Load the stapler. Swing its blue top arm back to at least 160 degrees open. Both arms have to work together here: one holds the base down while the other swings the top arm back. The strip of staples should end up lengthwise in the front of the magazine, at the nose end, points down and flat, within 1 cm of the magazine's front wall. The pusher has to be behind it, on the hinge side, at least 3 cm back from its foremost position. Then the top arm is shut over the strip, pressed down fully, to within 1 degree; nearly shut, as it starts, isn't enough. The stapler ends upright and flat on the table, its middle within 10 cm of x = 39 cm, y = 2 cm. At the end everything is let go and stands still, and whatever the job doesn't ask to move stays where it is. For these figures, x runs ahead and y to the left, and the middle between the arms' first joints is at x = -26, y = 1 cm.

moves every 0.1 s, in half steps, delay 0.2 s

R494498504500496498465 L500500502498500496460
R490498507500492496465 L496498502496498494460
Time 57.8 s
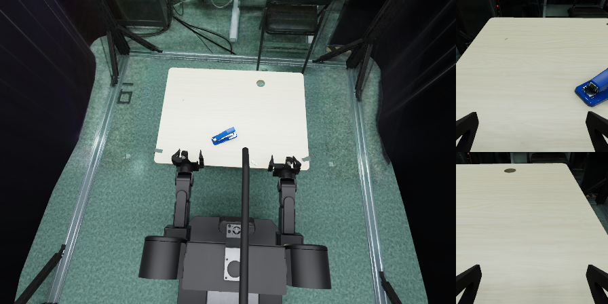C571 R562773340504536593600501495099e567772220 L450770347505533594600499495099e433771228

R479496515499482488478 L498496506493498484467
R473492523501474484500 L501492510493496478487
R472490530501472480500 L495488516491494478500
R472496530499472480500 L497488516491496476500
R467496528499470480500 L495488516491494476500
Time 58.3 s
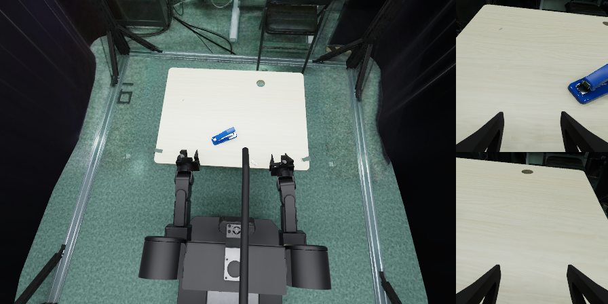C571 R556771342493536593599493510062e572771223 L452772347509539591599488495052e435772229

R470496530499470482500 L495492514489494477500
R470496530497472482500 L497494514491496474500
R470496530497472482500 L495494514491494476500
R467494528499470482500 L493500514487494477500
R472496530499472480500 L499496514489496475500e501500528
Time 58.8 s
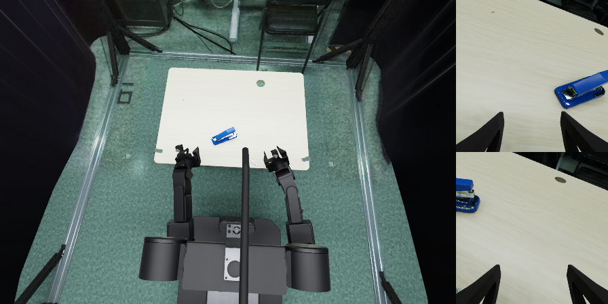C571 R546770348474539588590477536062e582767233 L453771349517546587594467499052e439773234

R472498530499472482500 L495496516489494477500e497498528
R470496530499472482500 L497498514487496479500
R472498530499472482500 L495498514489498479500
R472496530499470482500 L491496517489496477500
R472498532499472482500 L495500514487494475500
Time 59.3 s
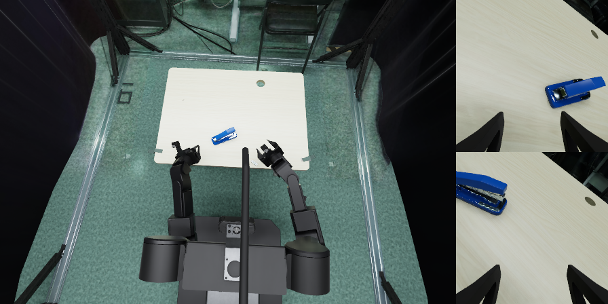C571 R536768354458545579572463559062e589762248 L455771351526552582585448506052e441773239

R474502531499474482500 L501498514489494475500
R472508530497472480500 L501496514489496475500e495496526
R476512531497472478500 L499498514487496475500e489496527
R478510535499474480500 L493498514487498481500
R478512533499474480500 L495494516489498479500
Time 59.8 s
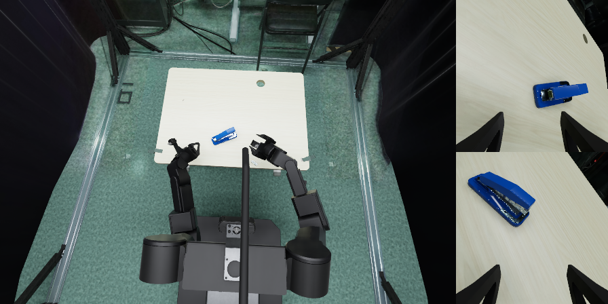C571 R525769360445554563543454577062e593753266 L456772354536555575569430518052e443772245

R474514531499472480500 L491496515489494477500
R470512532499472482500 L495498514487496475500
R468510532497474482500 L501500514487496475500e495494524
R459510528497472482500 L501498516489496477500e489494525
R455508528499472482500 L497500512489498479500
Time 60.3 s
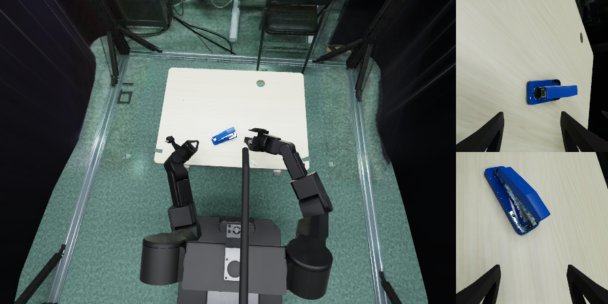C571 R519771365440563550516448584062e592742281 L457771356546555570555421526052e444771250

R460508530499472482500 L493498512487498477500
R462508530497472482500 L491496515487494479500
R465508528497476482500 L495494514491496480500e483494521
R475506521499484488500 L499496510493498482500e479494513
R481508515497488490500 L488504509492498492500
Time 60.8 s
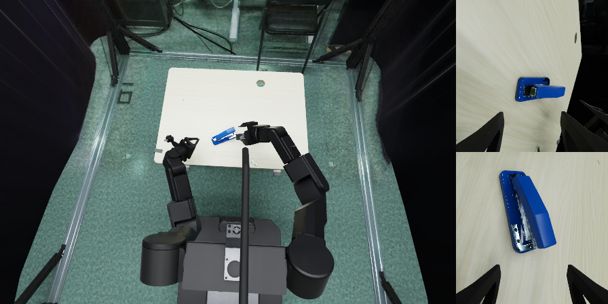C571 R510773371440573533485449585062e585729297 L458771358556551565537414536052e444770255

R487510513497490490500 L493498510494498492500
R483502515500490492500 L497492510495500490500
R479496513502490494500 L496494508495500490500e480496509
R483500511500492494500 L492498506496496492500e478496505
R485500511500492494500 L486500507496498496500
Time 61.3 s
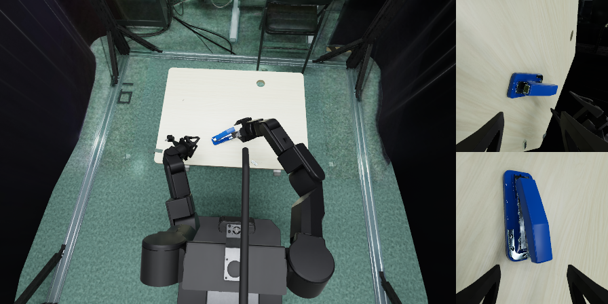C571 R506775374442578526471451582062e578720305 L459771359561549562528413541052e442769257

R485500513500490492500 L496498506498500492500
R489496511500494494500 L496498506
R493496510 L496496504
R496496504 L494494504e486496505
R496500504 L492494504e486496505
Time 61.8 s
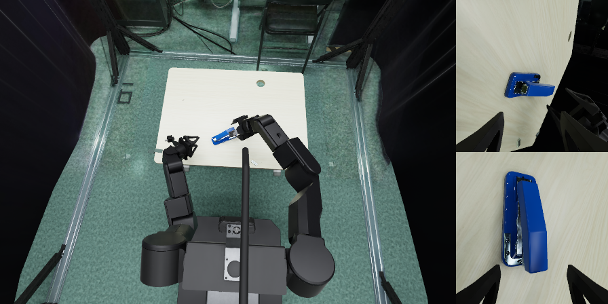C571 R503775375444580521463454580062e573715309 L459772359562548562524413544052e440769258

R494496504 L490498503
R494496502 L494498502
R494494502 L496498502
R494496502 L496498502
R496496502
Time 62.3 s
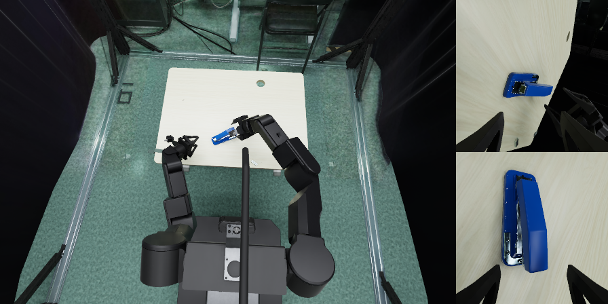C571 R503775376445581521463454581062e572715309 L458771360563547562522413544052e439769258

hold
hold
hold
R496506502500500500495
R490514503500500500495
R484520503500500500491
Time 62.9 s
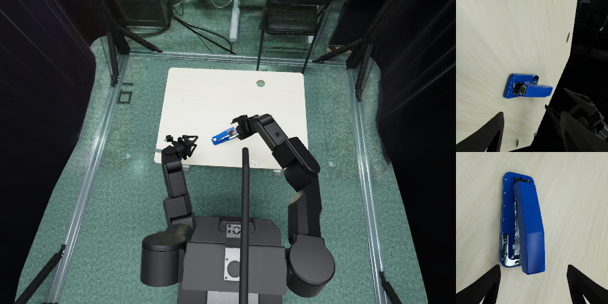C571 R503775376445580521463454581062e571715309 L458771360562547562522413544052e439769258

R484520501500500500491
R490522499498500500492
R494522498
R498522498
R494520498
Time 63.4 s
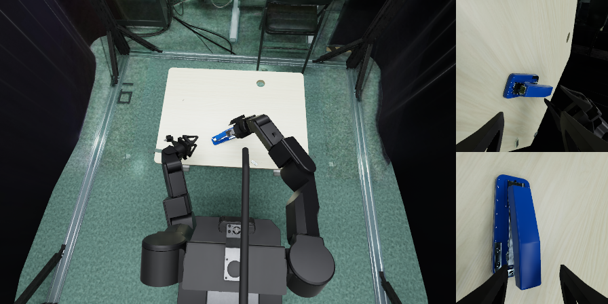C571 R499778377444580522464453580048e568715310 L458771360562547562523413544052e439769258

R492518498
R494518496
R496512496
R500508496
R502508496500500498495
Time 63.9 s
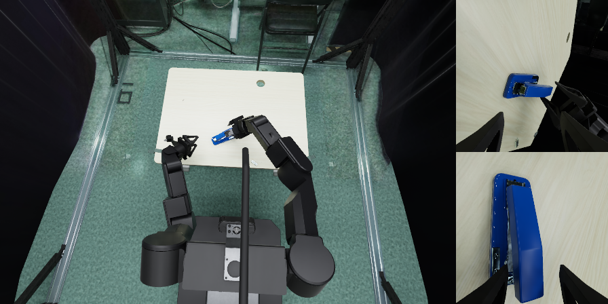C571 R498780378444580522464453580048e565715311 L458771360562547562523413544052e439769258

R500506496500500498495
R500506494500500500491
R498504494500500500491
R500502496500500500491
R498502496500500502491
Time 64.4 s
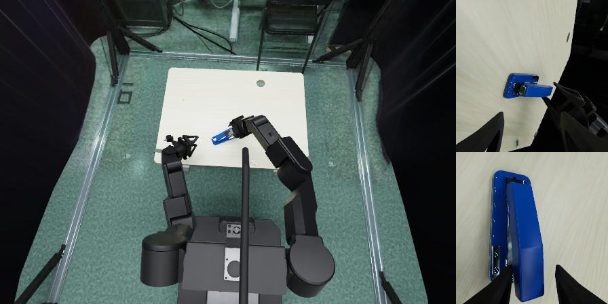C571 R498780378445580522464453581038e565715311 L458771360562547562523413544052e439769258

R500504496500500500491
R500504496498500500491
R500504496498500500495
R502504500500500500495
R502504500500500500495
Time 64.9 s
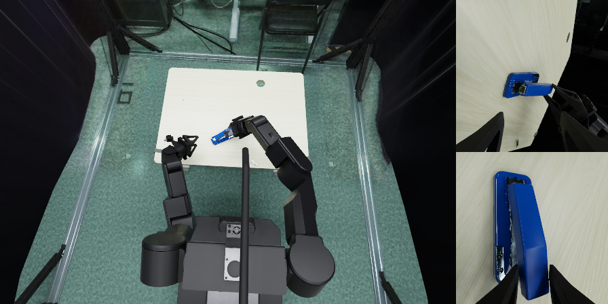C571 R498780378445580522464453580028e565715311 L458771360562547562523413544052e439769258

R502504498498500500505
R502504498
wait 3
R502500500500504500500 L504500500
R504500500500510500500 L508500500
R508500496500520500500 L516500499
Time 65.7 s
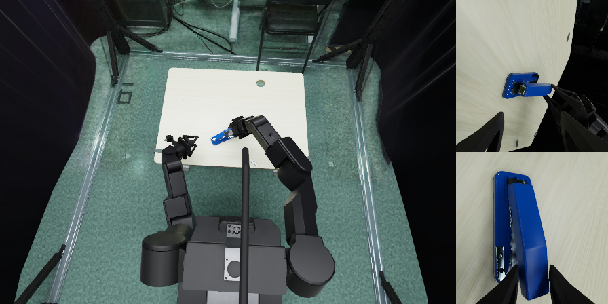C571 R498781378445580522464453580028e565716310 L458771360562547562523413544052e439769258

R512500493500526502500 L524500497
R516498493500530504500 L530500496
R516496495500532504500 L536502494e512502495
R514492495500532504500 L532500492e510502495
R514492495502532502500 L531498488
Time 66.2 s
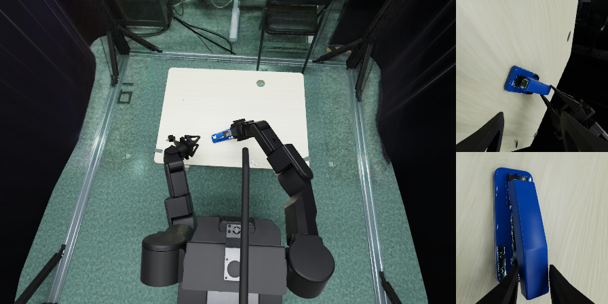C571 R500782377452581533481453586028e569725305 L461772360562548562523413544052e440769258

R512490497502530504500 L528500491
R508490496502530504500 L535504488
R506488496502532504500 L533506486
R500486494502532504500 L531508486
R488486493502530506500 L531510484e507504488
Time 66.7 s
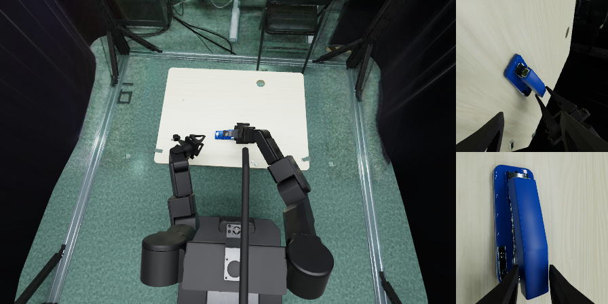C571 R505782376465581546507453588028e570738296 L467770360562547562522413543052e442769259

R486484493502528506500 L531510482e503504486
R488484495502528506500 L531510480
R490482497502528506500 L525508485
R490482499502520504500 L529508484
R486482499502510504500 L535510482
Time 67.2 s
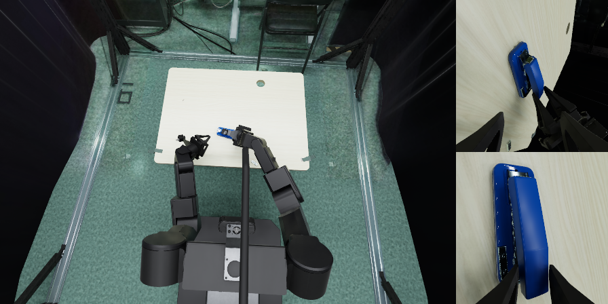C571 R507783375479581555533453582028e566748288 L473771360562547563523413543052e444769258

R490482503504504502500 L531510482e505504488
R492482504 L529512482e499504488
R492482504504500502540 L523508483
R492482506502500502540 L509508485
R494476500502500502536e508494506 L505508488
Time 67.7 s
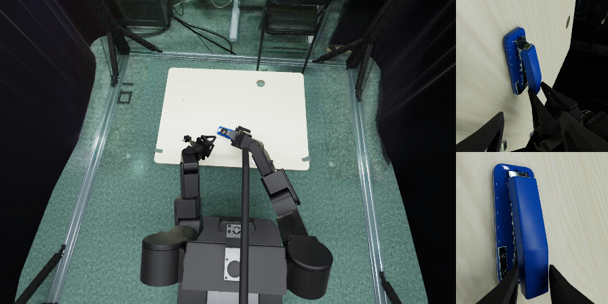C571 R507783374483581556539453579034e563750286 L480771359562547562522413543052e446769258

R498472494502500502516e512496501 L505508488
R503478490502496508506 L503508486e487502491
R518484493499498516500 L503508486e483502491
R528500497495498524500 L497510486
R526512499494496530500 L496510492
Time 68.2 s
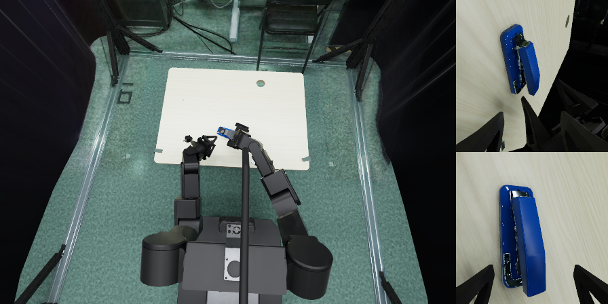C571 R504777372475579557541456580075e565750286 L481771358563547562522413543052e445769258

R530518500491496528500 L498504498
R530522500490498529500
R532528500490498529500 L506502502
R530530498490496529500 L512502505e490496509
R532530496487498527500 L531506514e501494518
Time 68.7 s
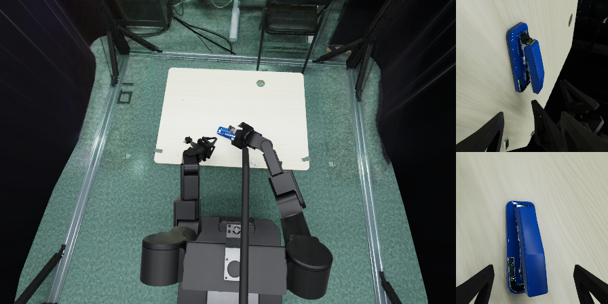C571 R504776372451570552546470584075e570751283 L481772358562547562523413544052e444770257

R532528498490498529500 L545512522
R530526500490498529500 L554514529
R532530500487498527500 L566506537
R528526507489498525500 L564500539
R526524509491500517500 L554504533e514486541
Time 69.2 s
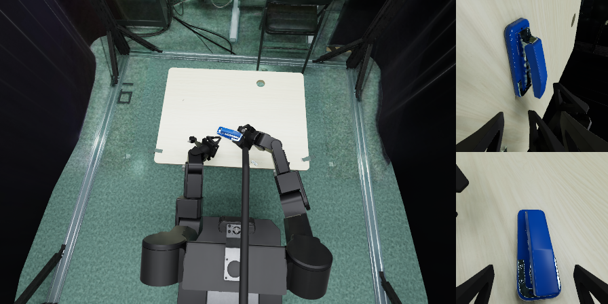C571 R506780370429555544546489588075e574751282 L487775361561548563522413544052e446769259

R525512515495502510500 L541504526e502488536
R519506513 L537502520
R519510511 L525500523
R515508509 L527498521
R515508509 L531496518e497488528
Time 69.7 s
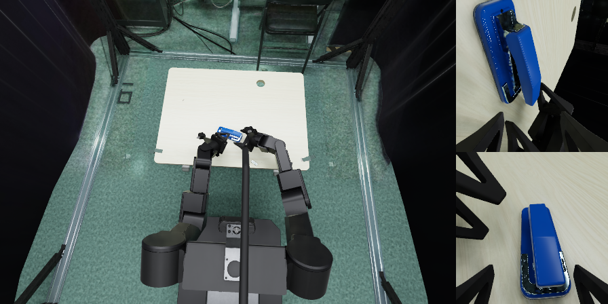C571 R507784370421546540545500589075e575750283 L496776366561548563523413544052e450767264

R513504509 L531494516e495488528
R513502509 L519496513
R513500509 L505498518
R513500509 L511498517
R511498509 L515496517
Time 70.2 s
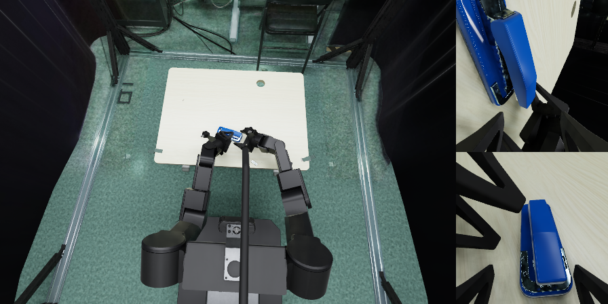C571 R507786370421546540545500589075e575749284 L501777367562547562522413544052e450766267

R511498509 L515492515e489490523
R510498507 L511494511e489492521
R510502503 L505494510
R508504502 L495496512
L499496512
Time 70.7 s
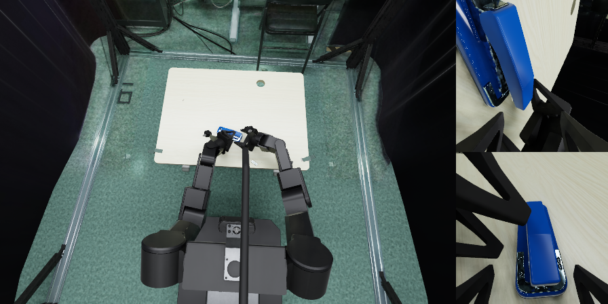C571 R508785371421547540545499589075e575748284 L503777368563547562521413544052e449766269

L499496512
L498496508
hold
hold
hold
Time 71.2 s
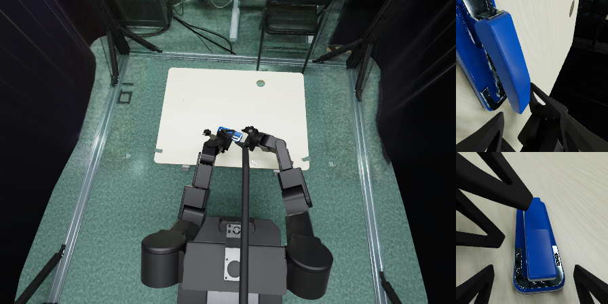C571 R509785371422547540545499589075e576748285 L503776370563547562522413544052e449765270

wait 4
R496506504500494502500 L502502502
R492512508500490502500 L502506504500498500500
R495520512498488498500 L504510506498496500500
R488524509498488498500 L508510506
R488526503496494500500 L510508505500496498500e496498504
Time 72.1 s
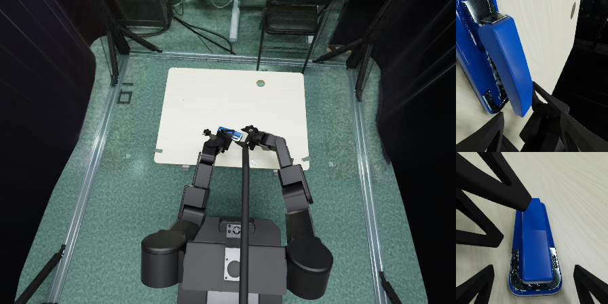C571 R509786373420546537541498591075e576745288 L502777370561548563523413544052e449765270

R484522495496496500500 L512506505500494496500e498498504
R481514491 L516508499
R484504495 L504512504500496500500
R484494499 L508510504
R482496499 L512508501498496496500
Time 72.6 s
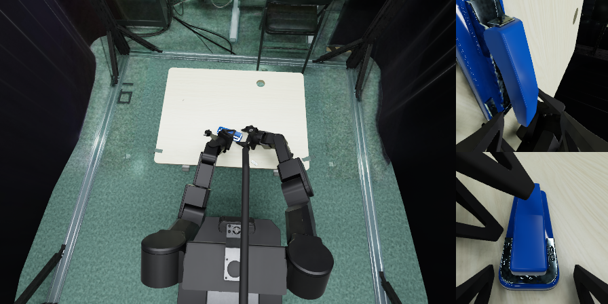C571 R510791373419548534538499593075e574739294 L503780372559548565521413545052e449765271

R482494499500498504491 L512504499
R482496497498498504491 L514498499e496498504
R486498499500498502482 L510496499e492498504
R494498500500500502482 L504498498
R500500500500500500482
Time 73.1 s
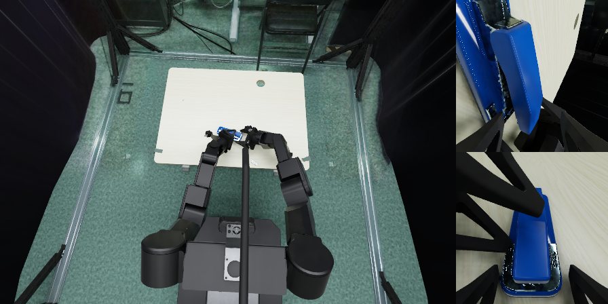C571 R508790373418547533537499593063e574739294 L504781373557548567519413546052e450765271

R500500500500500500482
R500498500500500500491
R500500500500500500491
R502502498500502500491 L502500504
R502506496 L504500508
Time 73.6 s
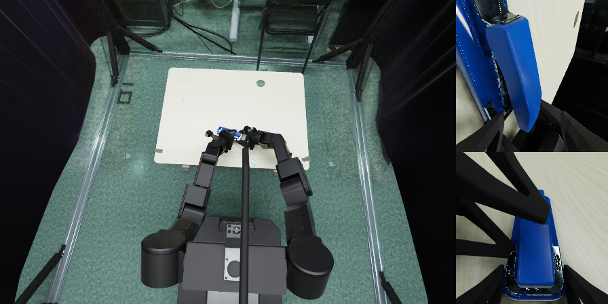C571 R507790373418547533537499593055e573739294 L505781373558548566519413546052e449764272

R502508494 L507500514
R502506496 L509498520
R502506496 L509492516e491488522
R502506496 L507488510e487490519
R502504496 L502478504
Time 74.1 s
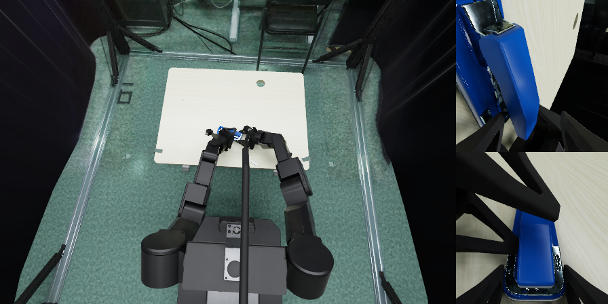C571 R508790374418548533537499593055e573739294 L505781375557548567519413546052e449763274

R502504496 L496464504
R502506494 L494448506
R500506494 L493434510506502498500
R500504496 L483428517508498500500
R500504496 L475426521510496499500
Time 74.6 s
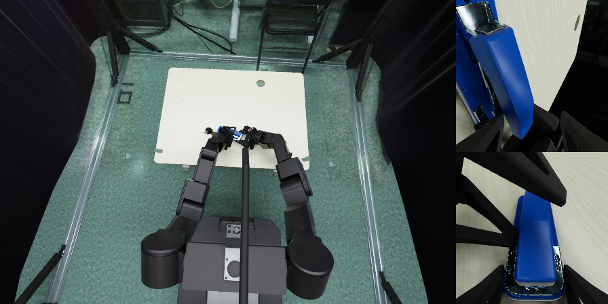C571 R508790373418547533537499593055e573739294 L504778375557551565520415549052e447762276

R502504496 L487440515510496499500
R502504496 L496456504506496498500
R500504498 L518478493502502496500e498498504
R502504498 L534486490502504496500e502498504
L532492498
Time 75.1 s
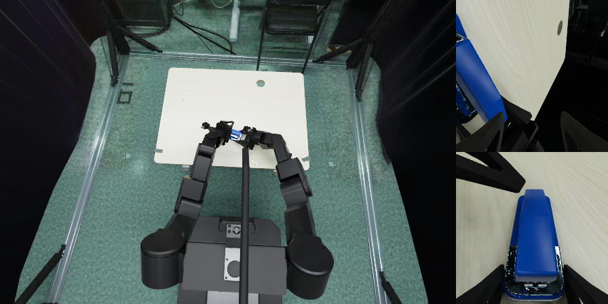C571 R507790373418547534537499593055e573740294 L501767377555549567520414547052e446760280

L525492511
R502504498 L507478518502500498500
L495474514500498500500
L473464519502494502500
L453454527504490502500
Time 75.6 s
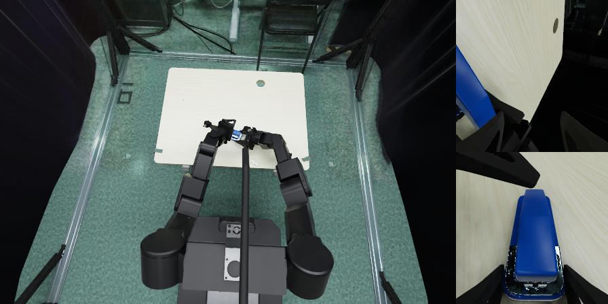C571 R507790373418547534537499593055e573740294 L503765379555549568521414546052e446759282

L459458524506490502500
L451466527506490502500
L447478525504492502500e471488512
L451482523504492502500e470490510
L443494527504490504500
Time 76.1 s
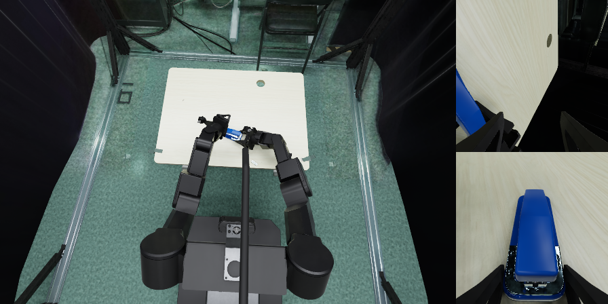C571 R507790373418547534537499593055e573740294 L496760383549550571520414546052e443756285

L445504527502490502500
L459510520500492502500
L445522523500490504500
L445530523502490504500
L457530516498490504500
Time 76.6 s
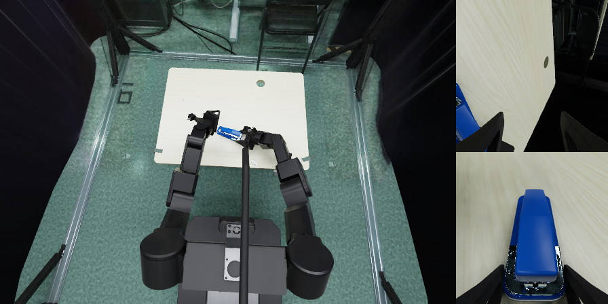C571 R507790373418547534537499593055e573740294 L484760389542549576520413545052e437755286

L459540512496490504500
L469542512500492502500
L472542505498494502500
L474544501494496502500
L476544499
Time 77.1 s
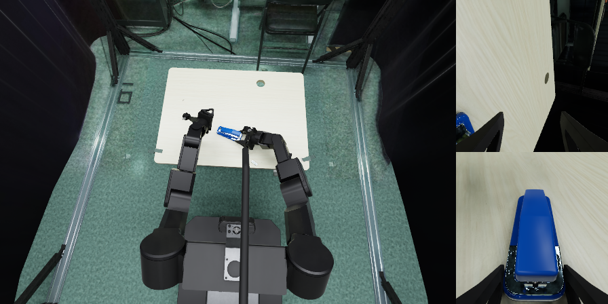C571 R507790373418547534537499593055e573740294 L476764394536548580520412543052e435754286

L480542497496496500500
L482540495e505510488
L488540493
L493540490494498498500
L501538490494500498500
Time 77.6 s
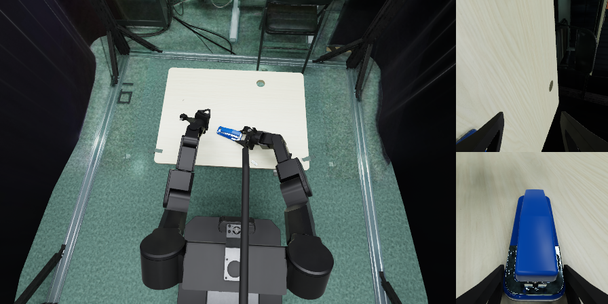C571 R507790373418547534537499593055e573740294 L471769396534548581521412543052e434754285

L501536490
L499538490
L499536490
L499536490
L499532488
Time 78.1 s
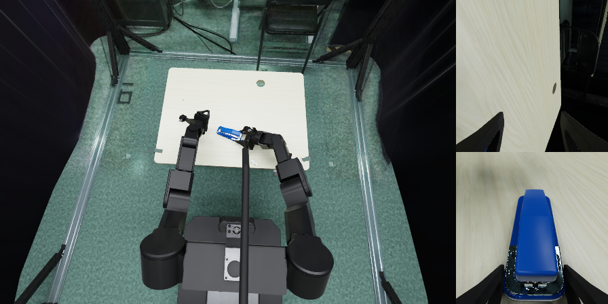C571 R507790373418547534537499593055e573740294 L470773396534548581520412544052e434755285

L501528488
L501522488
L501520490
L501520490
L501520490
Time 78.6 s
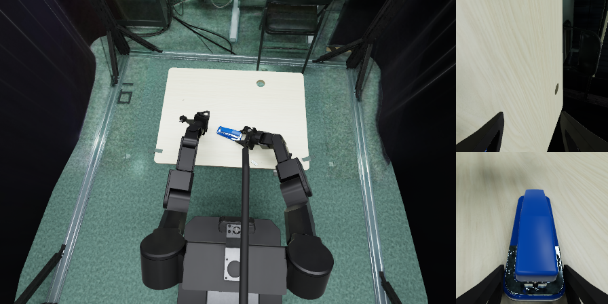C571 R507790373418547534537499593055e573740294 L470774396534548581520413544052e434755285

L501518490
L502510494
L504502500
L504498500
hold
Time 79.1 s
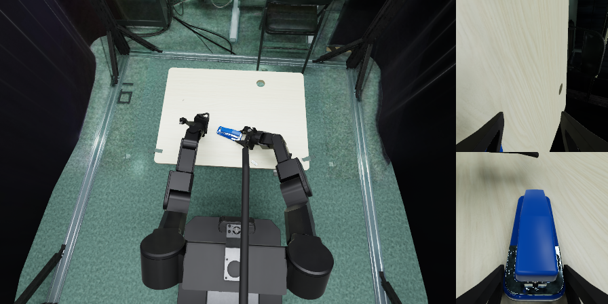C571 R507790373418547534537499593055e573740294 L469777395534550580520413546052e434756283

hold
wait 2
L498496494
L493496484
L484492465
L475488451
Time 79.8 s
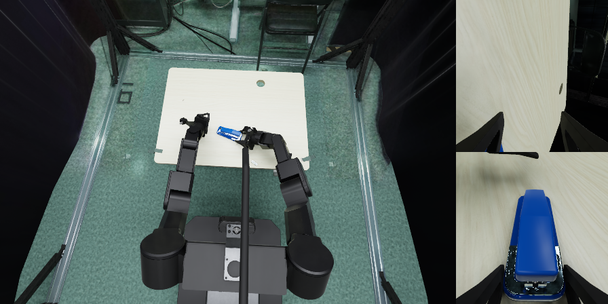C571 R507790373418547534537499593055e573740294 L470777394534550580520413546052e433756282

L473482445
L475478445
L511478449504506496500
L542482454502512494500
L560488463502514494500
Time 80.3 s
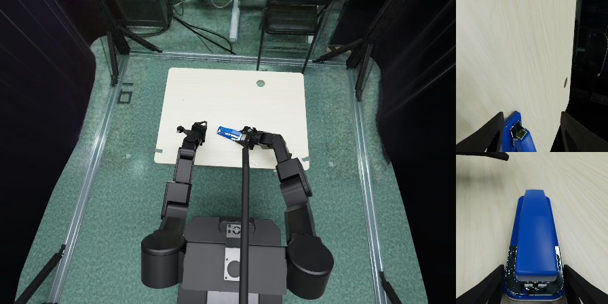C571 R507790373418547534537499593055e573740294 L467777382535551579519414547052e431761273

L576490466502516492500
L582498468498516492500
L580498468498516494500
L576498468500516494500e534510490
L574498466500516492500e533512488
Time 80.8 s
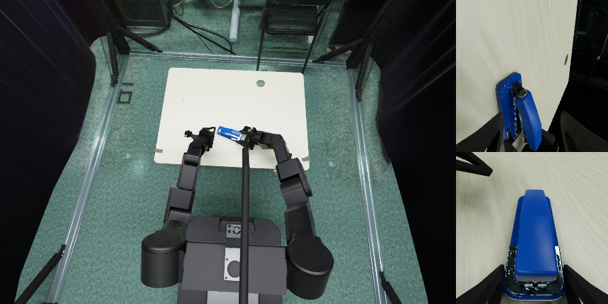C571 R507790373418547534537499593055e573740294 L480776374544550574519414547052e434764269

L567502472498512494500
L553500481500510496500
L547498487500510496500
L543502486500508498500
L530502490
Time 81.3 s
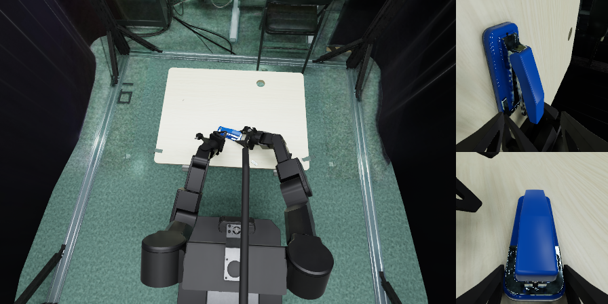C571 R507790373418547534537499593055e573740294 L494776368554548569519413546052e440766267

L524504497498504500500
L518508503
L520508507500504500500
L521506509
L519500509e493490520
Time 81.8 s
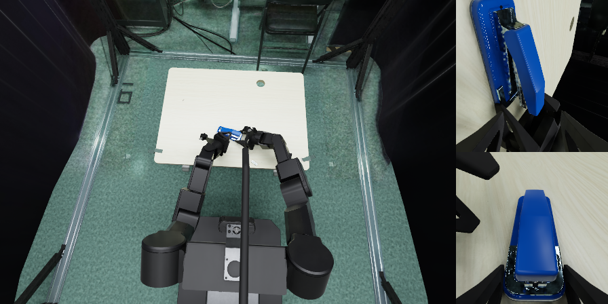C571 R507790373418547534537499593055e573740294 L499777367556548568518413546052e443766268

L517496515e493488524
L511494519502506502500
L497496520
L495498512
L494494508
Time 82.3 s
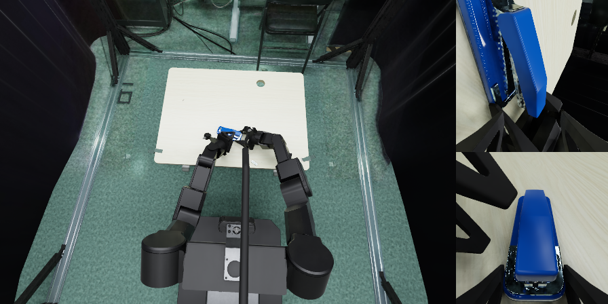C571 R507790373418547534537499593055e573740294 L503778369558547566518413546052e443765269

L494494508
L494494508
L494494508
L496494508
L500496504
hold
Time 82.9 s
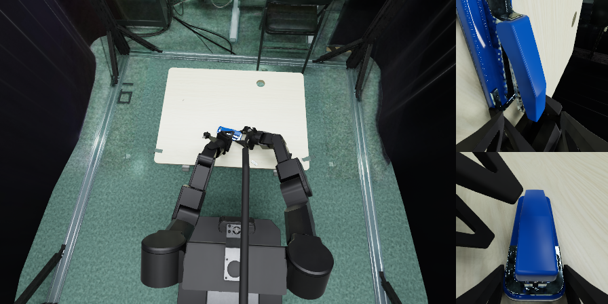C571 R507790373418547534537499593055e573740294 L502778370558548566519413546052e443765270

hold
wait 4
L504502506
L509506510
L513506517
L519506521500502500500
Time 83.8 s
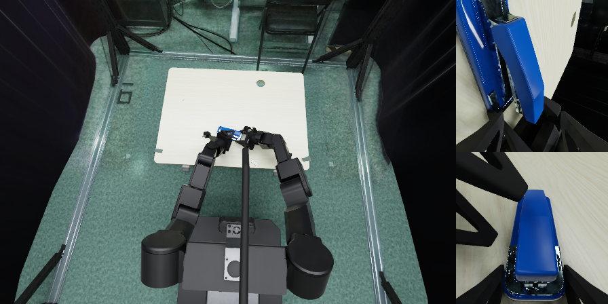C571 R507790373418547534537499593055e573740294 L502778370558548566519413546052e442764272

L521504521
L523500519
L521498513
L517494511
L510480507e497490516
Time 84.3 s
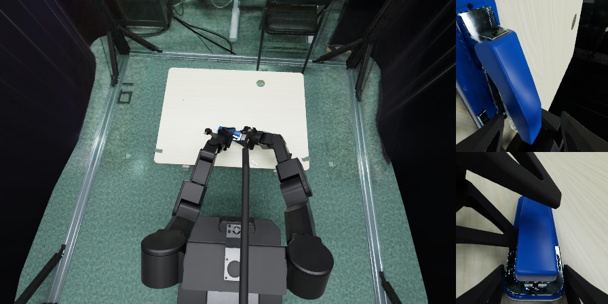C571 R507790373418547534537499593055e573740294 L504780375558548566520413546052e443762276

L508468506e493490516
R494500500 L500452508
R494500498 L491440511
R494500498 L483430515508498498500
R494500498 L473424521508494500500
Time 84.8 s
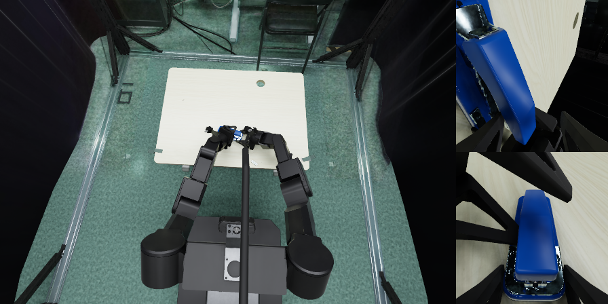C571 R508790373418547534538499593055e574740294 L504778376558551564521415548052e443760279

R494498498 L481432517508494500500
R494500498 L489440513510494497500
R494500498 L512456501508500496500
R496500498 L532466492506504494500
L532474502506502494500
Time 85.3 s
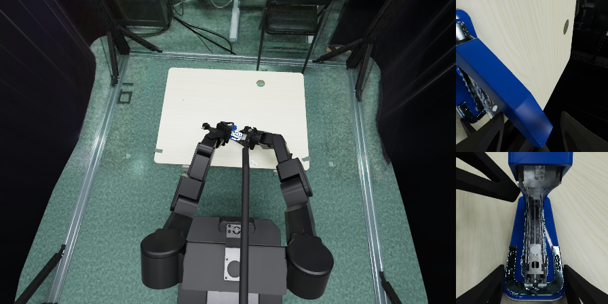C571 R508790374418547534538499593055e574740294 L501770377555552565522415548052e442759281

L535476510506502494500
L515472515
L497462520504496500500
L470446530506490502500
L452436537510488501500
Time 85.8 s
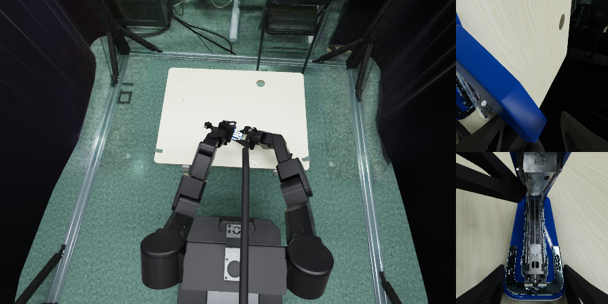C571 R508790374419547534538499592055e574740294 L504768377556551565521415548052e443758282

L434434544512486501500
L422442548512486503500
L450456533510490501500
L449482527506490504500
L441504527504488504500
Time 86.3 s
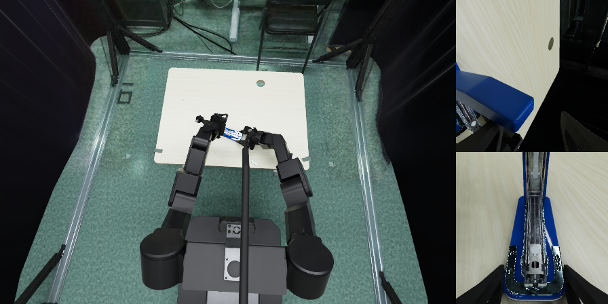C571 R508790373418547534538499593055e574740294 L493760385549551571521414547052e439755286

L445504523504490504500
L439518525502488506500
L441526527502486506500
L453526519500488504500
L455532514500490502500
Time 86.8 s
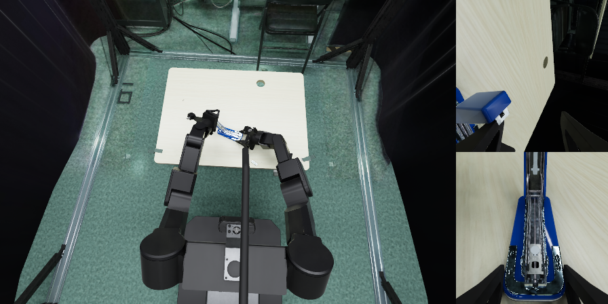C571 R508790373418547534538499593055e574740294 L482760390543549576521413544052e435754287

L461536514500492502500
L466540508496492502500
L468542504496492502500
L476536503
L480536499
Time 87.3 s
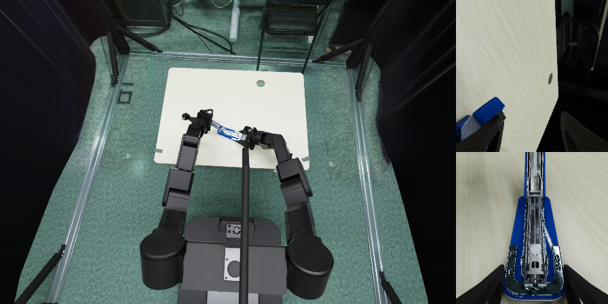C571 R508790373418547534538499593055e574740294 L475766394537549579520413544052e433753286

L480540497
L482536497
L484534493
L484534493
L486532493
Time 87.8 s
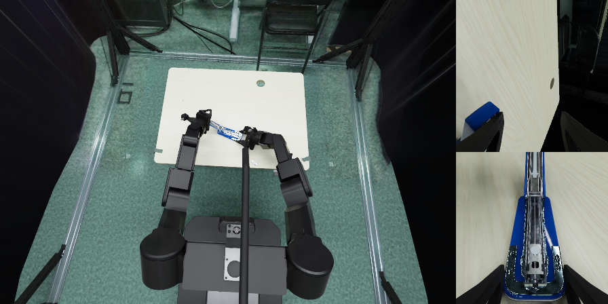C571 R508790373418547534538499593055e574740294 L473770396536548580520412544052e432753286

L485536491
L485534491
L485534491
L487530491
L489524491
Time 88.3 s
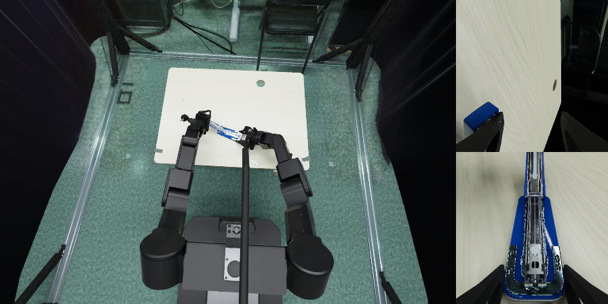C571 R508790373418547534538499593055e574740294 L472773396536548580520412544052e432753286

L489520491
L489520491
L489518491
L489520491
L494514492
L496508496
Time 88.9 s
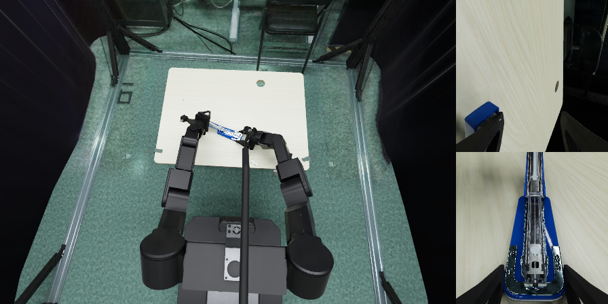C571 R508790373418547534537499593055e574740294 L471775396536549580520413545052e432754286

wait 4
R500494502
R498490504
R500490506
R500490504
R500490506500500502522 L500496498
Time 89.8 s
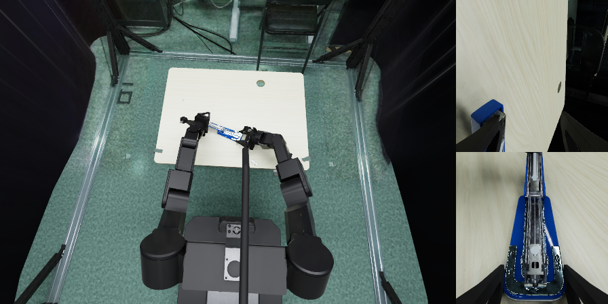C571 R508790373419548533537499593055e574740294 L470776395535550579520413546052e432754285

R500492506500500502522 L500490496
R500480506500500502516 L493482482
R503466510 L488476471
R503450510502502498500 L486476461506500500500
R505438512502502496500 L488478455506500500500
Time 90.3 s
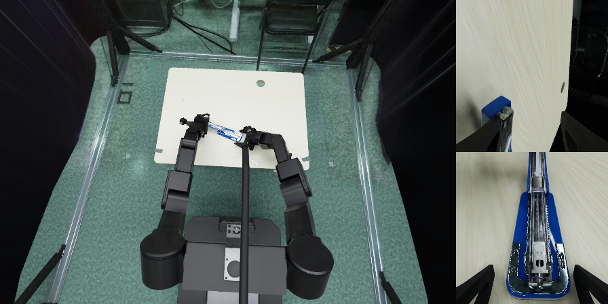C571 R507791372419549532536500593075e573740294 L469777393534552578520414548052e431755283

R503448510 L497480472
R507454514501502490491 L506492492506502498530
R511456511495504478491 L512502501506500498530
R503450514501502490482 L512508499502500498518
R491454513499500490482 L514518495
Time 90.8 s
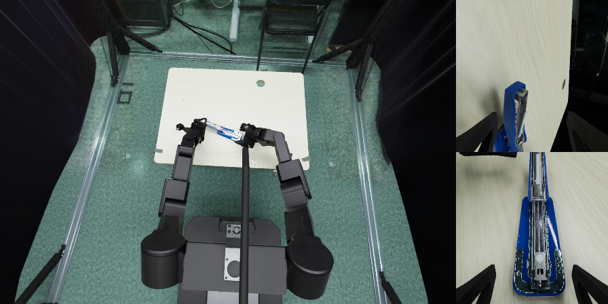C571 R508785372426561529537501593069e573742292 L466776386534550580520413545071e428759276

R494464508493500478482 L518520501
R493454514497500482482 L518512501
R489450519501500490487 L520508499
R495454524506502498482 L518498499
R497462522508502504482 L518498499
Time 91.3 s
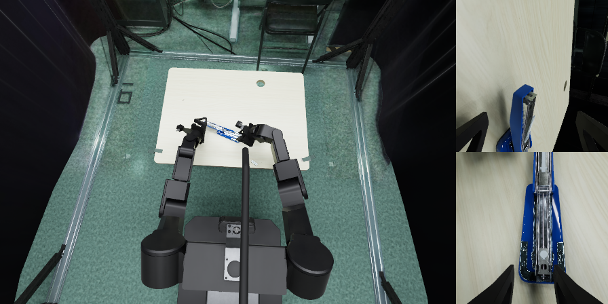C571 R508783370438575523537502593034e570743292 L466779386533550580520413545081e429759276

R501470518506502504484 L518498499
R503470516504502502489 L518498499
R503472516506500502491 L514498499
R501474516506500504500 L506498500
R503486510 L502498502
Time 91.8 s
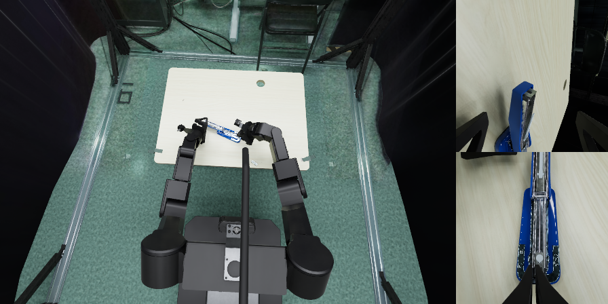C571 R507780371439576524537501593001e570742293 L467779386534549580520413545081e429759276

R504496504 L502498500
hold
R504506500
R502512500
R502514500
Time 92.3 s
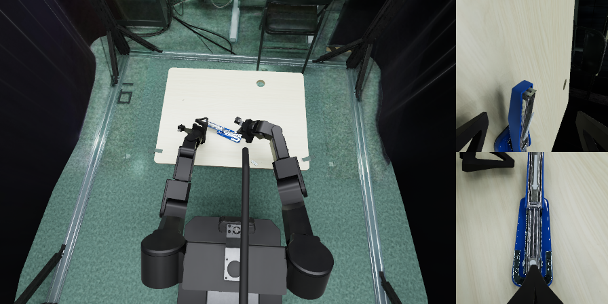C571 R507777373438574525537499593000e570741294 L467779386534549580519413545081e429760276

R504520498
R504526498
R504524496
R504518496
R504512498
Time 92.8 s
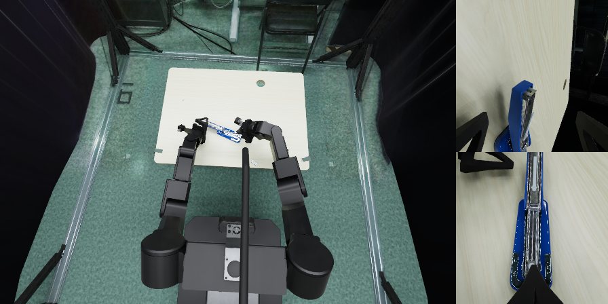C571 R506778373437573526537499593000e570741294 L467779386534549580519413545081e429760276

R504512498
R504512498
R504510498
R504506498
hold
hold
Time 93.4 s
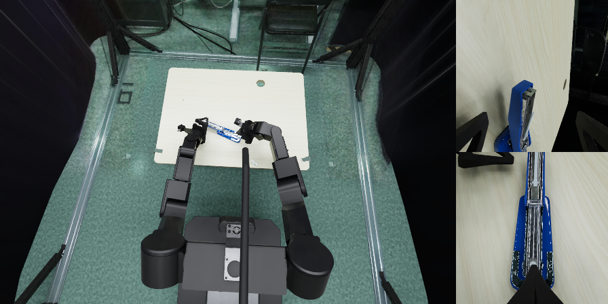C571 R507780373438574526537499593000e570741294 L467779386534549580520413545081e429760276

hold
R502506498500504500500
R502510498500506500500
R500512494
R498514492
R497516490
R499518490
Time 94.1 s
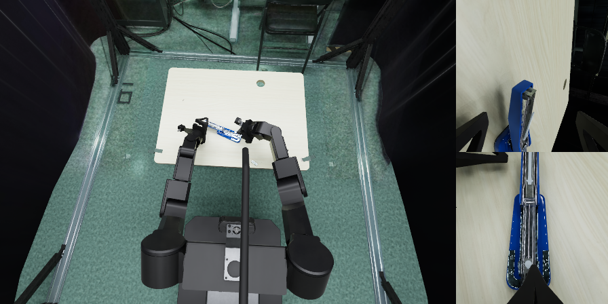C571 R507780374439574527539499592000e570741294 L467779386534549580520413545081e429760276

R499520488
R499522488
R501524486
R503526486
R503526486
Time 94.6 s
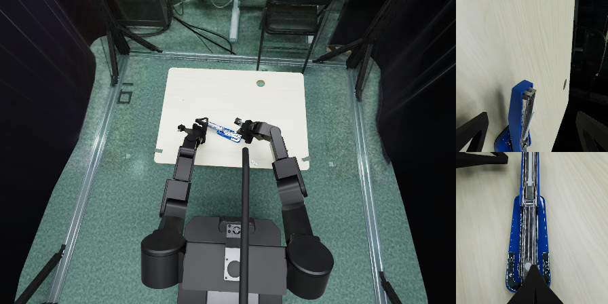C571 R507781374438574528539498592000e569741294 L467779386534549580520413545081e429760276

R503526488
R505526488
R505526486
R505526488
R507526488
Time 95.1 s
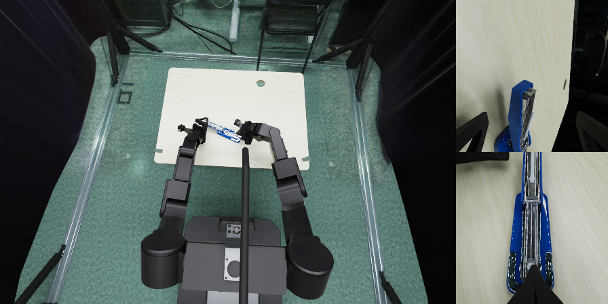C571 R506783374438573528539498592000e569741294 L467779386534549580520413545081e429760276

R503526488
R497526490494502498500
R497526490494502498500
R500500500500500500500
R500500500
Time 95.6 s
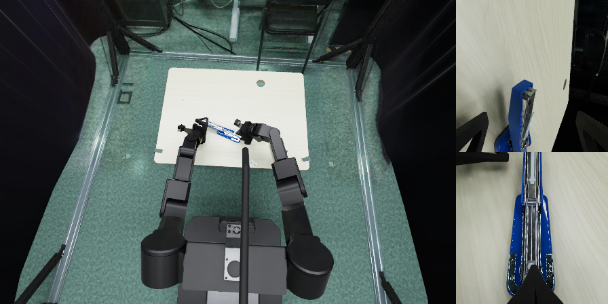C571 R506783374437573529539497592000e569742293 L467779386534549580520413545081e429760276

hold
R498504496
R498508494
R500512492
R494510496
R488506499
R478510503
R466512508
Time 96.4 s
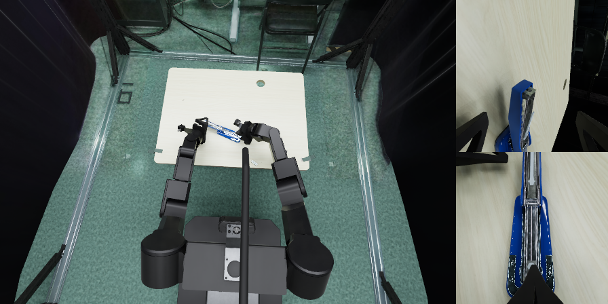C571 R506783374437572529539497592000e569741294 L467779386534549580520413545081e429760276

R460514508
R460514508
R464514506
R466514506
R478514501
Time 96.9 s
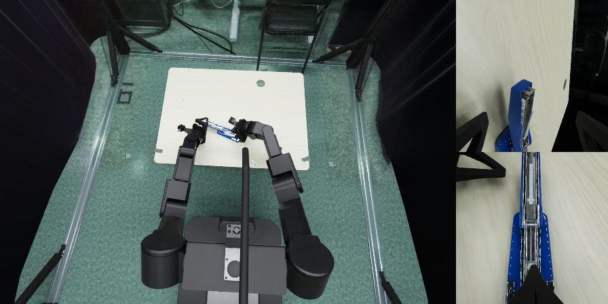C571 R499783378437572530539496592000e564738298 L467779386534549580520413545081e429760276

R486512497
R494500496
R494488496
R506476494
R516468491
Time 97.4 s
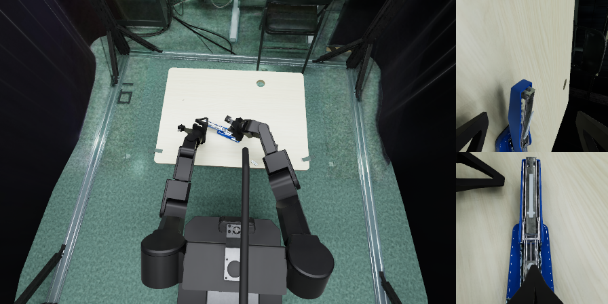C571 R496783379439574529539497592000e561736300 L467779386534549580520413545081e429760276

R516470491502500506500
R521492489
R517500489
R513498489e523510487
R513496489e523510487
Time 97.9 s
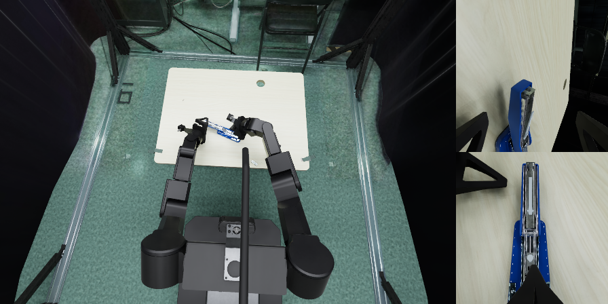C571 R499778378439574528539497592000e563737298 L467779386534549580520413545081e429760276

R521502489
R511502489
R502502492
R498502494
R500502494
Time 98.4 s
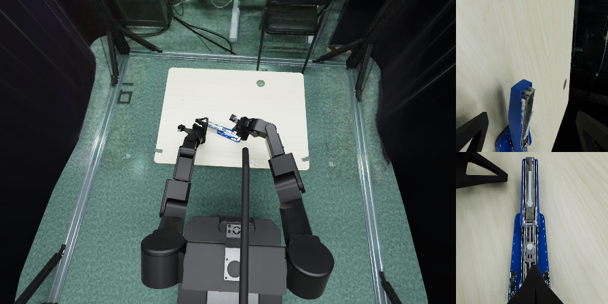C571 R501777377439574528539497592000e566738297 L467779386534549580520413545081e429760276

R500502494
R500502496
R502502498
hold
hold
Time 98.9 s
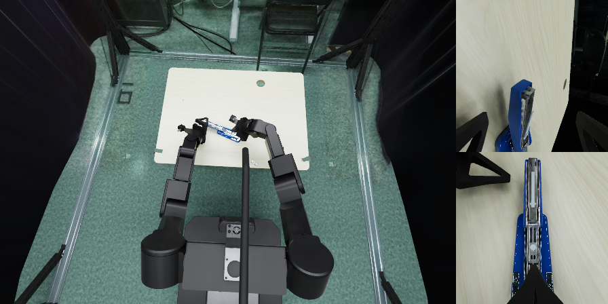C571 R501777376438573528539498592000e567739296 L467779386534549580520413545081e429760276

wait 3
R509500487500504500534
R519500475500506498534
R532502454500508496524
R537498444498510496506
R533490448502508500500
R531488448502508498500
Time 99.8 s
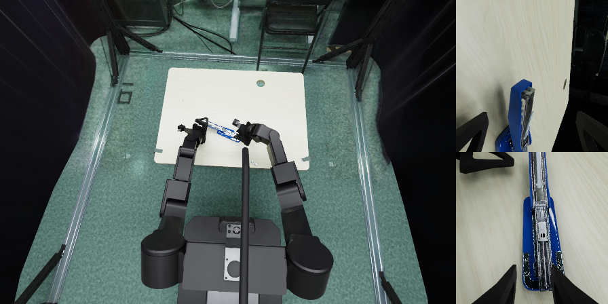C571 R506779369442576529544500590032e570746289 L467779386534549580520413545081e429760276

R535486448502510496500
R535486444502510498500
R539496440500510496500
R539500442500510496500
R535502444500508498500
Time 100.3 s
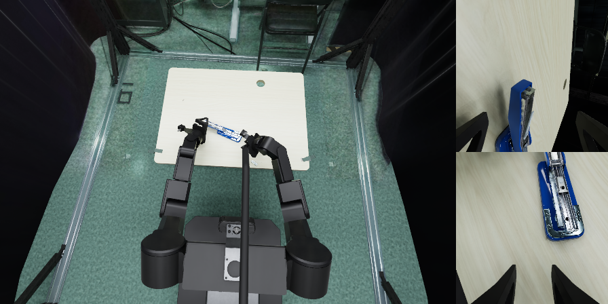C571 R517779353448579533553500585033e575758271 L467779386534549580520413545081e429760276

R530508452502506498500
R524512463502506498500
R520514471500506496500e528502470
R519512479e529498478
R515510481
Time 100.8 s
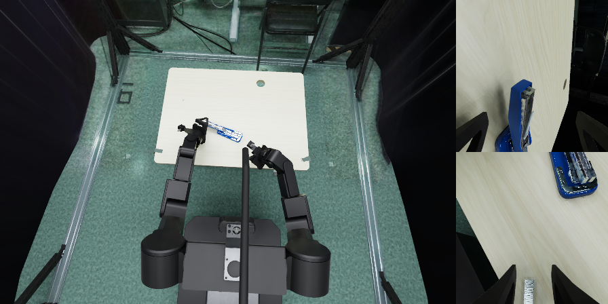C571 R524781343451580535558501581033e580762259 L467779386534549580520413545081e429760276

R503508484500500500500
R501508486498502500500
R503508488
R507508490
R510508491500502498500e520494491
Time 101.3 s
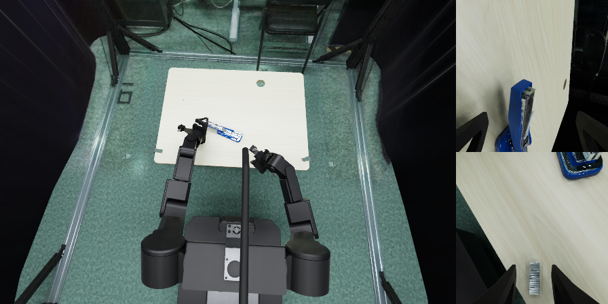C571 R526784338452581535559500580033e584763254 L467779386534549580520413545081e429760276

R510508491e520494491
R503506490
R494502494
R492502496
R492500498
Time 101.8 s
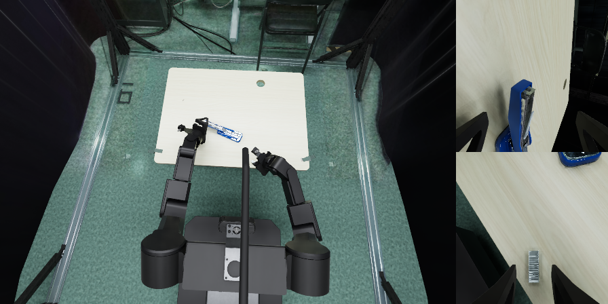C571 R529785337454581536561500579033e586762252 L467779386534549580520413545081e429760276

R494500498
R494500498
R494500500
R496500500
hold
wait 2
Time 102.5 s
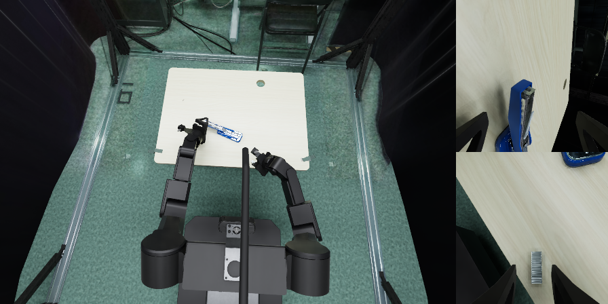C571 R529786336454581535560500580033e586762252 L467779386534549580520413545081e429760276

R500506500
R502512500
R504512498
R506518496498498498500
R506524496498496498500
R512526495
R516526497
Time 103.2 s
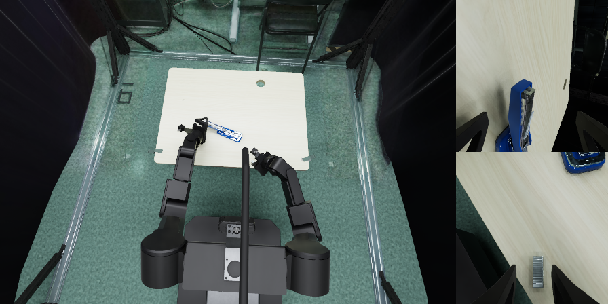C571 R527785336451580536559499581033e586762252 L467779386534549580520413545081e429760276

R514526497
R512528495
R512528495
R512526495
R512524493
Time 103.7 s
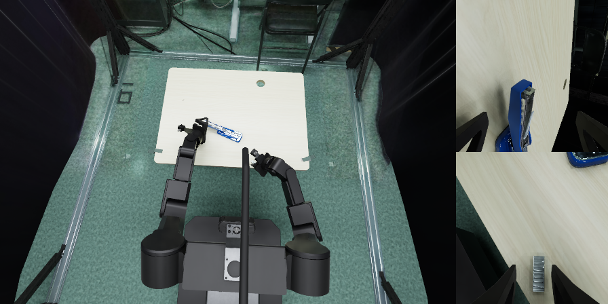C571 R528788336451580536559499581033e587762252 L467779386534549580520413545081e429760276

R512522493
R512522493
R512522493
R512524491
R514524491
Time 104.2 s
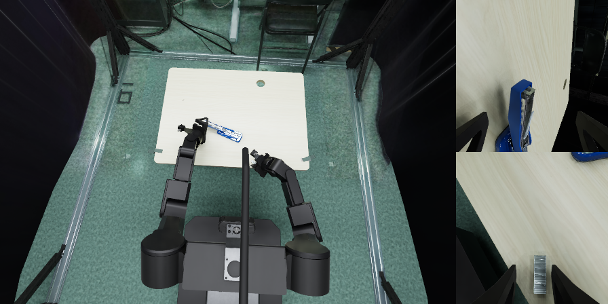C571 R528791336451580536559499581033e587762251 L467779386534549580520413545081e429760276

R514524491
R514522493
R500500500500500500500
hold
hold
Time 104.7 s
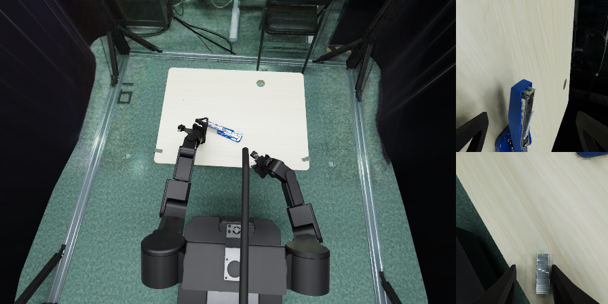C571 R528792336451579536558499581033e587762250 L467779386534549580520413545081e429760276

R502504500
R508504502
R512502505498500496500
R514500507498500494500
R514502507
R512502505
R512502505498502498494
R512502505498502498494
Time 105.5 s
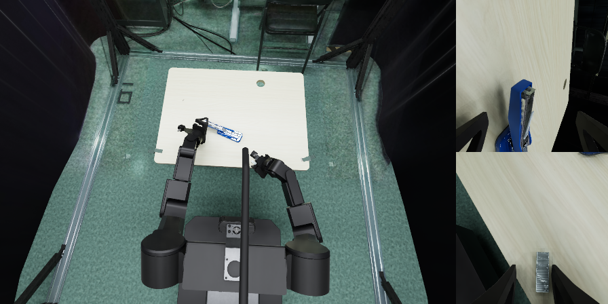C571 R528792335452580535558499581033e587762251 L467779386534549580520413545081e429760276

R510502505500500498488
R510502505500500498488
R510504505498502498488
R511502509500504498489
R511504509500504498491
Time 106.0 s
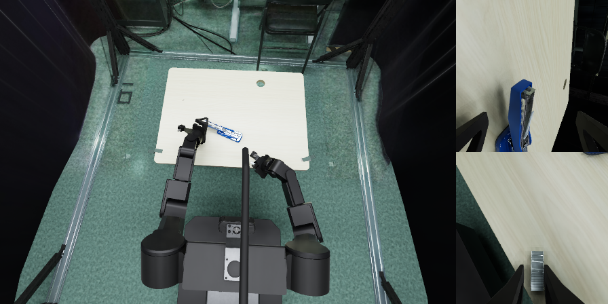C571 R528792335451580534557500582017e587762251 L467779386534549580520413545081e429760276

R510504505500502498494
R508502504500502498495
R506500502500500498494
R506502500500500498495
R506502502500500498495
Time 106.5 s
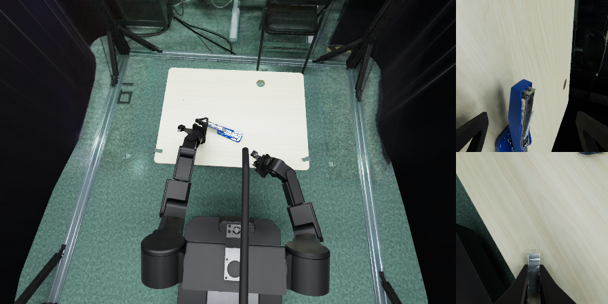C571 R528792336452581534558499582011e587762251 L467779386534549580520413545081e429760276

R506502502500502498504
R506500502
R506500502
R504502500
R504500500
R504502500
R504502500
R504502500
R504496502
R504488502
R495468512496498500500
R485448523494494500500
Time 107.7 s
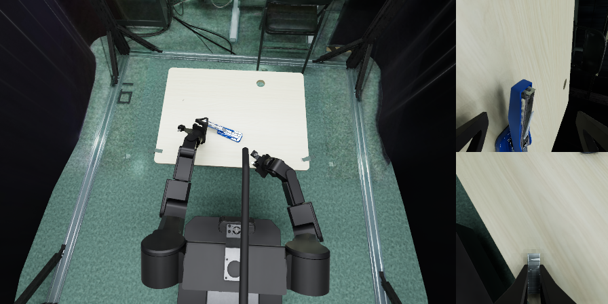C571 R529792336453581534558499582011e587761253 L467779386534549580520413545081e429760276

R467430552494490502500
R449426563490486503500
R437446567488486503500
R433466564488484505500e480442609
R446486545486488503500e493442589
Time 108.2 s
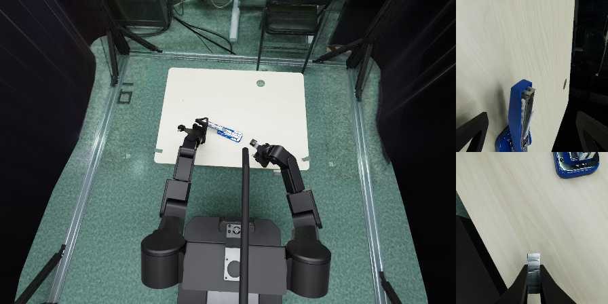C571 R527780345455586524554505584011e586756266 L467779386534549580520413545081e429760276

R462496548486488495500
R461498552484488499500
R451496553486490501500
R438492547486488503500e454432581
R448502541486490503500e458428574
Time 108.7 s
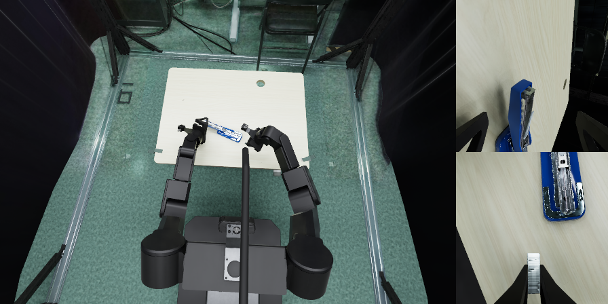C571 R519777359454588510545514588011e581742288 L467779386534549580520413545081e429760276

R468506540490492497500
R465506528492496500500
R461510518494496502500
R465510514496496500500
R471504514
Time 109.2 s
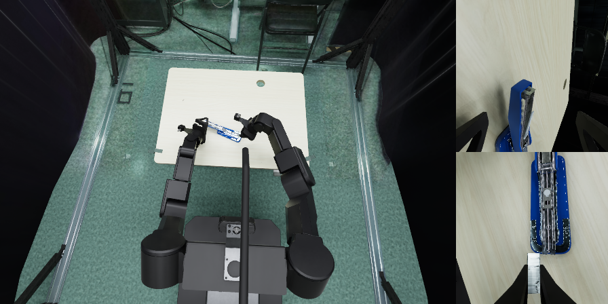C571 R512777368453588500540521589011e572728303 L467779386534549580520413545081e429760276

R474498507
R474500505498496502500e475474519
R472502505498494502500e469470522
R470500510
R470498506
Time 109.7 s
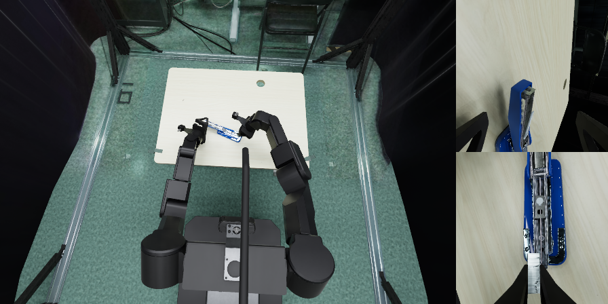C571 R510780371454589498540523589011e567723307 L467779386534549580520413545081e429760276

R474502499
R480504497
R478498497
R474492497
R472490497502494504500
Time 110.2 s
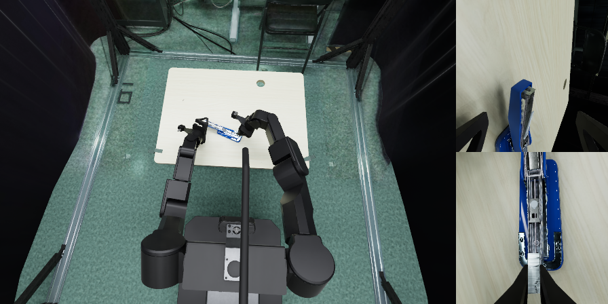C571 R510782373454589497540524588011e563719309 L467779386534549580520413545081e429760276

R472490497502494504500
R474490499
R474492499
R480494499
R492496498
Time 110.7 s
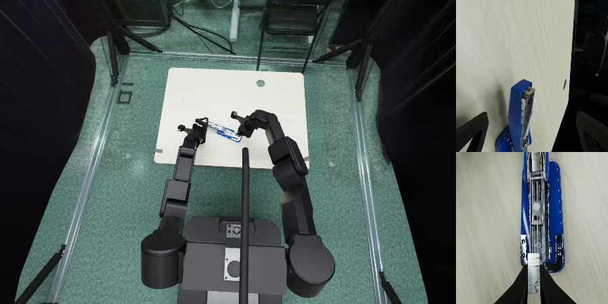C571 R508781372454589496539524589011e563718310 L467779386534549580520413545081e429760276

R500500500
hold
R500502500
R498506500
R498508500
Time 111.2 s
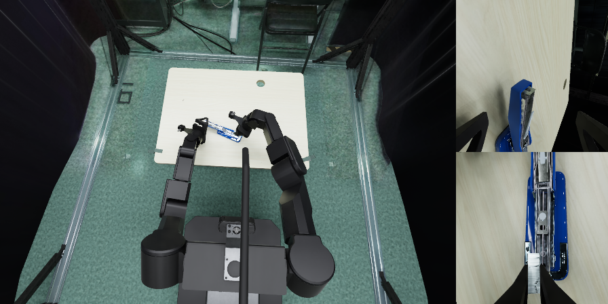C571 R506781372453588496538524590011e561718310 L467779386534549580520413545081e429760276

R498508500
R496508498
R496508500
R498508500
R498504502
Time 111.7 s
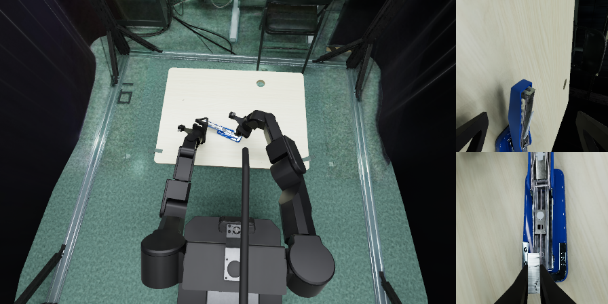C571 R507782372453588496538524590011e560717311 L467779386534549580520413545081e429760276

R500504504
R502502506
R502502504502502498500
R502504504504502496500
R496502498512498499500e537540480
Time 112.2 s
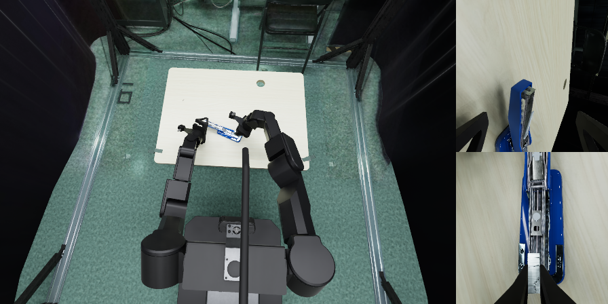C571 R507783374454589497538523590010e558714312 L467779386534549580520413545081e429760276

R504510494516500495500
R505514486520498495500
R499508486522496493500
R495504488520496493500
R495504486518496495500
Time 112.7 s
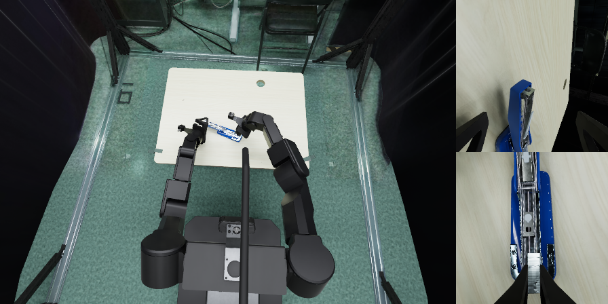C571 R507783375459591509540509591011e565721308 L467779386534549580520413545081e429760276

R499506488510498497500
R503508488
R506510494
R506510494
R508510494
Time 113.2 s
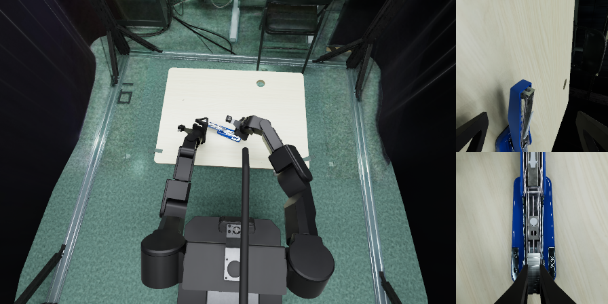C571 R506782374462591517539499592011e569726305 L467779386534549580520413545081e429760276

R506510494
R506510494
R504508496
R502504498
hold
hold
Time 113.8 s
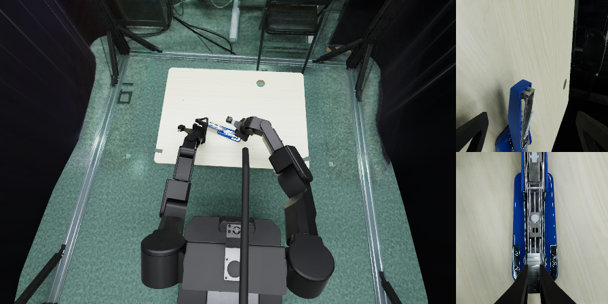C571 R506783374462591517539499592011e569726304 L468779386534549580520413545081e429760276

R502498498
R502492500
R500484500496500502500
R498478502
R498474504484500509500
R496472504475500515500
R503480518473504511500
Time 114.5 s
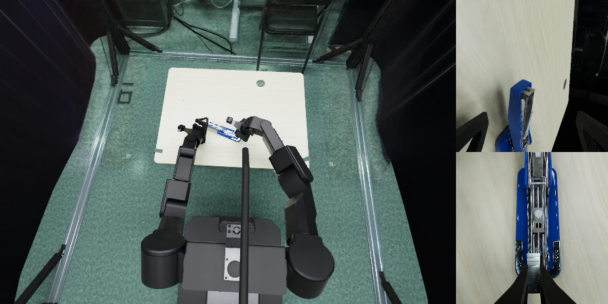C571 R507782372461591513537503593010e569726305 L468779386534549580520413545081e429760276

R491480515475502513500
R489490511484504507500
R495500510492506502500
R494498506
R492492506
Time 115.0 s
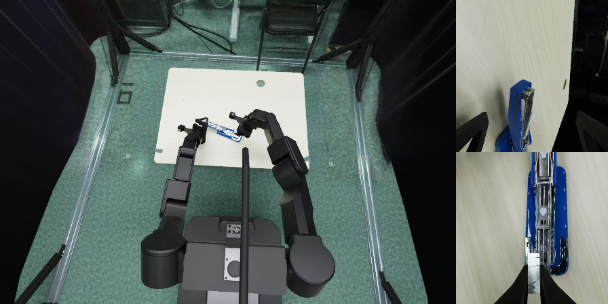C571 R508781372454589496536523590010e563718310 L468779386534549580520413545081e429760276

R484482509
R484482509
R484482509
R488486507
R496494502
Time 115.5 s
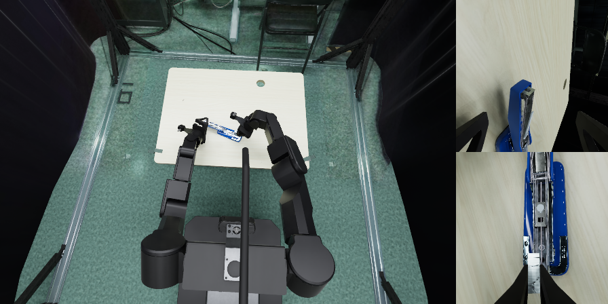C571 R508782372454588495538524589010e562717310 L468779386534549580520413545081e429760276

hold
hold
R498504500
R498508498
R498510498
R496508500
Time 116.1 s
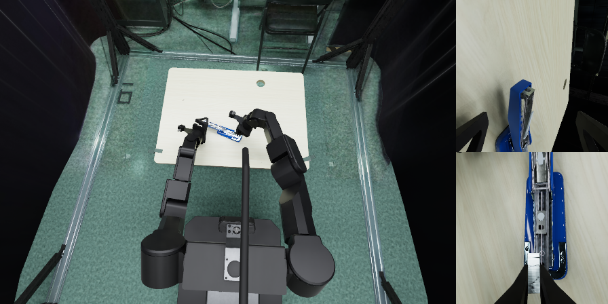C571 R507781373453588496537524590010e561716311 L468779386534549580520413545081e429760276

R496508500
R498504502
R500504504
R502504504
R504502504
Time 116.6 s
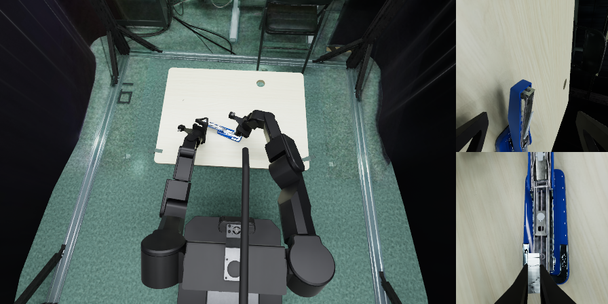C571 R506783373453588496537524590010e558714312 L468779386534549580520413545081e429760276

R504504504
R506502508502500498500
R506502506502500496500
R506504502510500493500
R504502500518500491500
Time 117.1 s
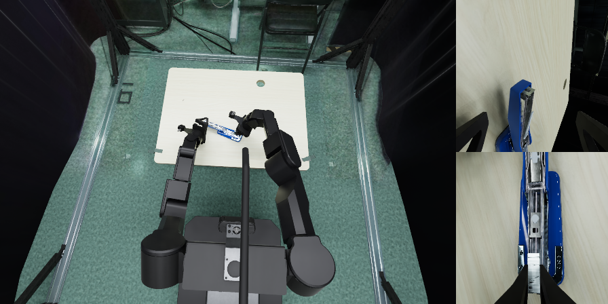C571 R507783374453588497537523590010e556712313 L468779386534549580520413545081e429760276

R497504488524496499500
R497506484524494495500
R491500488522494495500
R491500488518496495500
R501504490510496497500
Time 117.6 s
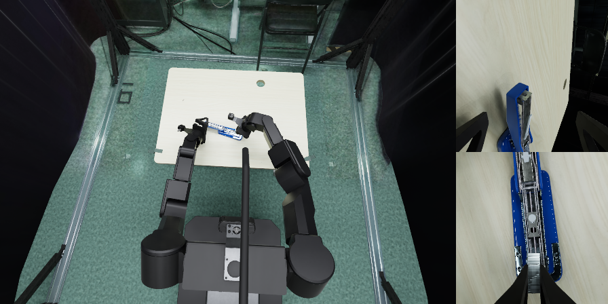C571 R507783375460591511539506592010e566721308 L468779386534549580520413545081e429760276

R503504490
R510508493
R510508493
R510508495
R510508493
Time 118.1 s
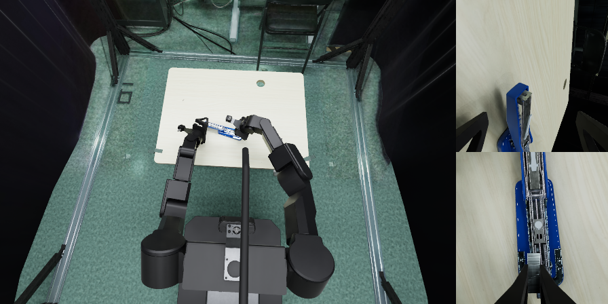C571 R506782375461591516537499593010e568724306 L468779386534549580520413545081e429760276

R508508496
R504506496
hold
hold
hold
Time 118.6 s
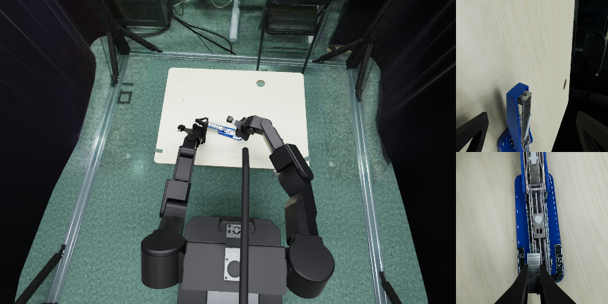C571 R507783374461591516537499593010e569724306 L468779386534549580520413545081e429760276

R500498498
R500494498
R500488500
R500482502
R500480504492498504500
R502478506484496507500
R511482517476498507500
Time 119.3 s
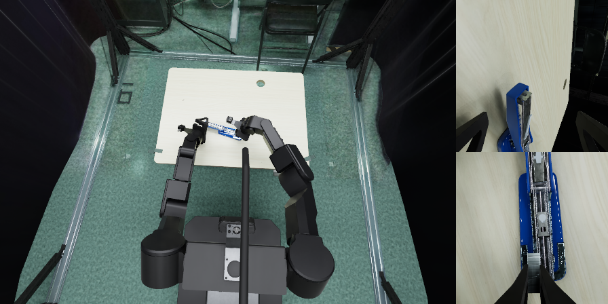C571 R507782373461591514535501594010e568723306 L468779386534549580520413545081e429760276

R499470524475496511500
R495478524478498507500
R503492514486504501500
R512502503490506495500
R512502503496504496500
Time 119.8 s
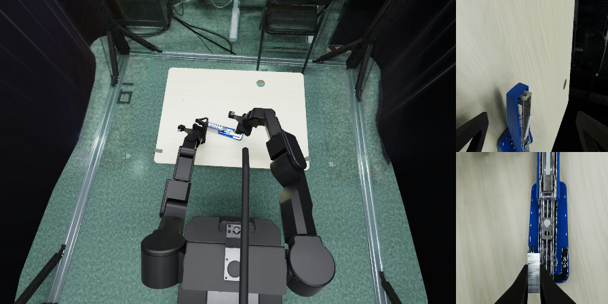C571 R506779374453588497528518594010e559711313 L468779386534549580520413545081e429760276

R504498504
R498492506
R494486508
R490484509
R490486507
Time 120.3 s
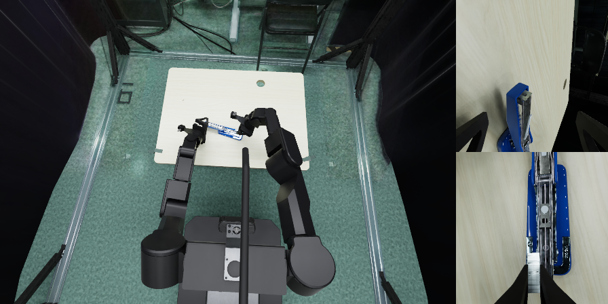C571 R509781373455589494531522593010e554706315 L468779386534549580520413545081e429760276

R496496502
Re506506498
Re508506498
Re508506498
Re508506498
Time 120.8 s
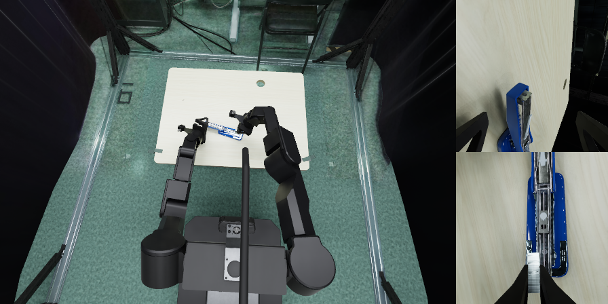C571 R508779374455589495530521593010e552705315 L468779386534549580520413545081e429760276

Re508506498
Re508508498
Re508508498
Re510508497
Re510508497
R500500502506500498500
R498500502512500497500
R488496501524498503500e592588463
R498508492528496499500
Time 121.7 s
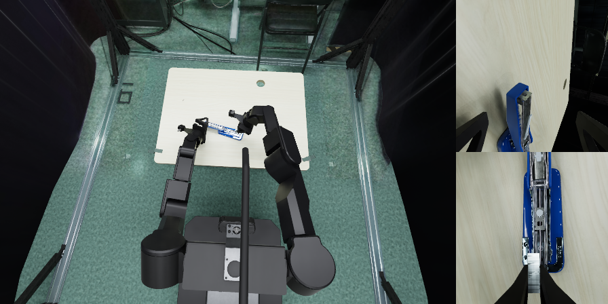C571 R508778376459591497531517593010e554706315 L468779386534549580520413545081e429760276

R492500492530492496500
R488494497532492494500
R490496495530494494500
R501510488526498493500
R507518486522498493500
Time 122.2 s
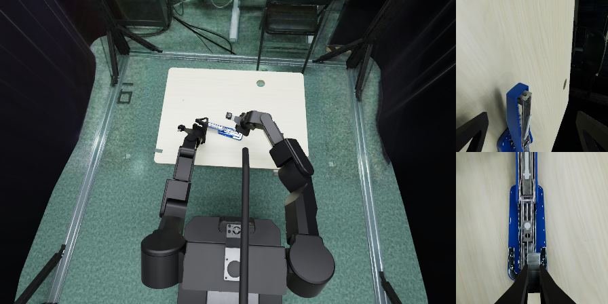C571 R506777378463591520531492595010e568719309 L468779386534549580520413545081e429760276

R503514486520496495500
R503514490510498497500
R503514488
R510514491
R510514491
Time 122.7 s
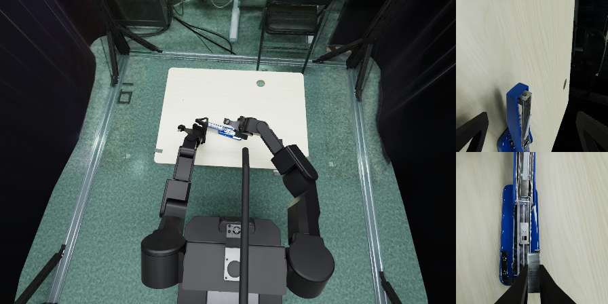C571 R506778378467588534528475592010e573724305 L468779386534549580520413545081e429760276

R510514491
R510514491
R510516491
R510512491
R508508496
R502500500
hold
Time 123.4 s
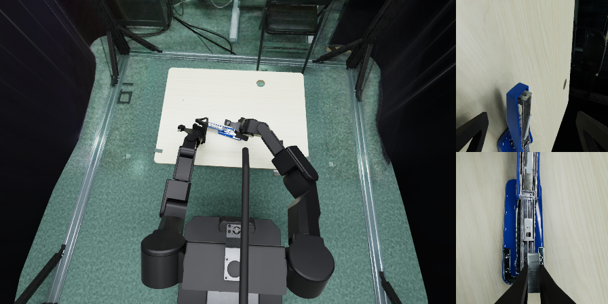C571 R507780377467588534529476593010e573725304 L468779386534549580520413545081e429760276

hold
R498500496
R498500494
R498504492
R502508492
R504508496
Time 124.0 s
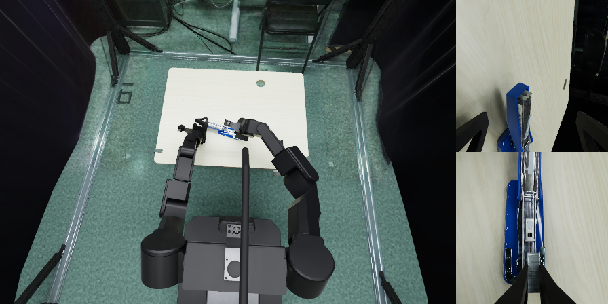C571 R507780376466588534528475593010e574725304 L468779386534549580520413545081e429760276

R504510500
R504510502
R506512502
R506512502
R506516500
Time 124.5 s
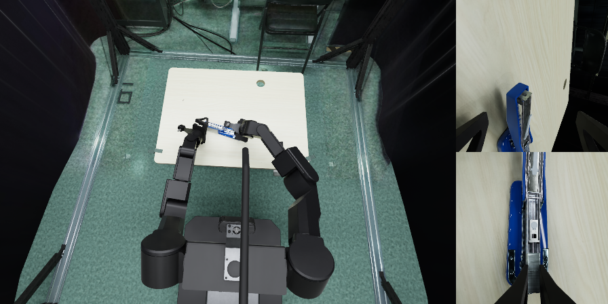C571 R506780376466588534528475593010e574726304 L468779386534549580520413545081e429760276

R504514500
R504514500
R504514500
R502512500
R500510498
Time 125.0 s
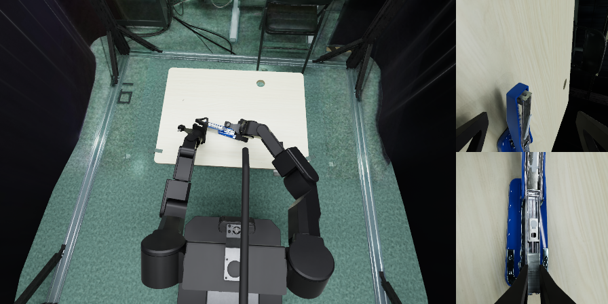C571 R507781376466588534528475593010e574726304 L468779386534549580520413545081e429760276

R500508498
R502508498
R500508498
R502508500
R500504500
hold
R496500500
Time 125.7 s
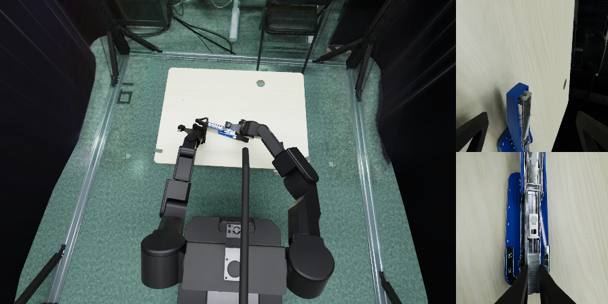C571 R508783376467588534529475593010e574726303 L468779386534549580520413545081e429760276

R496500500
R496500498
R496498498
R496498498
R496498500
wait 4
R500500500496500502500
R500500500490500505500
R502498504484502507500
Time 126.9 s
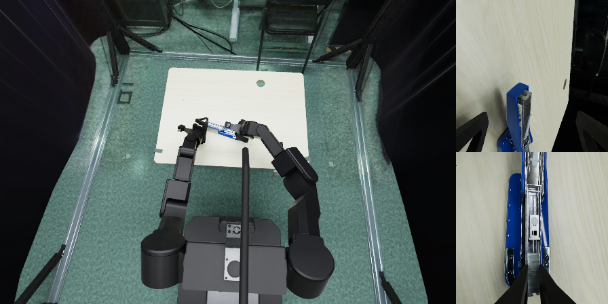C571 R507783376467588534529476593010e573726304 L468779386534549580520413545081e429760276

R504500506480502505500
R506502506480504505500
R506502506480504505500
R508500506482504505500
R508502508484504503500
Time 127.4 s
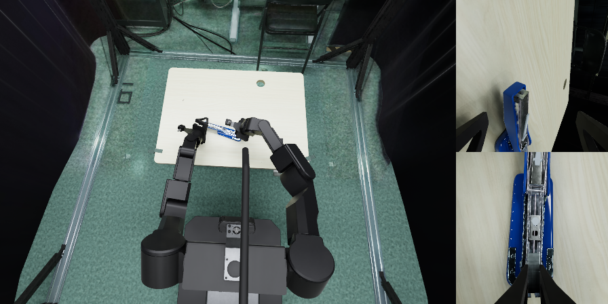C571 R506783375462590521529490595010e570723306 L468779386534549580520413545081e429760276

R508502508490504503500
R508502508496504500500
R508498506
R508498504
R508498504
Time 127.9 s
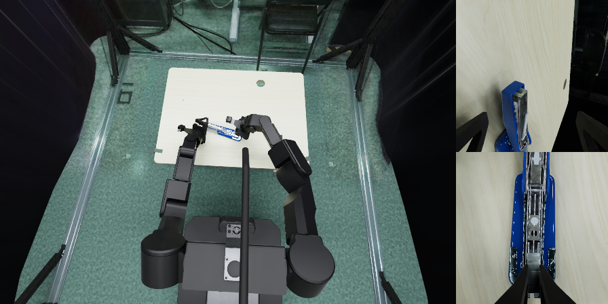C571 R506784375460591514529498596010e566719309 L468779386534549580520413545081e429760276

R508498504
R508500504
R506502502
R504502502
R502500500
hold
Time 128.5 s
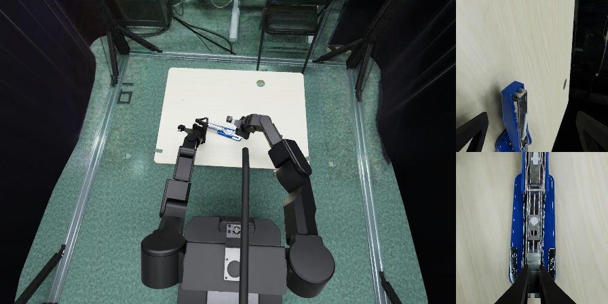C571 R507784376460591513530499595010e566719309 L468779386534549580520413545081e429760276

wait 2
R500498500500502500500
R500496500500506500500
R498494500
R496496496
R496500494
R496500496
R496500496
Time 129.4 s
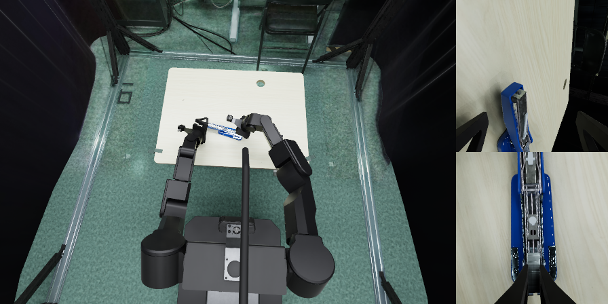C571 R508783376462591515533499594010e566720309 L468779386534549580520413545081e429760276

R498500496
hold
hold
hold
hold
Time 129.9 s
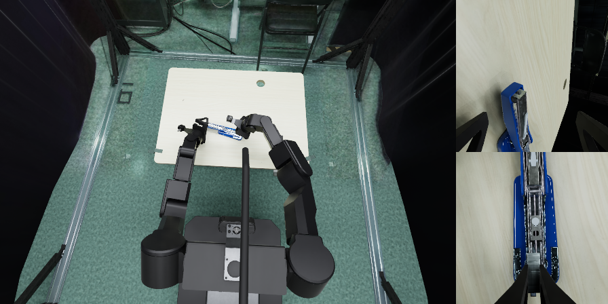C571 R507783376461591515533499595010e567720308 L468779386534549580520413545081e429760276

R500500500
R500500502500498500500
hold
R502500504500498500500
R502498506
R504500506500496498500
R504500506
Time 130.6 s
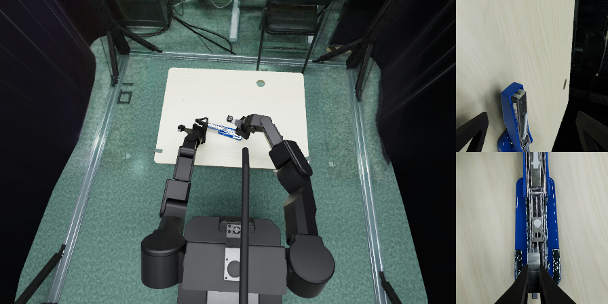C571 R507783376459590514532500595010e567720308 L468779386534549580520413545081e429760276

hold
R494498500
R490496501
R490496501
R490496501
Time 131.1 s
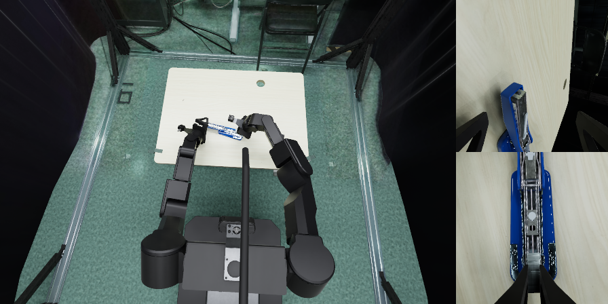C571 R509784376460591514531500595010e567719309 L468779386534549580520413545081e429760276

R494496500
R498496502
R500496502
hold
hold
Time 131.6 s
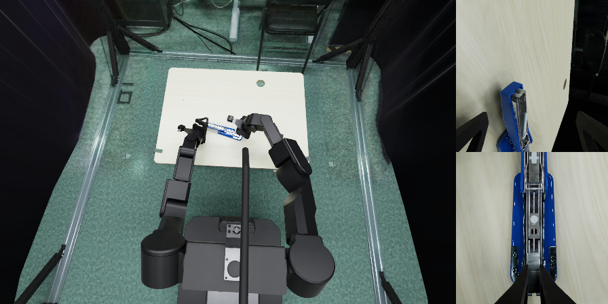C571 R508783376460591513530500595010e566719309 L468779386534549580520413545081e429760276

hold
R500498502500500500514
R500498500500500500509
R500500500500500500505
hold
hold
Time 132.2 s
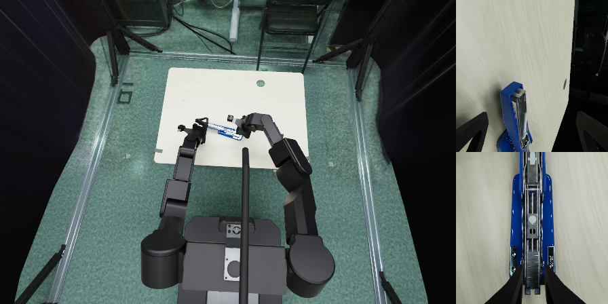C571 R508783376460591513530499595020e566718309 L468779386534549580520413545081e429760276

hold
R498498500500500504500
R498496500502500506500
R502492500503500510500
R502490498503500514500
R512490499505502514500
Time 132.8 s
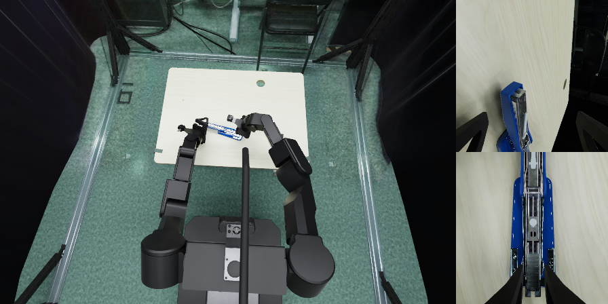C571 R506782377458590514530499595020e566718309 L468779386534549580520413545081e429760276

R516496497503504514500
R514504491503502522540
R513506489505500528540
R525512489507502528540
R530518490507502528523
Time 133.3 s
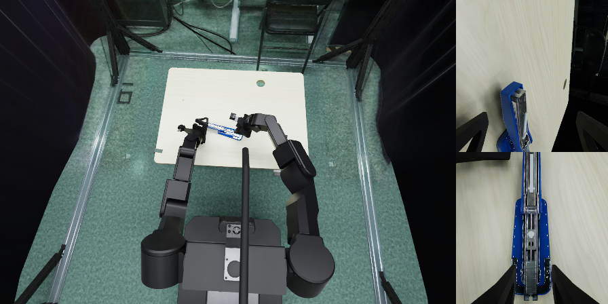C571 R505778377443580519530499596043e571720307 L468779386534549580520413545081e429760276

R527520489507502528511
R524518491506502530500
R527528489503502524500
R530540492501504514500
R530544490499504510500
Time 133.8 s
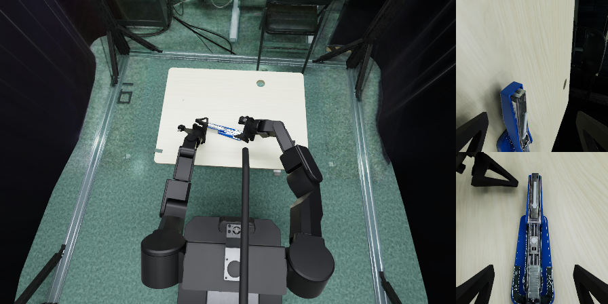C571 R506777377423559524528497596074e577724303 L468779386534549580520413545081e429760276

R527542489498504508500
R524540491498504506500
R522540491498502506500
R522540491496502504500
R516530493
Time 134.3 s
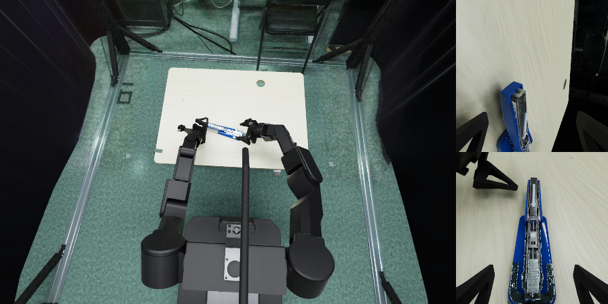C571 R509781376416548527529497596074e577725303 L468779386534549580520413545081e429760276

R504516494
R498510494
R498510494
R500510494
R500510494
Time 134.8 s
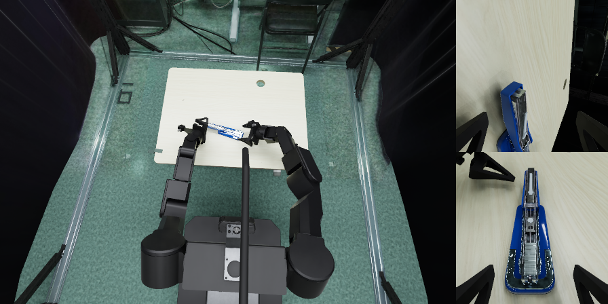C571 R511784376416547527530499595074e577725303 L468779386534549580520413545081e429760276

R500508496
R500506496
R500506496
R500504498
R500504498
R500504498
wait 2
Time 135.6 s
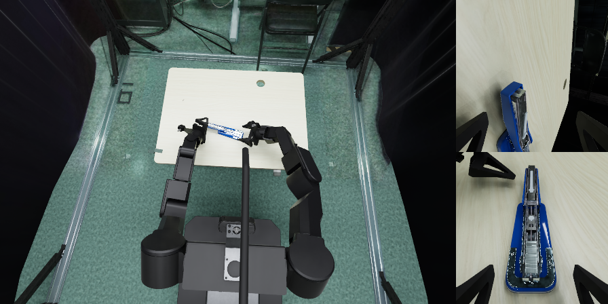C571 R511785376416547527530499595074e576725303 L468779386534549580520413545081e430760276

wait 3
R494506500 L502502502
R488510501 L504504504500496500500
R484518503 L506506504
R484518505502500500500 L512512503498496498500
R496516506 L508514504498494500500
R504510508 L506514504498494500500
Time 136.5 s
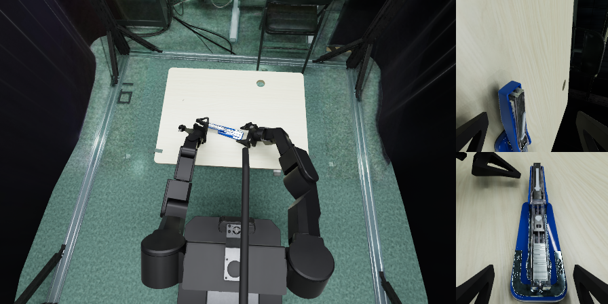C571 R508788374415547526529500596074e573725304 L468779386533549581519413545081e431760276

R511500511 L504510506498494500500
R509494512 L502512506498494500500
R507492512 L502508506500494500500
R507492512 L502506508
R507492512502500498491 L503506512
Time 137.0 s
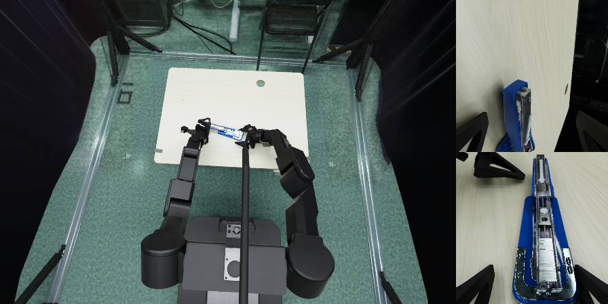C571 R507791374415546526529501596074e570725305 L470782387529550582517413547081e434760276

R507492512502500498491 L501504518
R506496508502502498482 L503498528
R504498504502502500482 L508498536
R504498504502500502482 L510500534
R506498502500500502482 L509500528
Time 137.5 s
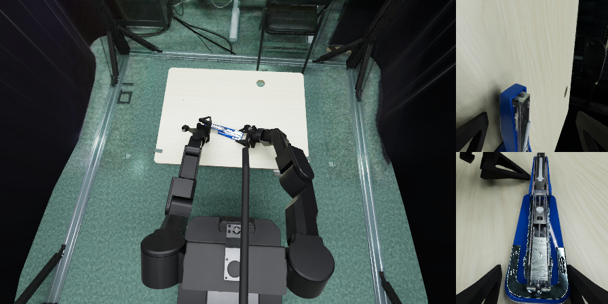C571 R508791374416548526529500596058e569724306 L471783390528549582516413547081e435759278

R508502502500502498491 L499488518
R504498502500502500491 L493474510
R502496502500500502491 L490452509
R504498500 L493436510
R504500502 L495422512506502498500
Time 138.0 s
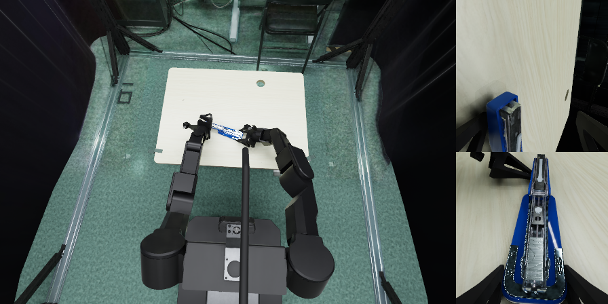C571 R508791375416548526529499596055e569724306 L472783393528552581516415549081e437757282

L499416512506504498500
L513406509508506496500
L526404505508508492500e509488518
L542408500508512492500e517492517
L550416497508510492500
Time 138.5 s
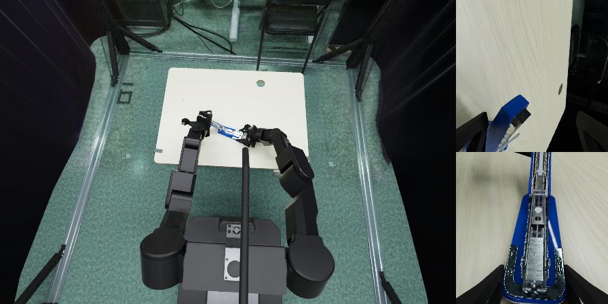C571 R508791375416547526529499596055e569724306 L473772392531554578517416551081e436755284

L564430493508512492500
L570438490507512490500
L573456486504512492500
L581468482504514492500
L583484480504516492500
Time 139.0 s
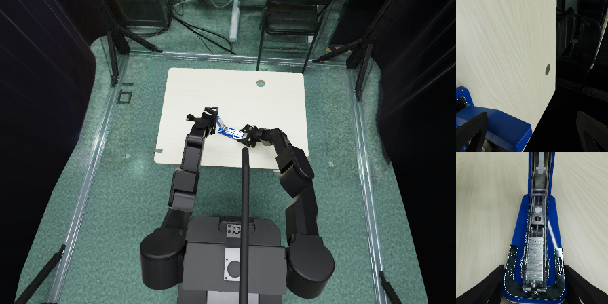C571 R509791375416547527530499595055e569724306 L483760389540551576516415550081e440755286

L577500478502514492500
L569520476498512494500
L565540473496510494500
L555558471494506496500
L543566474492504498500
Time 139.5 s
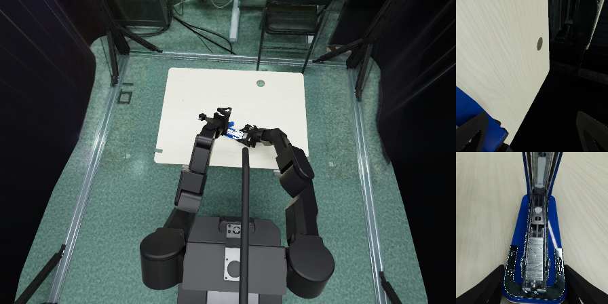C571 R509791375416547526530499595055e569724306 L499757386550546573516412545081e447755286

L531556480494502500500
L519546485e494506492
L517540487e490504495
L509542487496504504500
L493542490496500504500
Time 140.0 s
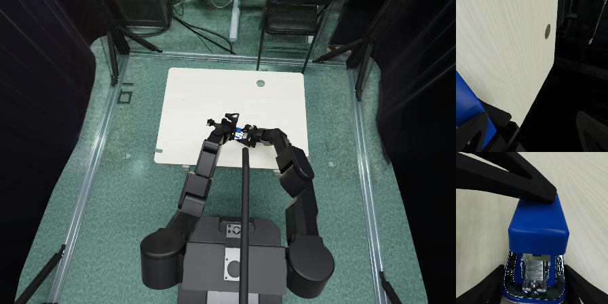C571 R509791375416547526530499595055e569724306 L509764383553545572514412545081e450758283

L493542488496500504500
L495540486494500504500
L493536488494500504500
L493530490e482502495
L491532488e478502495
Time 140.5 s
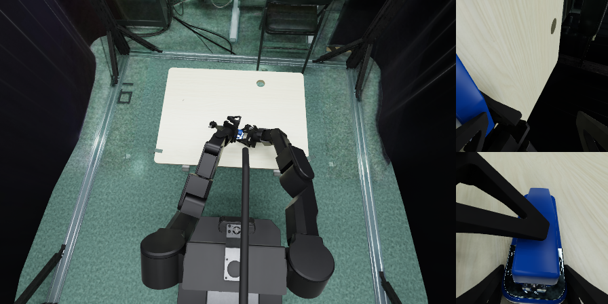C571 R509791375416547526530499595055e569724306 L510769382554546571514412546081e449758282

L489530489
L492526492
L498520492
L500518492
L500518492
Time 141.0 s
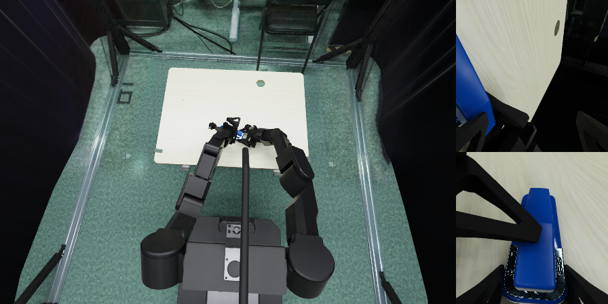C571 R509791375416547526530499595055e569724306 L509771381553546571515412546081e447758282

L500518492
L498516494
L496514496
L496512496
L496512496
L496512496
L498512496
L498512496
L496512496
L498512496
L498506498
L498502500
R500496502 L500492504
R498492504 L500480506
R498494504 L498462502
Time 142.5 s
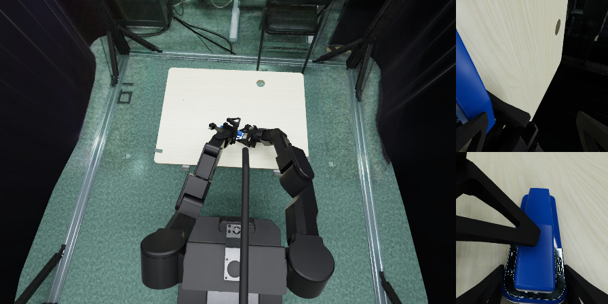C571 R509791375416547526530499596055e569724306 L509771381553547571515413546081e447758282

R500494504 L496446500
R502494506500502500522 L481434483508500498500
R502494506500502500522 L468424468512498495500e465510480
R498494504502500502515 L475430475514498495500
R500494504 L481434485514500497500
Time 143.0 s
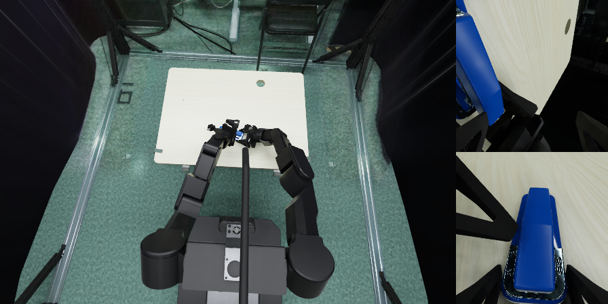C571 R508791374416548525529500596067e569724306 L506770376552553567517416552081e446759282

R502498504 L489434483514502495500
R508492502 L495438490514500495500
R512482499 L498452502512500495500
R534466492 L505452512512500493500
R555464481 L505454512510500495500
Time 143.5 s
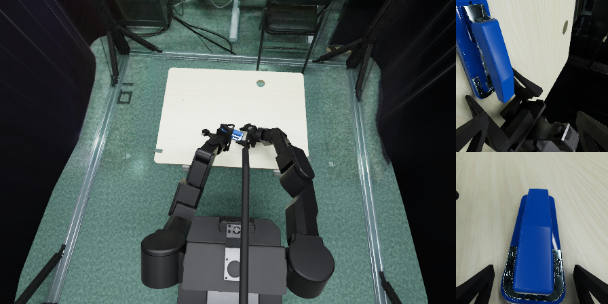C571 R508790375416548526529499596074e571724305 L501767369551552568518416551081e440761277

R547482477 L505454512510500495500
R539488474 L505452512512500495500
R527484475 L503460510510500495500
R529480476 L502472508506500498500
R541492482 L502482508
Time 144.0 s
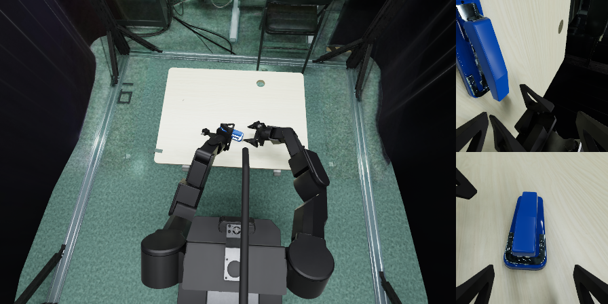C571 R518782373416548527530498595074e584725300 L501764369552550569517415549081e440761277

R533498482 L502484508
R519500483 L500492504
R513500483 L500496502
R515500485
R519504485
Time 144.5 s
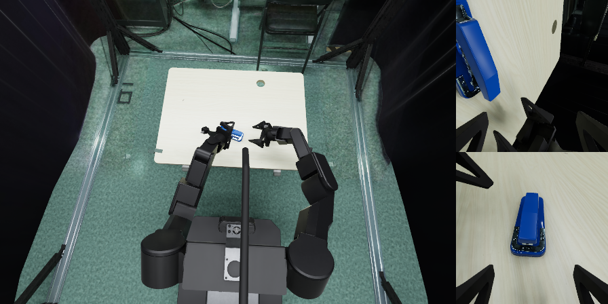C571 R524777371416547527529498596075e592725296 L501762370552548570517413547081e440761277

R519506487
R517504487
R511504487
R509508489
R505512490
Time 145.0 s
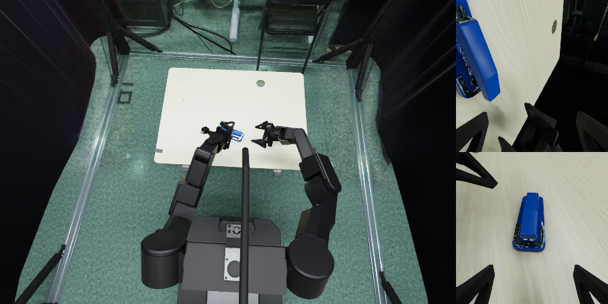C571 R528775370416547527529498596075e594725294 L501762370552548570517413547081e440761277

R503514490
R503512490
R505512490
R504510492
R504504498
hold
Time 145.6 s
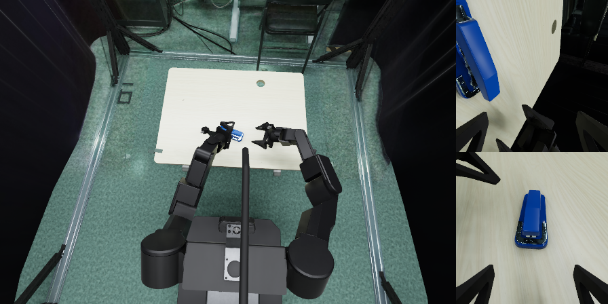C571 R528776369416547526529499596075e595726294 L501761370552548570517413547081e440761277

hold
hold
hold
hold
hold
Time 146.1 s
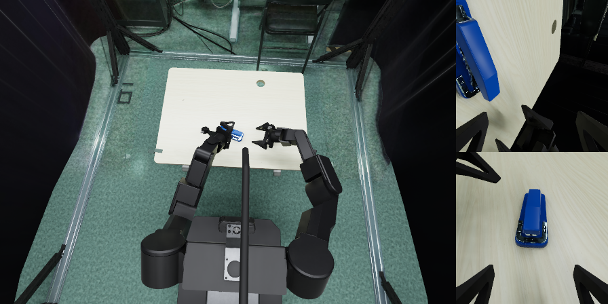C571 R528777369416547526529499596075e595726293 L501761370552548570517413547081e440761278

hold
hold
hold
hold
hold
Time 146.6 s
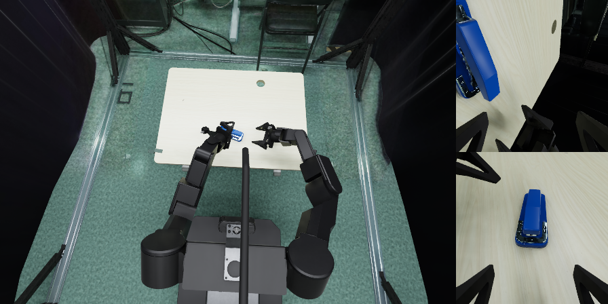C571 R528777369416547526529499596075e595726293 L501761370552548570517413547081e440761278

hold
hold
hold
hold
hold
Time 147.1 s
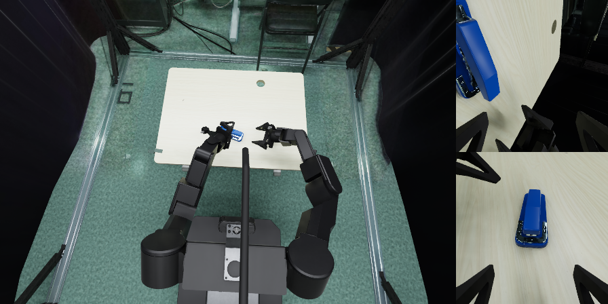C571 R528777369416547526529499596075e595726293 L501761370552548570517413547081e440761278

done
